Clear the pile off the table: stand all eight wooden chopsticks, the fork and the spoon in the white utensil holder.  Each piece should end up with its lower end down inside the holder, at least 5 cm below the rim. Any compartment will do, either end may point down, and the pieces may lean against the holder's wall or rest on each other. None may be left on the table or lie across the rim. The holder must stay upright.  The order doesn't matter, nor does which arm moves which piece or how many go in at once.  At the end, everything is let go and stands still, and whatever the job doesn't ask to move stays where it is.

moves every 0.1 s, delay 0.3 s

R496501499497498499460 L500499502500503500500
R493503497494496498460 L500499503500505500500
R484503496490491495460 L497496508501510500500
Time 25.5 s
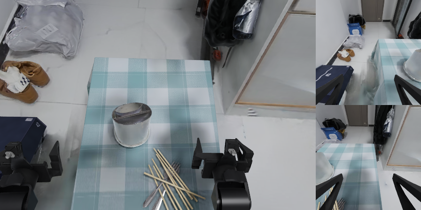C561 R547666316501535594600499499100e558692206 L427668313497536593600502503099e418692203

R478501495487488493463 L496494512501514500500
R475498495487485491479 L490493516501517502500
R471499494486483491494 L493492518501521501500
R474501494485483490500 L489493521501522502500
R473502495485483491500 L489494522501523500500
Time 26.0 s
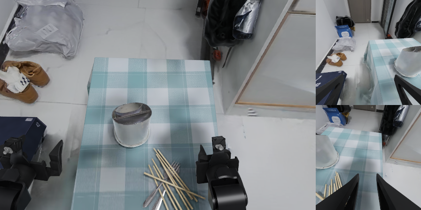C561 R537672312490557582598492517026e562690212 L432665316523533591597498476099e408687207

R474504496485483490500 L488497523500522501500
R473508495484482490500e573447559 L492500522499522501500
R476509495484481488500e590419574 L495502519498518500500
R489512495485479480500 L493503518498515500500
R480511495485480485500 L495504512498511500500
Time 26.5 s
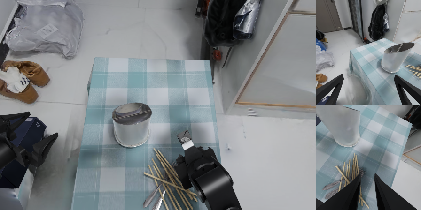C561 R519674307474579556586492551027e572680231 L432657324562528573576501435099e388675219

R470512492484480488500e501441560 L493505511497505501500
R478512495484481487500e494442555 L496506504498502500500
R484510500486482486500 L497506502
R484516500488485489500 L497504501
R480522497489487492500e474481528 L498504500
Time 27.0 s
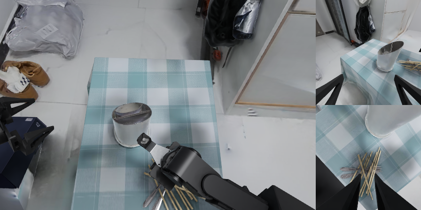C561 R507679301481596521556493583027e589649261 L432656329574528561563501422099e381666230

R487531498492492495500e481489518 L498504500
R497533505498497496500 L498504500
R502533503498501497500 L498504500
R499531500e492499505 L498504500
R498527495e493494507 L498503500
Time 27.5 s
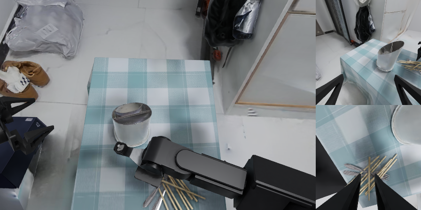C561 R502690300490599505537499593027e582636275 L432657329574528561563501422099e381666230

R502518496498500498500 L498502500
R500502506
R500499505
R499498504
R499498503
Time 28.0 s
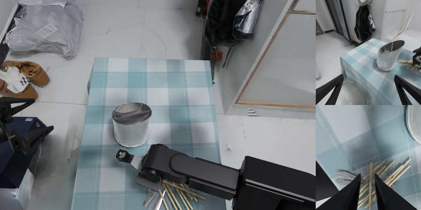C561 R502700299492600503537500593027e580636276 L431657329574528561563501422099e381666230

R499498503
R499498503
R499498503
R498498503
R498499503
R498499501
R498499501
R498499501
R498499501
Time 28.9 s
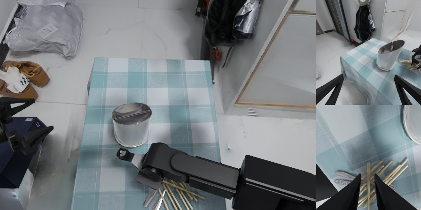C561 R502700300492600503537500593027e580635276 L431657329574528561563500422099e380666230

R498499501
R498499500
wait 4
R499502500
R500504501
R501508501501499499500e497492505
R502512500e496491506
R503512500500499499500
R502512499
R502511498
R501510496499500500500
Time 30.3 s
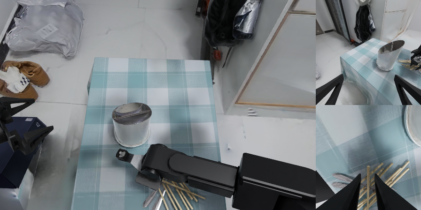C561 R501702301491599505537499593027e579634277 L431657329574528561563500422099e380666230

R501508496e499497502
R501508495e499497502
R502504497
hold
hold
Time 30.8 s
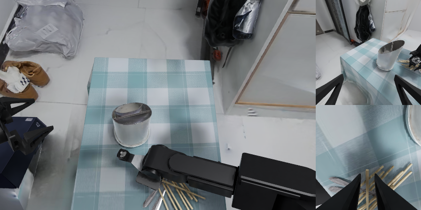C561 R502706299491600504537500593027e579633278 L431657329574528561563500422099e380666230

R500501500501500500473
R500501500501500500473
R500501499500500500486
hold
hold
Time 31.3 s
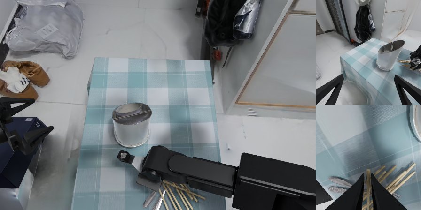C561 R502705300491599504537500593003e578633278 L431657329574528561563500422099e380666230

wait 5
R500495499
R500490499500499501497
R499473497502497506497
R498456497503496511497
R499440498504495517497
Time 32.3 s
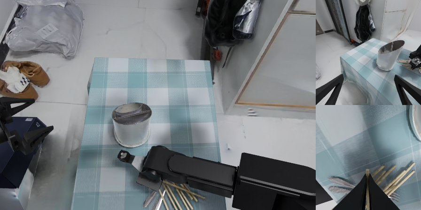C561 R502705300491599504537500593003e580632277 L431657329574528561563500422099e380666230

R499435498505494520497
R498433499506494520497
R497433500506494520497
R497432503506494519497
R499433505505495518497
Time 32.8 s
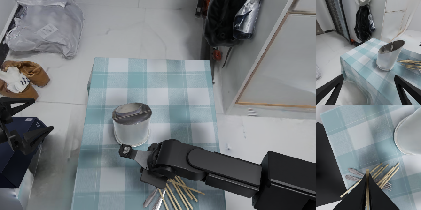C561 R498680298462592506527505596003e590625273 L431657329574528561563500422099e380666230

R498433508505495517497e515489489
R498434510506496516497e511492492
R496435514505497518497
R498436518505497519497
R499438528505498521497
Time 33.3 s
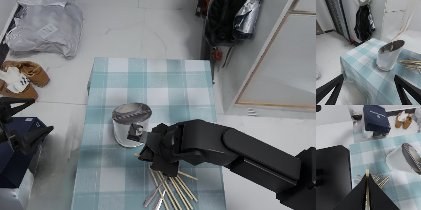C561 R494647298434575505513505599003e599617269 L431657329574528561563500422099e380666230

R498441531505497522497
R495447537504498522497
R489448538503497523497e477512518
R487455542503497524497e469516522
R486461547502497526497
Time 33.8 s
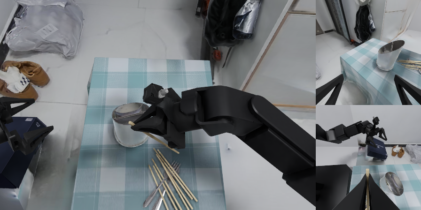C561 R491618308410544502502500600003e597616271 L431657329574528561563500422099e380666230

R492489545499499518497
R494504542497501515497
R501523527497501509497
R504536518497502503497
R507537509497502501497
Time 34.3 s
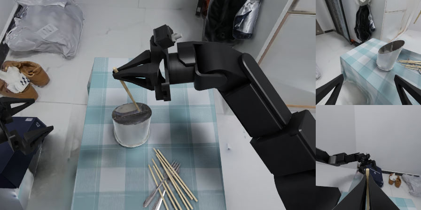C561 R483601324400508495494492600003e584621279 L431657329574528561563500422099e380666230

R506531505497501501497
R503521502
R502514503e496514497
R501507502e497510498
R501506502
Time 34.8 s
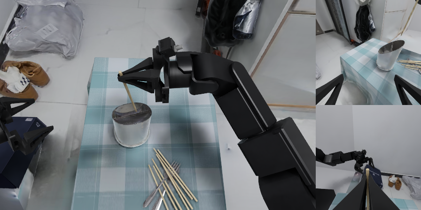C561 R484614328400506496495495600003e580629279 L431657329574528561563500422099e380666230

R502505501
R502505501
R502505501
R502505501
R502505501
R502505501
R502505501
R502505501
R502505501
R502505501
R502503501
R501501501
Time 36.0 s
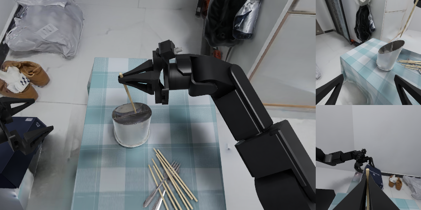C561 R484616329400505495495495600003e579631278 L431657329574528561563500422099e380666230

hold
hold
R501504501
R502507501501500500497
R503518501
R503527502
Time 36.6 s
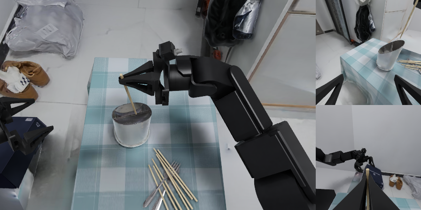C561 R484616329400506496495495600003e579633278 L431657329574528561563500422099e380666230

R502538502
R502542502
R502543503
R504543504
R503539504
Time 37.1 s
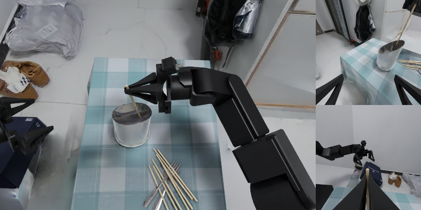C561 R487632329400507495495493600003e577640275 L431657329574528561563500422099e380666230

R503536504
R501527504
R501520503
R502512502500501501497e503498500
R503508502e508492501
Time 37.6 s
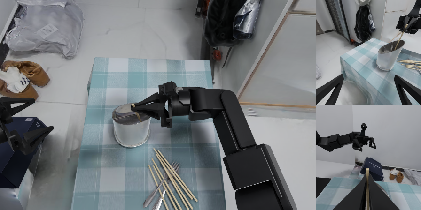C561 R489652330400507495495494600003e573649272 L431657329574528561563500422099e380666230

R504507499501499497497
R506497502
R502494502
R502495502
R502495502
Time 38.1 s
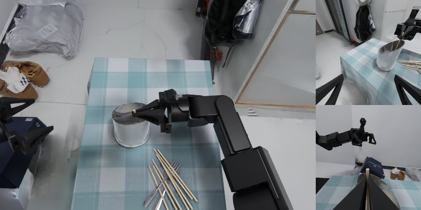C561 R489658330400505496496495600003e572651271 L431657329574528561563500422099e380666230

R502495503
R502495503
R501495503
R501494502
R501494502
R501494502
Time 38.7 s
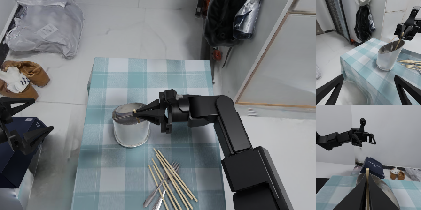C561 R489658330400505496496495600003e572651271 L431657329574528561563500422099e380666230

R501494502
R501494502
R501494502
R501494502
R501494502
R501494502
R501494502
R502495502
R502497501
R501498501
R501498501
R501498500
R501498500
hold
R501499500500500500515
R501499500500500500515
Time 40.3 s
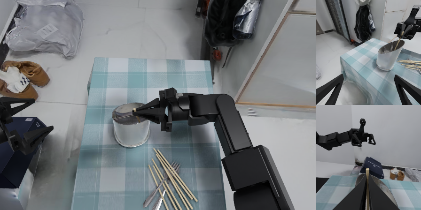C561 R489657331400505496496494600003e573650272 L431657329574528561563500422099e380666230

R501499501500500499512
hold
R501498501
hold
hold
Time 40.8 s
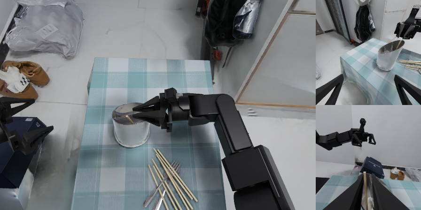C561 R489657331400506496495495600017e573650272 L431657329574528561563500422099e380666230

R508496500
R515493500
R524493498498503494500
R527493494495504490500e538477492
R521502485494505482509e544471488
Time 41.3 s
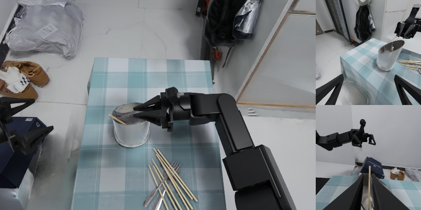C561 R492656331400506496496495600017e577648271 L431657329574528561563500422099e380666230

R512505480491506477509
R501505471491504479505
R497505470491505480500
R498506471490507481500
R500507472491508481500
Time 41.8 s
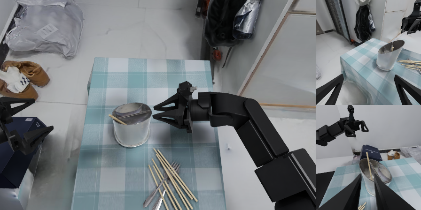C561 R504658329407536509514512598025e593638266 L431657329574528561563500422099e380666230

R499509473492510482500
R498512473492511483500
R499516472492511483500
R500521473492512483500
R500526473493513483500e494514499
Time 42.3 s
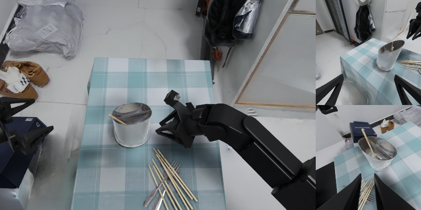C561 R507665320430569519545521587025e600634262 L431657329574528561563500422099e380666230

R499530473494514483500e489518502
R493537470492514486500
R489539469493513486500
R491540474495511488500
R491542476495508491500
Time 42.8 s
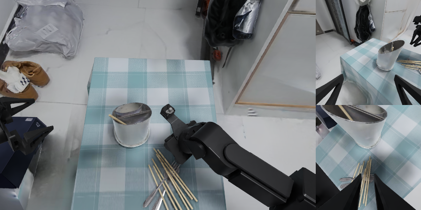C561 R514678313467590527577509563025e598636262 L431657329574528561563500422099e380666230

R492540483496504495500
R492536489497500499500e490511502
R498528495e495505501
R500520496
R498510499
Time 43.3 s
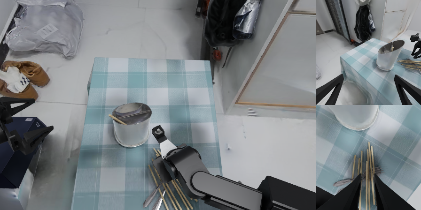C561 R513695306484595528586500551025e591643265 L431657329574528561563500422099e380666230

R498507498
R496506496
R496505496
R496505496
R496505496
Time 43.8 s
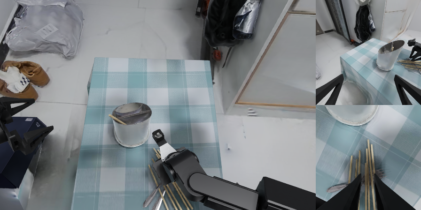C561 R514699307485595527586499551025e590643265 L431657329574528561563500422099e380666230

R496505496
R496505496
R496504497
R498502498
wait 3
R498503501501500501500
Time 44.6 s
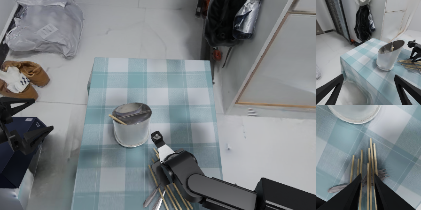C561 R513700306485595526586500551025e590645265 L431657329574528561563500422099e380666230

R497505503503500503500
R497510503503500503500
R499512503502501503500
R500509504502501502500
R500506502
R499502502
R499500502
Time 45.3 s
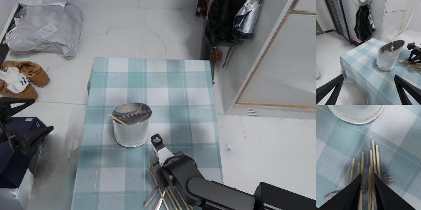C561 R512705306481593530586502551025e590647263 L431657329574528561563500422099e380666230

R499499502
R500499502
R500499502
R500498501
R500498501
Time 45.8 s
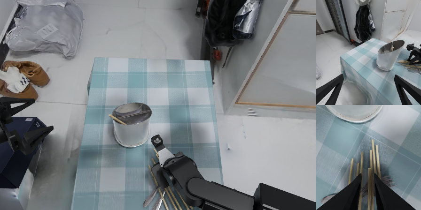C561 R512705306480593530586502551025e590648262 L431657329574528561563500422099e380666230

hold
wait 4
R499500500500500501475
R499500500500500501475
R500500500500500500488
hold
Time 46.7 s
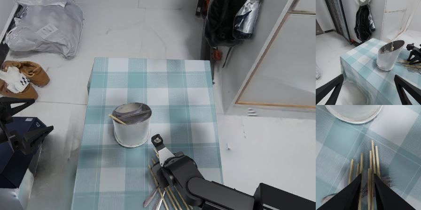C561 R512705307480593530586502551012e590648262 L431657329574528561563500422099e380666230

hold
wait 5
R500494500
R499489500501499501497
R494474498503495504497
R490461496505492507497
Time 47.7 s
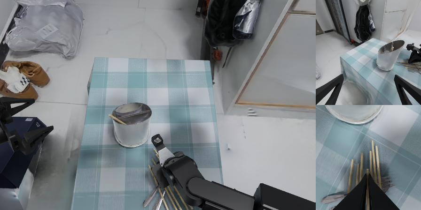C561 R512705306480593530586502551003e590648262 L431657329574528561563500422099e380666230

R487446495509488512497
R486439495512485515497
R485436494513485515497
R485434495512486515497e516489491
R485431497512486515497e513489493
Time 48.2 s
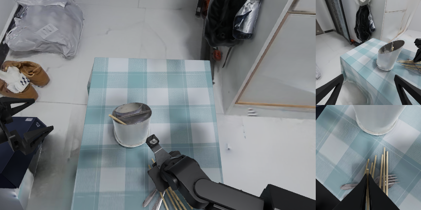C561 R504689302460586531575511565003e594645261 L431657329574528561563500422099e380666230

R488433499512487515497
R492435501511488513497
R494431505512490513497
R494431508512490513497
R495433507511490513497e501491504
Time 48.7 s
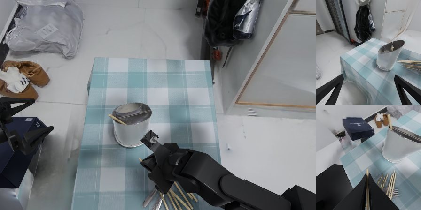C561 R495659299431566529551516584003e600640258 L431657329574528561563500422099e380666230

R497436515512491515497e497495506
R495440520511490517497
R494443526510490518497
R496444531510491519497
R498452537509492519497
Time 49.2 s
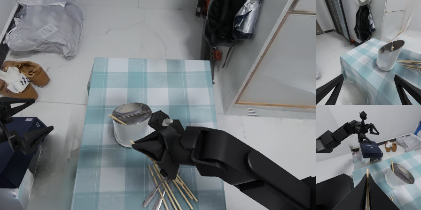C561 R491629300410540520526510596003e600635261 L431657329574528561563500422099e380666230

R498455541508492519497
R498460548507493520497e465503527
R499464553507494520497e459502530
R500483551504496516497
R502498546501499512497
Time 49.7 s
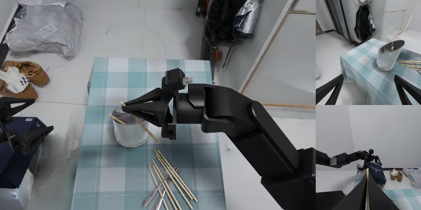C561 R487605312400503502502498600003e590635269 L431657329574528561563500422099e380666230

R505516532499501507497
R505527520499502503497
R505529510
R504531507497502500497
R503520505
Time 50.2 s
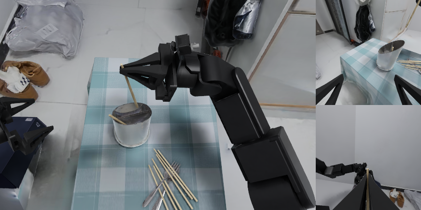C561 R486605327401485495496490599003e577638277 L431657329574528561563500422099e380666230

R502510503
R501504503
R500503501
R501503501
R501503501
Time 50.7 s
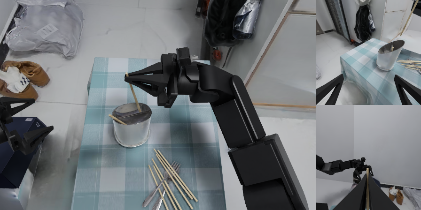C561 R487613328401485496497492600003e576642275 L431657329574528561563500422099e380666230

R501503501
R501503501
R501503501
R501502501
R500502501
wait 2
R500504501
R501508501
R502519502500500501497
R503529504
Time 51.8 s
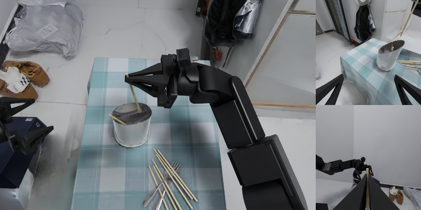C561 R488614329401485496498492600003e575644274 L431657329574528561563500422099e380666230

R503539506
R505543506
R506544507
R506545508
R505540507498501502497
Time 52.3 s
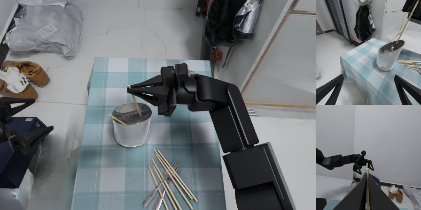C561 R489629329401485495496490599003e571651272 L431657329574528561563500422099e380666230

R505535507497501503497e487511496
R509525508498502504497e502501499
R513522506499502500497
R512515504
R509512504500501497497
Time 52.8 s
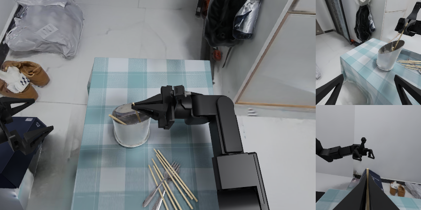C561 R489650331402483495496492600003e564659269 L431657329574528561563500422099e380666230

R505507502e514489503
R504502502e512490503
R507501502501501497497
R506496504
R504495503
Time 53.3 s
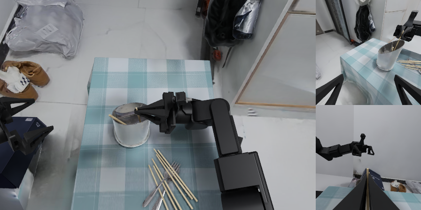C561 R491656331402483496497494600003e566657269 L431657329574528561563500422099e380666230

R504495503
R504495503
R504494503
R504495503
R504494503
R504495503
R504495503
R504495503
R504494503
R504495503
R504495503
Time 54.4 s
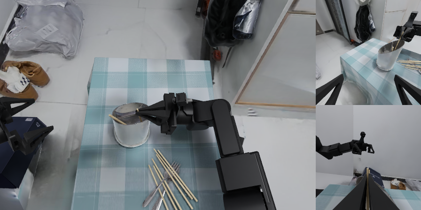C561 R491657331401484496497494600003e567657269 L431657329574528561563500422099e380666230

R504495503
R505494503
R504495503
R504495503
R504495503
R504495503
R504495503
R505495503
R504494503
R504495503502500499515
R504495503502500499515
R504496503501500498512
R504494503
R504493504
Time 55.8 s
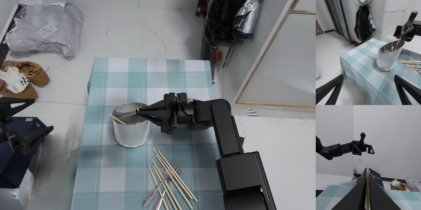C561 R492657331401484496497494600016e567657269 L431657329574528561563500422099e380666230

R504494504
R504494503
R511492503
R518489503
R525488498504501494500
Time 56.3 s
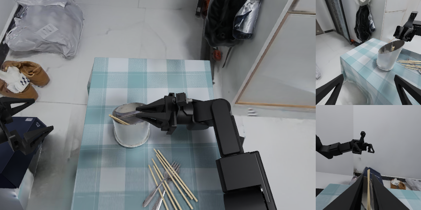C561 R492657331401484496497494600017e569656269 L431657329574528561563500422099e380666230

R528487492505500490500e534485494
R518491481508498486516e539482491
R508512470508495474516
R498504466509493477509
R494508464510492476500
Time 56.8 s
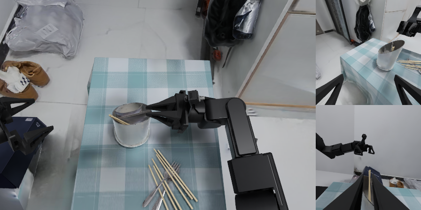C561 R501656328400498496496491600024e577653267 L431657329574528561563500422099e380666230

R495509464510491477500e527471499
R499508467510492477500e526467501
R500506469511491476500
R497507468511490478500
R496510469510490479500
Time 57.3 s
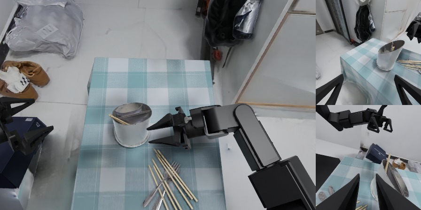C561 R501663313409540490481482597032e590644265 L431657329574528561563500422099e380666230

R498511471511490479500
R499511473511490479500
R498511473510489479500
R498513475510489478500
R496514476510489479500
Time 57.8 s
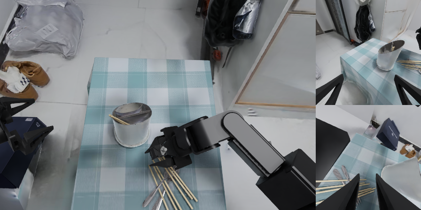C561 R500672300434574489460478589032e593634268 L431657329574528561563500422099e380666230

R494515476510488480500
R492516476509487480500
R493517478509488480500
R495517482509488479500
R495519482508488479500
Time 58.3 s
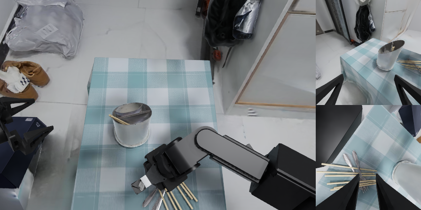C561 R502684290474597499438484577032e585628276 L431657329574528561563500422099e380666230

R495520486509488480500
R496522489507490484500e463487520
R497523493506492487500e466486517
R502521501505494491500
R500524501502497496500
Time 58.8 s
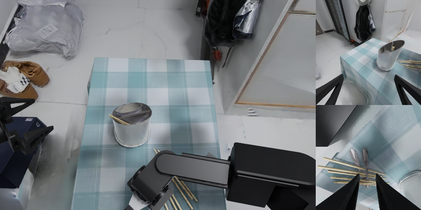C561 R501695284504599510425497566032e572626283 L431657329574528561563500422099e380666230

R503520501e492502502
R502518495e492499503
R500506500
R500500504
R500498504
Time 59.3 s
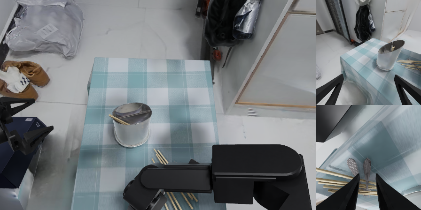C561 R501705283511598514421500561032e564625286 L431657329574528561563500422099e380666230

R500498504
R500498504
R500498504
R500498504
R500498504
R500499503
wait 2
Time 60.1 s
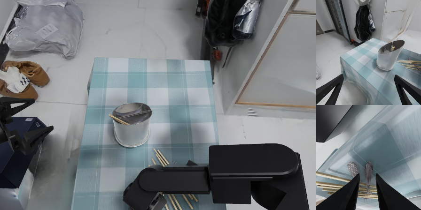C561 R501705283512598515421500561032e563625287 L431657329574528561563500422099e380666230

hold
R498501501501502501500
R497503502501503502500
R498506500
R500509498
R500508497e497500501
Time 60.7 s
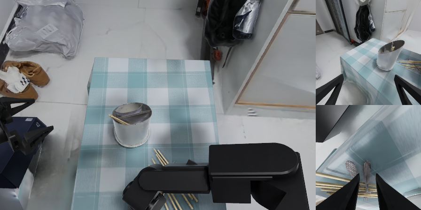C561 R501705285511598516422499562032e562625287 L431657329574528561563500422099e380666230

R500510494e496501501
R501510496
R500506499
R500508498
R500510497
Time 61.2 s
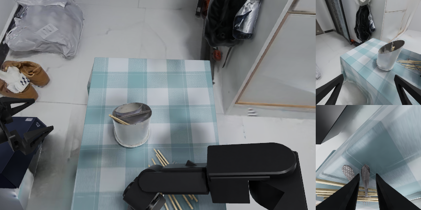C561 R500708285510598516422498563032e562625287 L431657329574528561563500422099e380666230

R500500500
R500500500500500500500
R500500499
hold
R500502498500500500466
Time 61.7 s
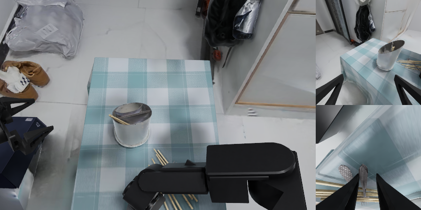C561 R500708286510598517422498562034e561625287 L431657329574528561563500422099e380666230

R500504498499500500466
R500504497499500500482
R500504498499500500488
R500504498499500500488
R500503498500500500488
R500503498
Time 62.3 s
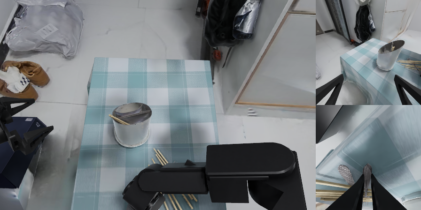C561 R500708286510598517422497562013e561625287 L431657329574528561563500422099e380666230

R501503498
R500503498
R501503498
R501503498
R501503498
R499497496497500502490
R498490495494500504490
R494480488489501509490
R490471486487501512490
R488467488489505513490
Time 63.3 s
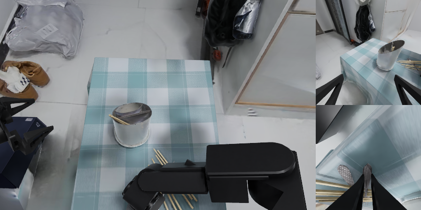C561 R499708284508599513421498562013e562624287 L431657329574528561563500422099e380666230

R484466491491509514490
R482467498495516514490
R483467508499523513490
R486464516502526513490
R488460518502528514490e525508488
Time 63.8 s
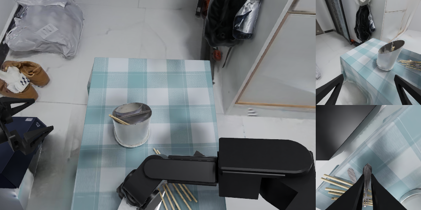C561 R489692281483599496437492577013e569620286 L431657329574528561563500422099e380666230

R492456520501528514490e525508487
R493457519500528515490
R497456521501526514490
R499453522501525514490
R503453526501524514490
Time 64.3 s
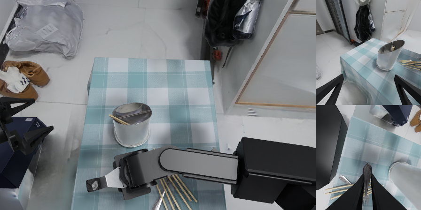C561 R482673294465593515484478596013e577620283 L431657329574528561563500422099e380666230

R504452528502523514490
R507454533503524513490
R508453536504524514490
R508455541505525515490
R509459545506525515490e496494503
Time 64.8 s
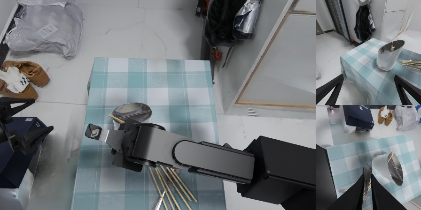C561 R482650311456582536535479591013e580620281 L431657329574528561563500422099e380666230

R507466547506525515490e490497506
R508468549506525515490
R506477550506524516490
R506482552507524516490
R504495552505523515490
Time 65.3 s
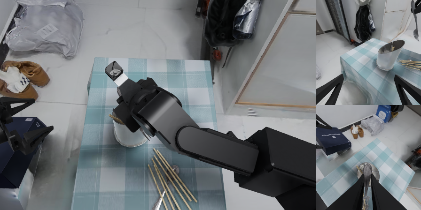C561 R487631334460565564577487562013e576619283 L431657329574528561563500422099e380666230

R504504553505523515490
R503522543503519513490
R503533532501516510490e471537498
R503542514499510506490e482538493
R499548500497504504490
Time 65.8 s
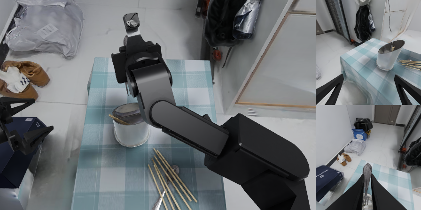C561 R487623360474543587596504527013e564624286 L431657329574528561563500422099e380666230

R500543493497501501490
R499537491
R499524493
R497519493
R498512495
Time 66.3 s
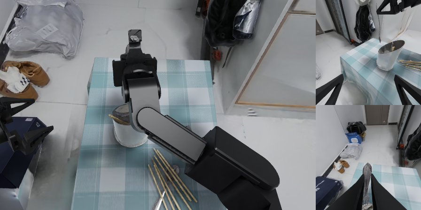C561 R487638363480541589598509518013e558636284 L431657329574528561563500422099e380666230

R498509496
R498508496
R498508496
R498508496
R498508496
R498506496
R498502497
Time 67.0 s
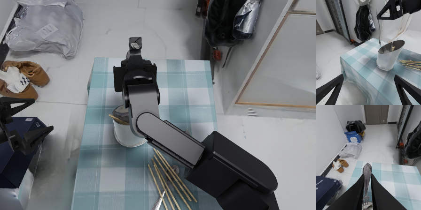C561 R487642362480541589598509518013e558639283 L431657329574528561563500422099e380666230

R498499498
R498499499
R498499499
hold
hold
hold
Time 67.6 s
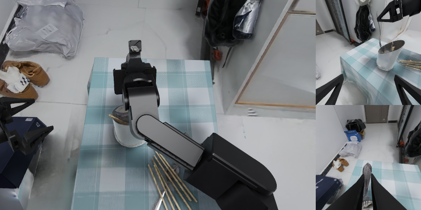C561 R487643361480542588598510518013e558640283 L431657329574528561563500422099e380666230

R500502498501499499490
R501504497501500498490
R502511496500500496490
R503516495500500494490
R502521495500500495490
R499524494498500496490
R500529496497501497490
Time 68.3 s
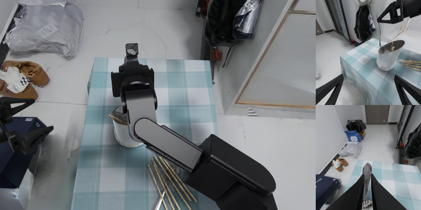C561 R485645360481541589598505519013e557641282 L431657329574528561563500422099e380666230

R502531498496501498490
R502536498494501498490
R501538497494501498490
R500535496494501498490
R501533496494501499490
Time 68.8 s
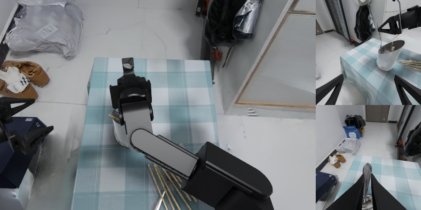C561 R485656357482544588598502519013e556645280 L431657329574528561563500422099e380666230

R502523498495501499490e497511494
R503516499496501499490
R503508501
R504505503
R504505503
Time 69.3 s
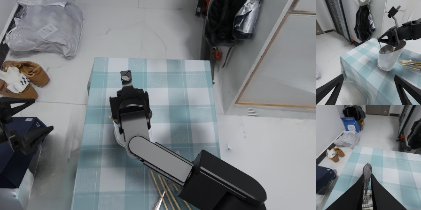C561 R483668355483550585598501519013e555650278 L431657329574528561563500422099e380666230

R504505502
R504505502
R504505502
R503504502
R503504502
R504504502
R504504502
R504504502
R503504502
R504504502
R503503502
R503503501
R503503501
R502503501
R503503501
R502503501
R503503501
R503503501
R503503501
R503503501
R503503501
R502503502
R502502501
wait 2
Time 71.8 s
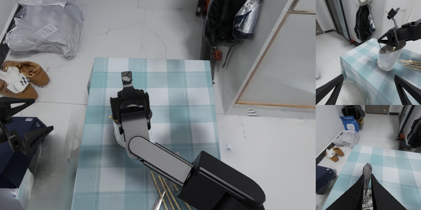C561 R484668356484550585598501518013e555651277 L431657329574528561563500422099e380666230

hold
R500500500500500500515
R500500500500500500515
R500500500500500500513
hold
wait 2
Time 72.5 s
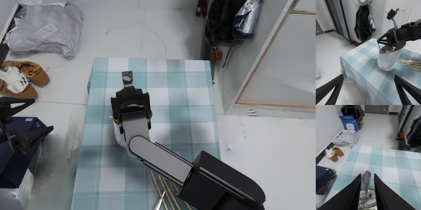C561 R484669356484551585598501518026e555651277 L431657329574528561563500422099e380666230

hold
R501495494
R503489488500499500500
R508477478502492496500
R518470473502486493500
R532467476504479488500
R533461479506473486500
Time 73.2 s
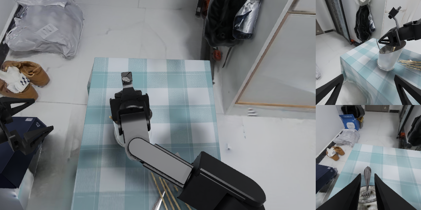C561 R485667349480554581597499525026e563647276 L431657329574528561563500422099e380666230

R535466477507471485500
R535474474507471484500
R535482472509472484522e556465473
R533485471511471484522e549466471
R533492468511472484512
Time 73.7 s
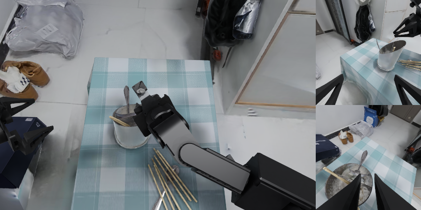C561 R499658337458558570573477564026e587636270 L431657329574528561563500422099e380666230

R534491471513473483500
R531498468514472482500
R528503467514471482500
R526507465513472482500
R525508467514473482500
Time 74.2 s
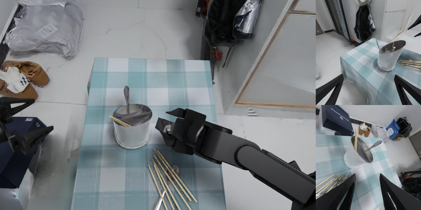C561 R513657321440560553519447582047e608621258 L431657329574528561563500422099e380666230

R520511465514471482500
R517513466514471482500e511491483
R514514468513471482500e508494488
R511515468512472482500
R509519468511472481500
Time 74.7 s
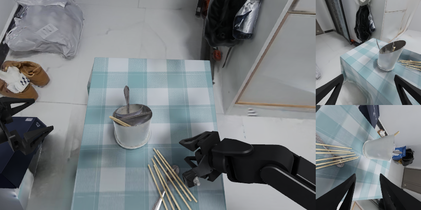C561 R525666304438570536457432559047e616612249 L431657329574528561563500422099e380666230

R507519469510471481500
R505514476509472481500
R503514479508473481500
R500514483507473481500
R494514484505472481500
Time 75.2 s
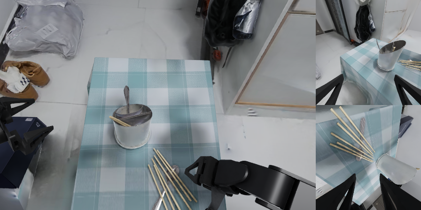C561 R531677292451584523416447512047e616610250 L431657329574528561563500422099e380666230

R493513488504472480500
R495513491503473480500
R495513494502475481500
R496515496501477482500
R497521500502484487500
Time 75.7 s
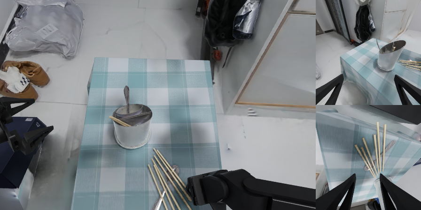C561 R532686286476596514408482464047e607606262 L431657329574528561563500422099e380666230

R500528504502491491500e483516514
R504530504501497495500e495525503
R504534496497501499500
R501522500
R502513505
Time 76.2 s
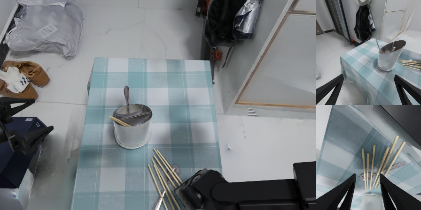C561 R530697285492599512419501442047e595606273 L431657329574528561563500422099e380666230

R501507503e501509498
R501503502e502507497
hold
R503499502
R503499502
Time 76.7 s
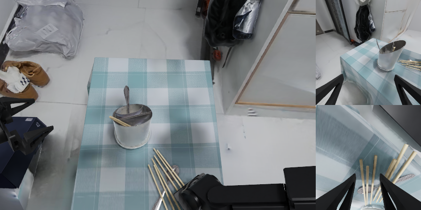C561 R530704285492599511419500442047e595613273 L431657329574528561563500422099e380666230

R502499502
R502500502
R502499502
R503499502
R503499502
R503499502
R502499502
R501499502
R501499502
R501500502
R501500502
R501500502
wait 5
R500501500
R499502499500502501500
R499505499
R500509497
R501508496
R501508497e502511496
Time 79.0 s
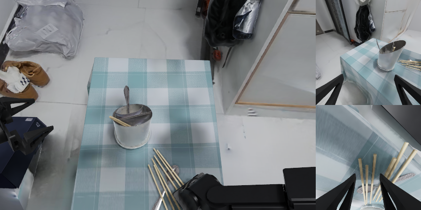C561 R529704286491599512418500442047e595615273 L431657329574528561563500422099e380666230

R500509497e502513495
R501509495
R503508497
R502508499
R502507498
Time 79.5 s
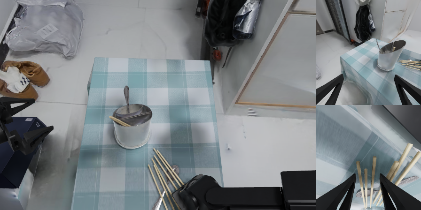C561 R529708285491599511418499443047e595618272 L431657329574528561563500422099e380666230

R501507497
R500500500
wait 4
R499501500500500500460
R500501500501500500460
R500501499500500500467
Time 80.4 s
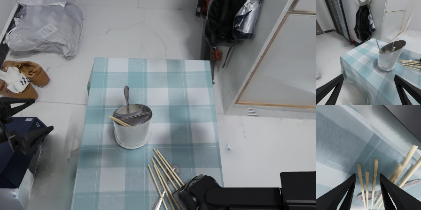C561 R530709286492599511418500443047e595619272 L431657329574528561563500422099e380666230

R500501498500500500488
R500501498500500500492
R499501498500499500492
R499501497500499500493
R500501498
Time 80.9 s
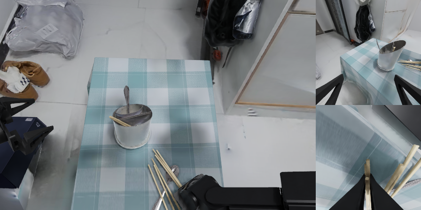C561 R530709286492599512418500443008e595619272 L431657329574528561563500422099e380666230

R500501498
R499501498
R500501498
R500501498
R500501498
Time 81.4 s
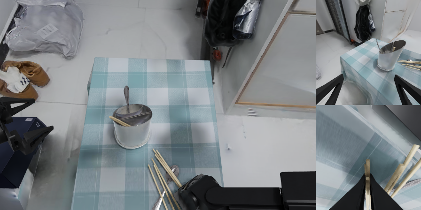C561 R530709286492599512418500443008e595619272 L431657329574528561563500422099e380666230

R499501498
R499501498
R499501498
R500501498
R500501498
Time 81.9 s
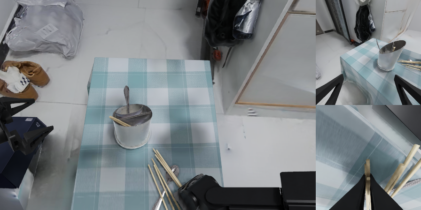C561 R530709286492599512418500443008e595619271 L431657329574528561563500422099e380666230

R500501498
R500501498
R500501498
R500501497
R500501498
R499501498
hold
R500501498
R500501498
R500501498
R500501498
R500495498499500501493
R500490498
R498472498497506505493
R498456499495511508493
R495439508496516514493
R492432509494520518493
R492432509494522519493
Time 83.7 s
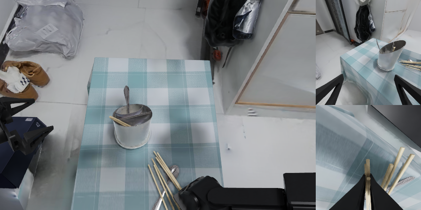C561 R530702283488599505414492450008e599617268 L431657329574528561563500422099e380666230

R491432511495522520493
R489435512496521521493
R490439511495520520493
R490445509493520520493
R488445512494520520493
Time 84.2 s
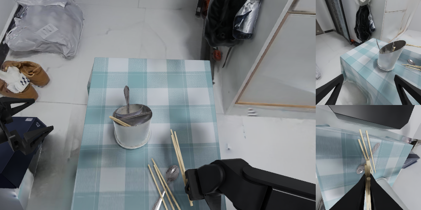C561 R525671286456590501410457491008e611612257 L431657329574528561563500422099e380666230

R489447516493519520493
R489448520492519521493
R487451523490519521493
R484452524488517522493
R480453528486516522493
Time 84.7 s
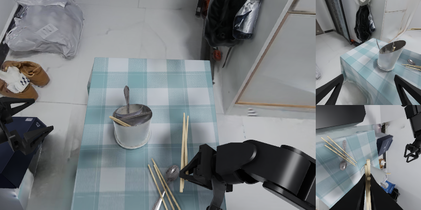C561 R518645289428570507435430530008e615615251 L431657329574528561563500422099e380666230

R480455530484515522493e487509517
R477456534481513521493e482504524
R473455536479511521493
R471460542475509517493
R468460542472506516493
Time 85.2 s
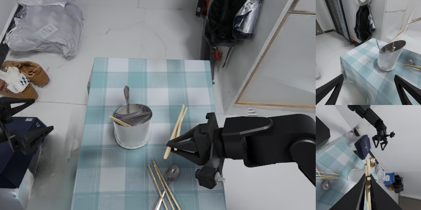C561 R507623299410541511476429566008e610618256 L431657329574528561563500422099e380666230

R465466547470504512493
R465472546468501509493
R469481545472500505493
R474490541475499502493
R486507530484500501493
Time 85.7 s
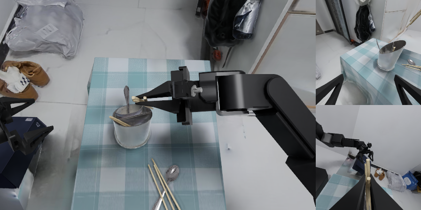C561 R490606316402522501495473596008e596614271 L431657329574528561563500422099e380666230

R494519521493502500493e484510509
R500522509496501501493e494518501
R502525505498501502493
R500516502
R499504501
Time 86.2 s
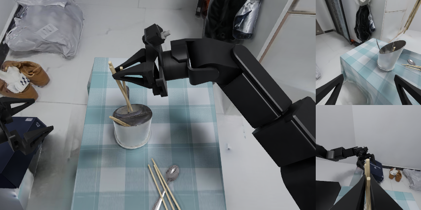C561 R483611327402521495494497600008e583611281 L431657329574528561563500422099e380666230

R498497502
R498497501
R498498501
R498497501
R498497501
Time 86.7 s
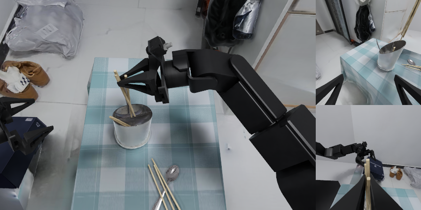C561 R484617328402521495494498600008e583616280 L431657329574528561563500422099e380666230

R498497501
R498497501
R498497501
R498497501
R499498501
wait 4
R500502500
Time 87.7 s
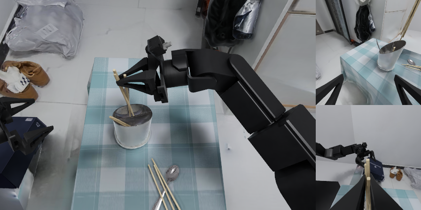C561 R483616328402520495494498600008e583617280 L431657329574528561563500422099e380666230

R500505500
R501514500
R502521501
R503531501
R503536502
R503539502
R504540503
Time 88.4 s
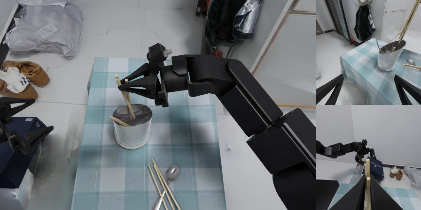C561 R484624328402520495494496600008e583621279 L431657329574528561563500422099e380666230

R504539503
R504539504
R503534504
R503529504e491521496
R503522503e493517496
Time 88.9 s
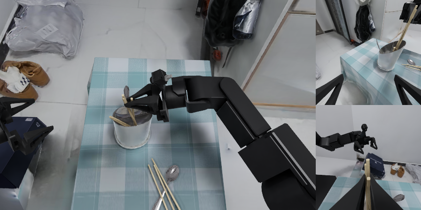C561 R486645329402520494494497600008e581632277 L431657329574528561563500422099e380666230

R502517503
R502512501
R501507502
R500504500
hold
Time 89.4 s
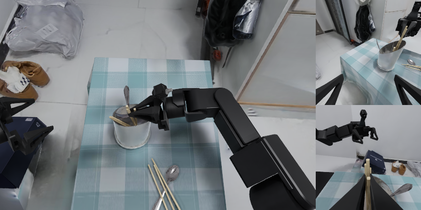C561 R487656330402520495494498600008e578639276 L431657329574528561563500422099e380666230

hold
hold
R496502500501500495493
R493503501502500490493
R493497499502498494515
R494490498503498499515
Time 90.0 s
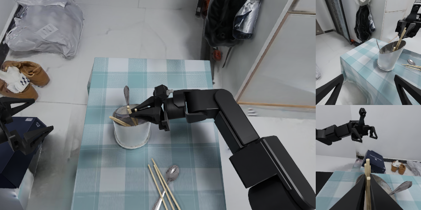C561 R487658330403523496495498600008e578640276 L431657329574528561563500422099e380666230

R497489500502499500512
R498491499
R499491500
R499491501
R499491501
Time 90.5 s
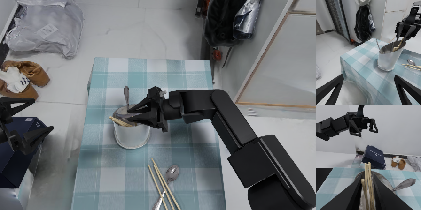C561 R486660330404528496495498600021e577639276 L431657329574528561563500422099e380666230

R507489501503499499500
R515486501503499499500
R527481500510498496500
R540479500516498493500
R540478496524497489500
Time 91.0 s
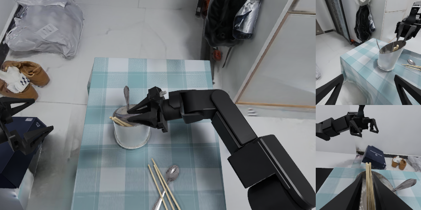C561 R486660329404527494494498600021e579638275 L431657329574528561563500422099e380666230

R533480490530494485500
R521479478530489486500
R517484473530487485500
R514490467528485484536e529480484
R513496461526484483536e529476484
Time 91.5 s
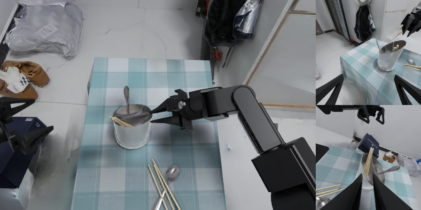C561 R503657326413550502481463591021e590634270 L431657329574528561563500422099e380666230

R513504457526481479521
R506497456525478481500
R502501454522476481500
R503506452520476481500
R505511453518475480500
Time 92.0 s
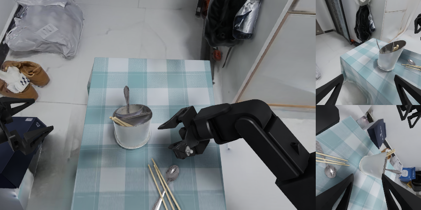C561 R510660310431572508444440558056e601627264 L431657329574528561563500422099e380666230

R505515452516474480500e503467506
R504518455514474480500
R508522456513473478500
R508526459509473479500
R506528461507472479500
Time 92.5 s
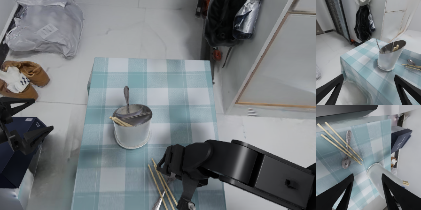C561 R513669291456589509411456510056e601617267 L431657329574528561563500422099e380666230

R508532469507475480500
R510535472505477480500
R511537481503484485500e466495523
R506536489502489491500e473503516
R508532498501496495500
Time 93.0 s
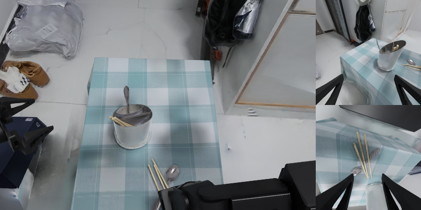C561 R519687276488599512406492467056e590610276 L431657329574528561563500422099e380666230

R505530504
R505524499
R504517499
R502507501
R502503500
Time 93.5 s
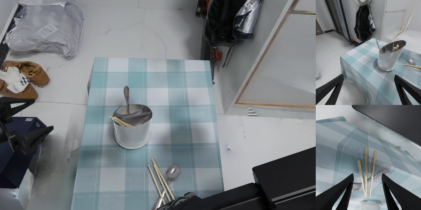C561 R520702273494599513410500457056e581613282 L431657329574528561563500422099e380666230

R502501500
hold
hold
R502501500
hold
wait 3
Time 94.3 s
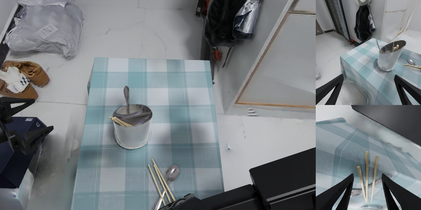C561 R520703273494599513410500457056e581615282 L431657329574528561563500422099e380666230

R500501501
R499503501
R499505500
R499508498
R499508497
R499508498e502511497
R498508498e503512496
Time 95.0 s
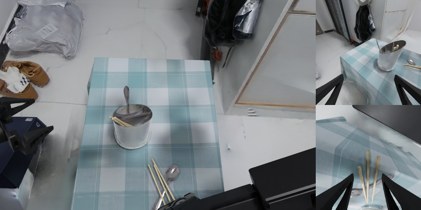C561 R520705274494599514409500458056e580617282 L431657329574528561563500422099e380666230

R500507495
R501505500
R500506502
R501506500
R500507498
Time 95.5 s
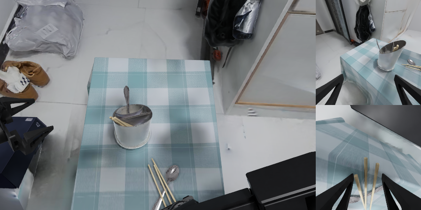C561 R520708273494599513410500457056e580620281 L431657329574528561563500422099e380666230

R500500500
hold
R500499500
R501499500
R501498500
R501497500
R501496500
R501495500
R501496500
R501496500500500500460
R501495500501500500460
R500495500501500501460
R499496499500499501479
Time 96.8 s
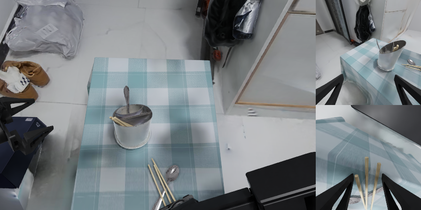C561 R520709273494599513410500457042e580620281 L431657329574528561563500422099e380666230

R500496499500499501493
R500496500500500500494
R501496500500500500495
R500496500
R501496500
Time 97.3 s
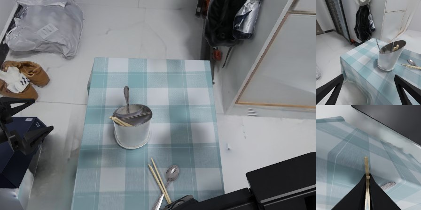C561 R520708273494599514410500457005e580620281 L431657329574528561563500422099e380666230

R501496500
R501496500
R501496500
R501496500
R501496500
R501496500
R501497501
R501498501
R501498501
R501498501
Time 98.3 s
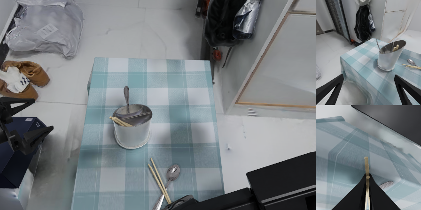C561 R520708274494599514410500456004e581619281 L431657329574528561563500422099e380666230

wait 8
R500495500
R500489500
R500473499499504506496
R500460498498508511496
R502447500498513517496
R498441500497516522496
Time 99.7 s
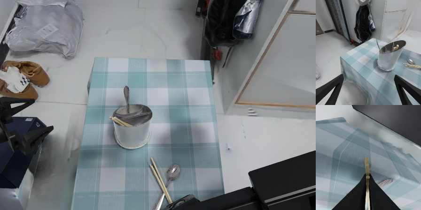C561 R520703273492599512409498458004e586616278 L431657329574528561563500422099e380666230

R495438506496518523496
R493440510494518523496
R487443516492517523496
R487446521491518521496
R485448532490520519496
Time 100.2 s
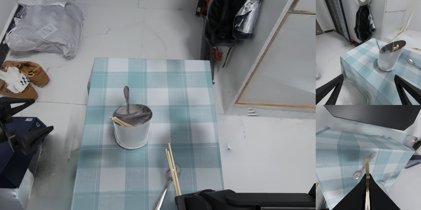C561 R520673274461592508408462488004e606610263 L431657329574528561563500422099e380666230

R485450537487520518496
R482452542485520518496
R478452545485519517496
R474453548483518516496
R475452550482517516496
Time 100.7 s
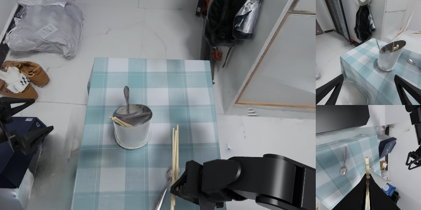C561 R512646282434575503429436528004e611608257 L431657329574528561563500422099e380666230

R474456552480517515496
R474459550477517514496
R472464550474516513496
R471466549473515512496e469487528
R471470549471514511496e466488528
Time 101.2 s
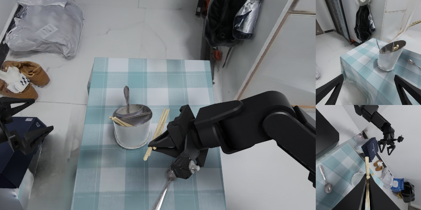C561 R498622300416554499460439568004e602604267 L431657329574528561563500422099e380666230

R469472547469513512496
R474483543472511508496
R478491537476509506496
R487511526484506504496
R495526518492504501496
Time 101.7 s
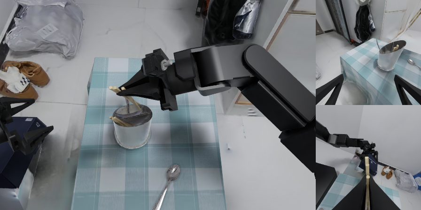C561 R483603318405532494487479597004e590597277 L431657329574528561563500422099e380666230

R500533511495502500496
R501540507496501499496
R500532505497501500496e498524502
R500521503e498519501
R499512503
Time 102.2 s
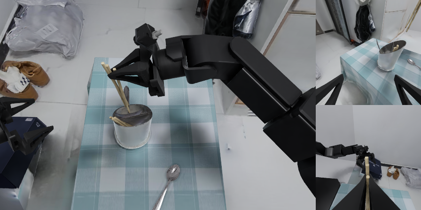C561 R481609325404527496493493600004e584598281 L431657329574528561563500422099e380666230

R498508503
R498508503
R498509503
R498509503
R497507502
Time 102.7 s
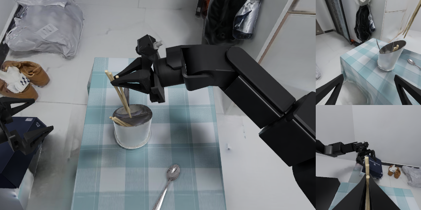C561 R481613325404527496494493600004e584603281 L431657329574528561563500422099e380666230

R497505501
R497505501
R497505501
R497505501
R497505501
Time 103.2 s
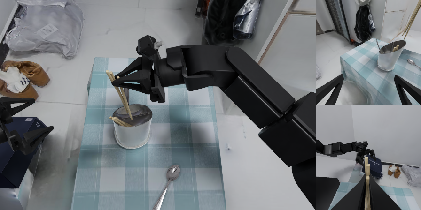C561 R481614326404527496494494600006e584603281 L431657329574528561563500422099e380666230

R497505501
R498505500
R499503500
hold
hold
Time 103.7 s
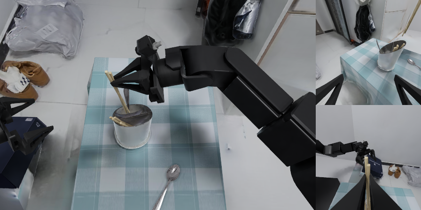C561 R481614326404527496494494600007e584604281 L431657329574528561563500422099e380666230

hold
R501505501
R501509502499500499494
R503519502
R503526503498500500494
R506537504496500500494
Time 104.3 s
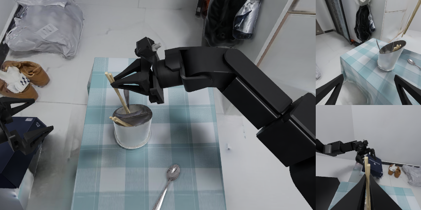C561 R481616326404528496494494600007e584606281 L431657329574528561563500422099e380666230

R507541506496500499494
R508542507496500499494
R508541508496501500494
R508541509496501500494e493527499
R509540508496501499494e492527499
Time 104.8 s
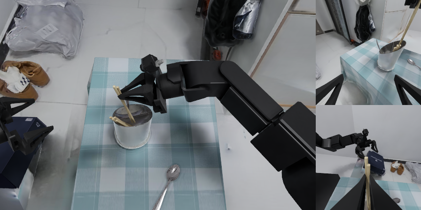C561 R484633327405529493492498600007e582613281 L431657329574528561563500422099e380666230

R506533508496502501494
R506527507
R505521506498501500494
R504518505
R503513503
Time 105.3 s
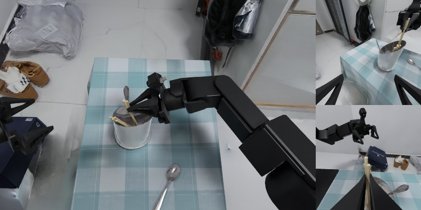C561 R487652330405530492492503600007e579624281 L431657329574528561563500422099e380666230

R502509503
R501505501
hold
hold
hold
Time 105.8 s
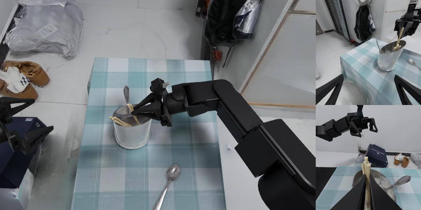C561 R489658332405530492493504600007e577627281 L431657329574528561563500422099e380666230

R500501500
R500503500
R500503500499500500515
R499501500499500500515
R499500500500500500512
hold
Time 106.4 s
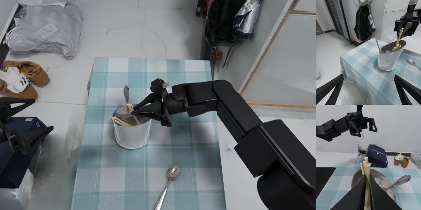C561 R489659332405530492493504600008e577627281 L431657329574528561563500422099e380666230

hold
hold
hold
R506494499
R512490500
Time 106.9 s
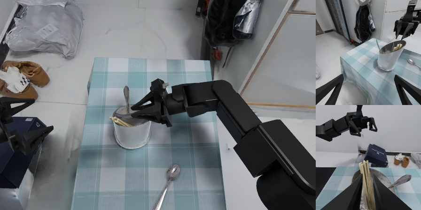C561 R488659332405530492493504600020e577627281 L431657329574528561563500422099e380666230

R521481500503499495500
R531476501506500490500
R530470499512499485500
R522473493514497481500
R511481481514494479500
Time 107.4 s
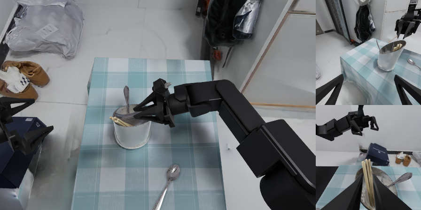C561 R494657331407536491492504600020e580624280 L431657329574528561563500422099e380666230

R507485477514494479500
R507490470514493479519
R506494467513492479519
R504500461513490478510
R502504459513490478500
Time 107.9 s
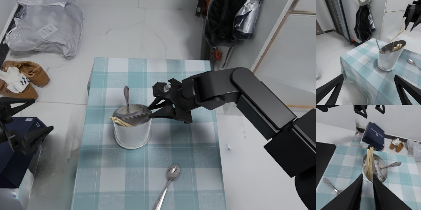C561 R501651325427568500486486598028e589610277 L431657329574528561563500422099e380666230

R500508455512488478500
R500511453511487478500
R498515451511486478500e492495506
R497519449510484478500e486499510
R491526446508481479500
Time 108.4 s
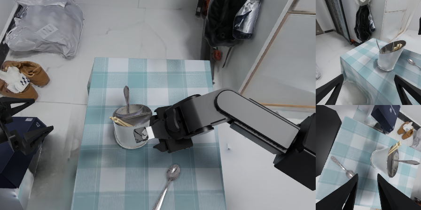C561 R503657307460591508464477590038e590603277 L431657329574528561563500422099e380666230

R493532446507480478500
R497537451505478479500
R501543456504476479500
R506549467502476481500e457506519
R509551476501476483500e459505516
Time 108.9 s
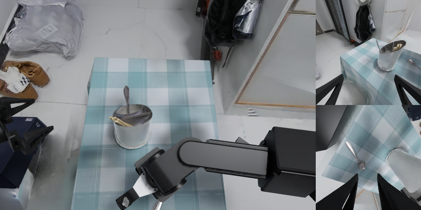C561 R503671287495598520433482572038e579604283 L431657329574528561563500422099e380666230

R513544490502484487500
R508540499501491493500
R506538499499498497500
R504533498
R502520501e495511500
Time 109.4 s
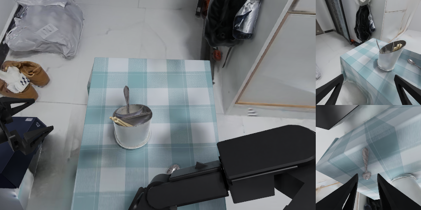C561 R506694278510596526410498544038e564610289 L431657329574528561563500422099e380666230

R503514501e495505501
R501506503
R502503502
R502502500
R502502500
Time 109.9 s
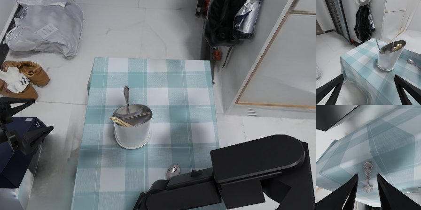C561 R507703277511596525410499544038e562618288 L431657329574528561563500422099e380666230

R502502500
R502502500
R502502500
R502502500
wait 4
R499501500500501500500
R497503499499502501500
R498505498
R498507499
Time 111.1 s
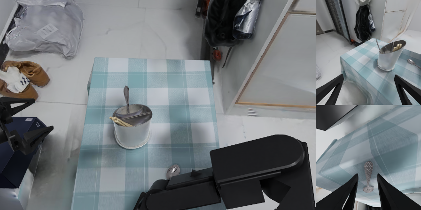C561 R507704277512596525411499545038e562618288 L431657329574528561563500422099e380666230

R498504501
R499504500
R498505500
R499505499
R499506499
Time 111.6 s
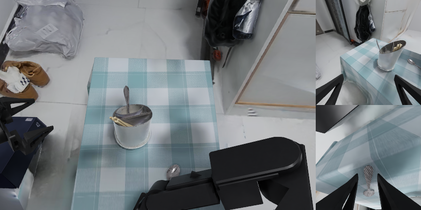C561 R507706277512596524411499546038e562620288 L431657329574528561563500422099e380666230

R499506500
R499505500e502509497
R500500500
R500500500500500500500
R501499500
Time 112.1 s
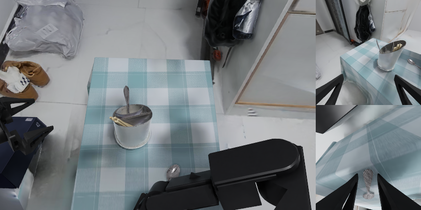C561 R507708277511596525411499545038e562622288 L431657329574528561563500422099e380666230

hold
R501498499
R501497499
R501496499
R501495499
R500494499
R500494499
R500494499
R500494499
R500496499500500501461
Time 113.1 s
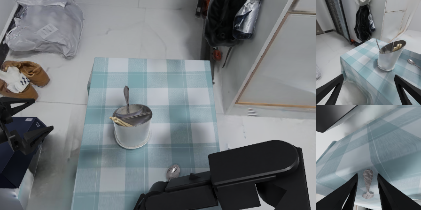C561 R507708277512596525411500545039e562623287 L431657329574528561563500422099e380666230

R500498500500500501461
R500498500500500501477
R500498500500500500484
R500498500500500500484
R500498499500500501484
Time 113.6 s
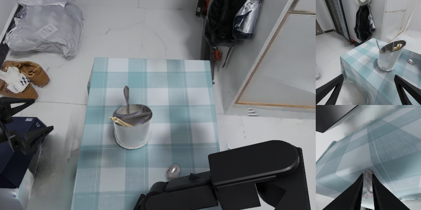C561 R507708277512596525411499545017e562623287 L431657329574528561563500422099e380666230

R501498499
R500498499
R501498499
R501498499
R501498499
R501498499
R501498499
R501498499
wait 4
R500493500
R500486501
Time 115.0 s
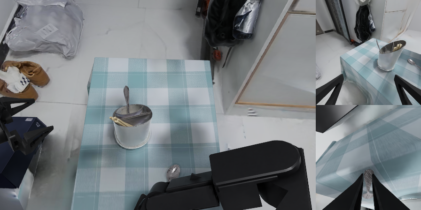C561 R507708277511596525411499545017e564622287 L431657329574528561563500422099e380666230

R499473507502506504490
R499462516506512507490
R500453526509519512490
R499451528510524516490
R499448531511526518490e532471489
R498447532511525519490e527470490
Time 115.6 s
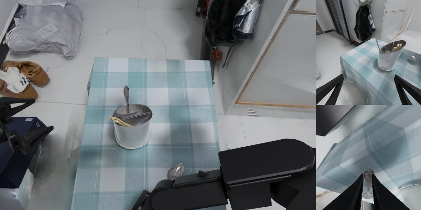C561 R506696280506596528420487559017e570617286 L431657329574528561563500422099e380666230

R496444535510523519490
R496447534509523520490
R496447537509523521490
R495447537508523522490
R495446540508523523490
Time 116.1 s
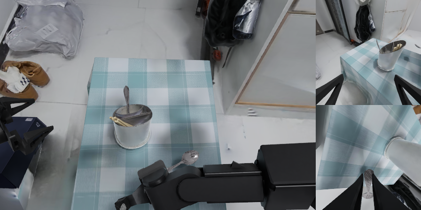C561 R504672296490589544467455583017e584609280 L431657329574528561563500422099e380666230

R494448540507521524490e508490495
R495451541506521525490e504493497
R497451545505522524490
R496452547504521526490
R493456546503520527490
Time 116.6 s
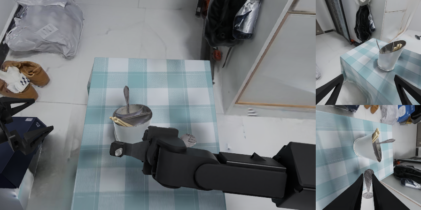C561 R500648313474576560524445580017e590608277 L431657329574528561563500422099e380666230

R489463544501519528490
R485470543500517528490
R484478543498517529490
R482483543497518530490
R478501535496515527490e462538513
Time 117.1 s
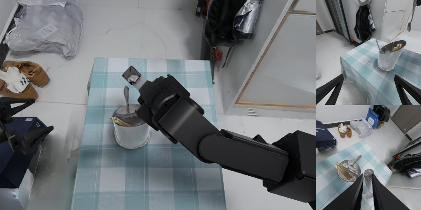C561 R497624338464554576577471557017e585614279 L431657329574528561563500422099e380666230

R475515527495511523490e461541509
R486531516495508514490
R496537508496505506490
R505532503498503501490
R509530501
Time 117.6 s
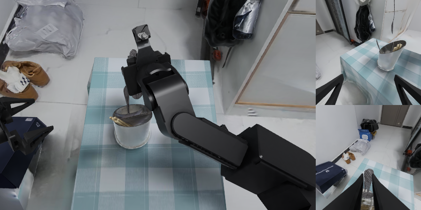C561 R489625350461544581591506540017e574627282 L431657329574528561563500422099e380666230

R509519502500502499490
R508514502
R502506501
R501504501
R501503502
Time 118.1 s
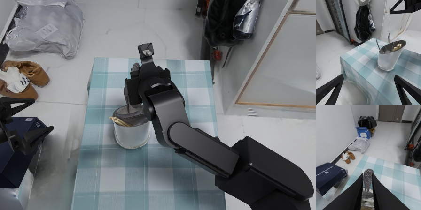C561 R492636350464544582593508537017e573635280 L431657329574528561563500422099e380666230

R500503502
R500503501
R500503501
R500503501
R500503501
R500503501
R500502501
R500502501
R500502501
R500502501
R500502501
R500502501
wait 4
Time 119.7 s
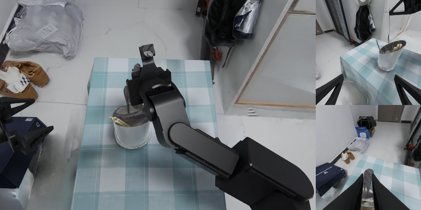C561 R492637351464544582593508536017e574636279 L431657329574528561563500422099e380666230

R500503500
R501506499
R501512498
R502516497
R502521497499501499490
R502523497
R496527497496500499490
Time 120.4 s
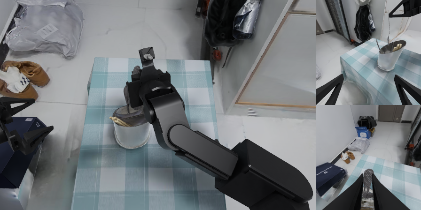C561 R492640350464544582593508537017e574638278 L431657329574528561563500422099e380666230

R492530498494499499490
R492532499492499499490
R490533498490499499490
R491529497491500499490
R493525497493500499490e490512498
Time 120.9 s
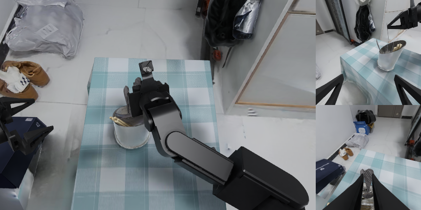C561 R492655350466552579593508536017e572643276 L431657329574528561563500422099e380666230

R494518496495499499490e493510497
R495511497496500500490
R497501500
R496497501
R496496500
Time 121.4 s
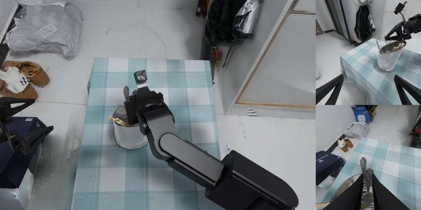C561 R490666348467560573593508535017e570646276 L431657329574528561563500422099e380666230

R496496500
R496496500
R496496500
R496496500
R496496500
R496496500
R497496501
R499497501
R500497501
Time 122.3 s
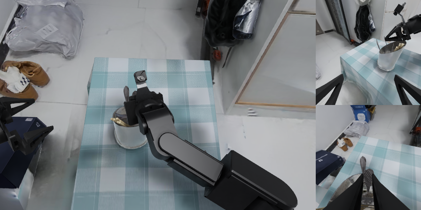C561 R490666348467560573593509535017e570646276 L431657329574528561563500422099e380666230

R500498501
R500497501
R500497501
R500497501
R500497501
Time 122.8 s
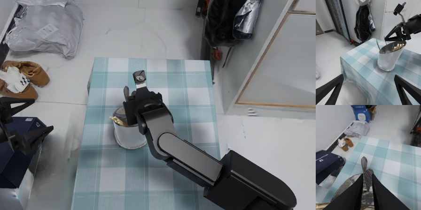C561 R489666348467560573593509535017e569647276 L431657329574528561563500422099e380666230

R500497501
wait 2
R499502500501500501515
R500504500501500501515
R502497496500500500513
R503492492
R508477481501498500500
R512465471503497500500
R523459463506497499500
R524459457508495499500
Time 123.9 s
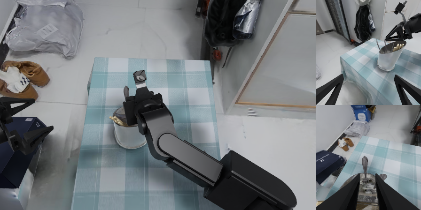C561 R489664345466562571593511536030e572646275 L431657329574528561563500422099e380666230

R522465450509492500529
R523472446509492499529e538500473
R522485445509492499517e536507466
R517499445507490500500
R513505458506492499500
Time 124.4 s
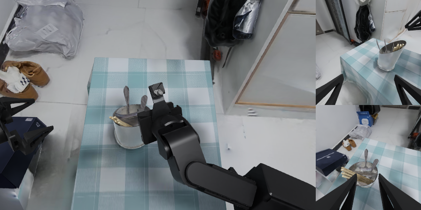C561 R502646326462554576591504542057e587642268 L431657329574528561563500422099e380666230

R510504472506495500500
R504503485503497500500
R503503491
R503500497
R502500497
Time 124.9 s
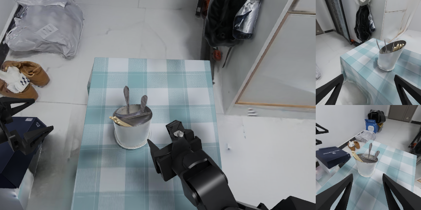C561 R507647309453547575585501552059e598645257 L431657329574528561563500422099e380666230

R502500497
R502500497
R502500497
R502500497
R502501497
R502501498
R501502499
R501502499
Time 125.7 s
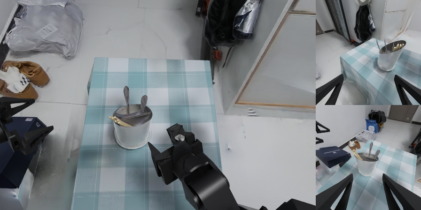C561 R507647309454546576585500552059e599645256 L431657329574528561563500422099e380666230

R501502499
R501503499
R500502499
R501503499
R501502499
R501502499
R500502499
R500502499
R500502499
R500502499
R500502499
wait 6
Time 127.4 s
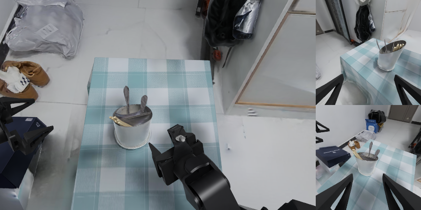C561 R507647309454546576585500552059e599645256 L431657329574528561563500422099e380666230

hold
hold
hold
hold
hold
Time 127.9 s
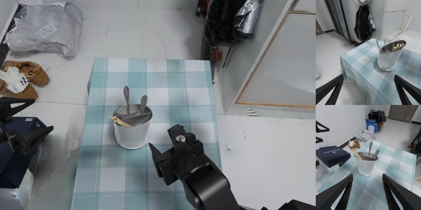C561 R507647309454546576585500552059e599645256 L431657329574528561563500422099e380666230

hold
hold
hold
hold
hold
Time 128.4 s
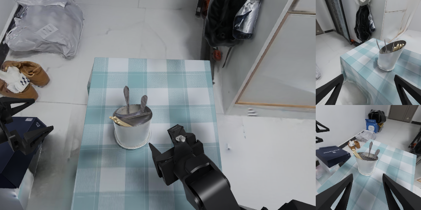C561 R507647309454546576585500552059e599645256 L431657329574528561563500422099e380666230

done
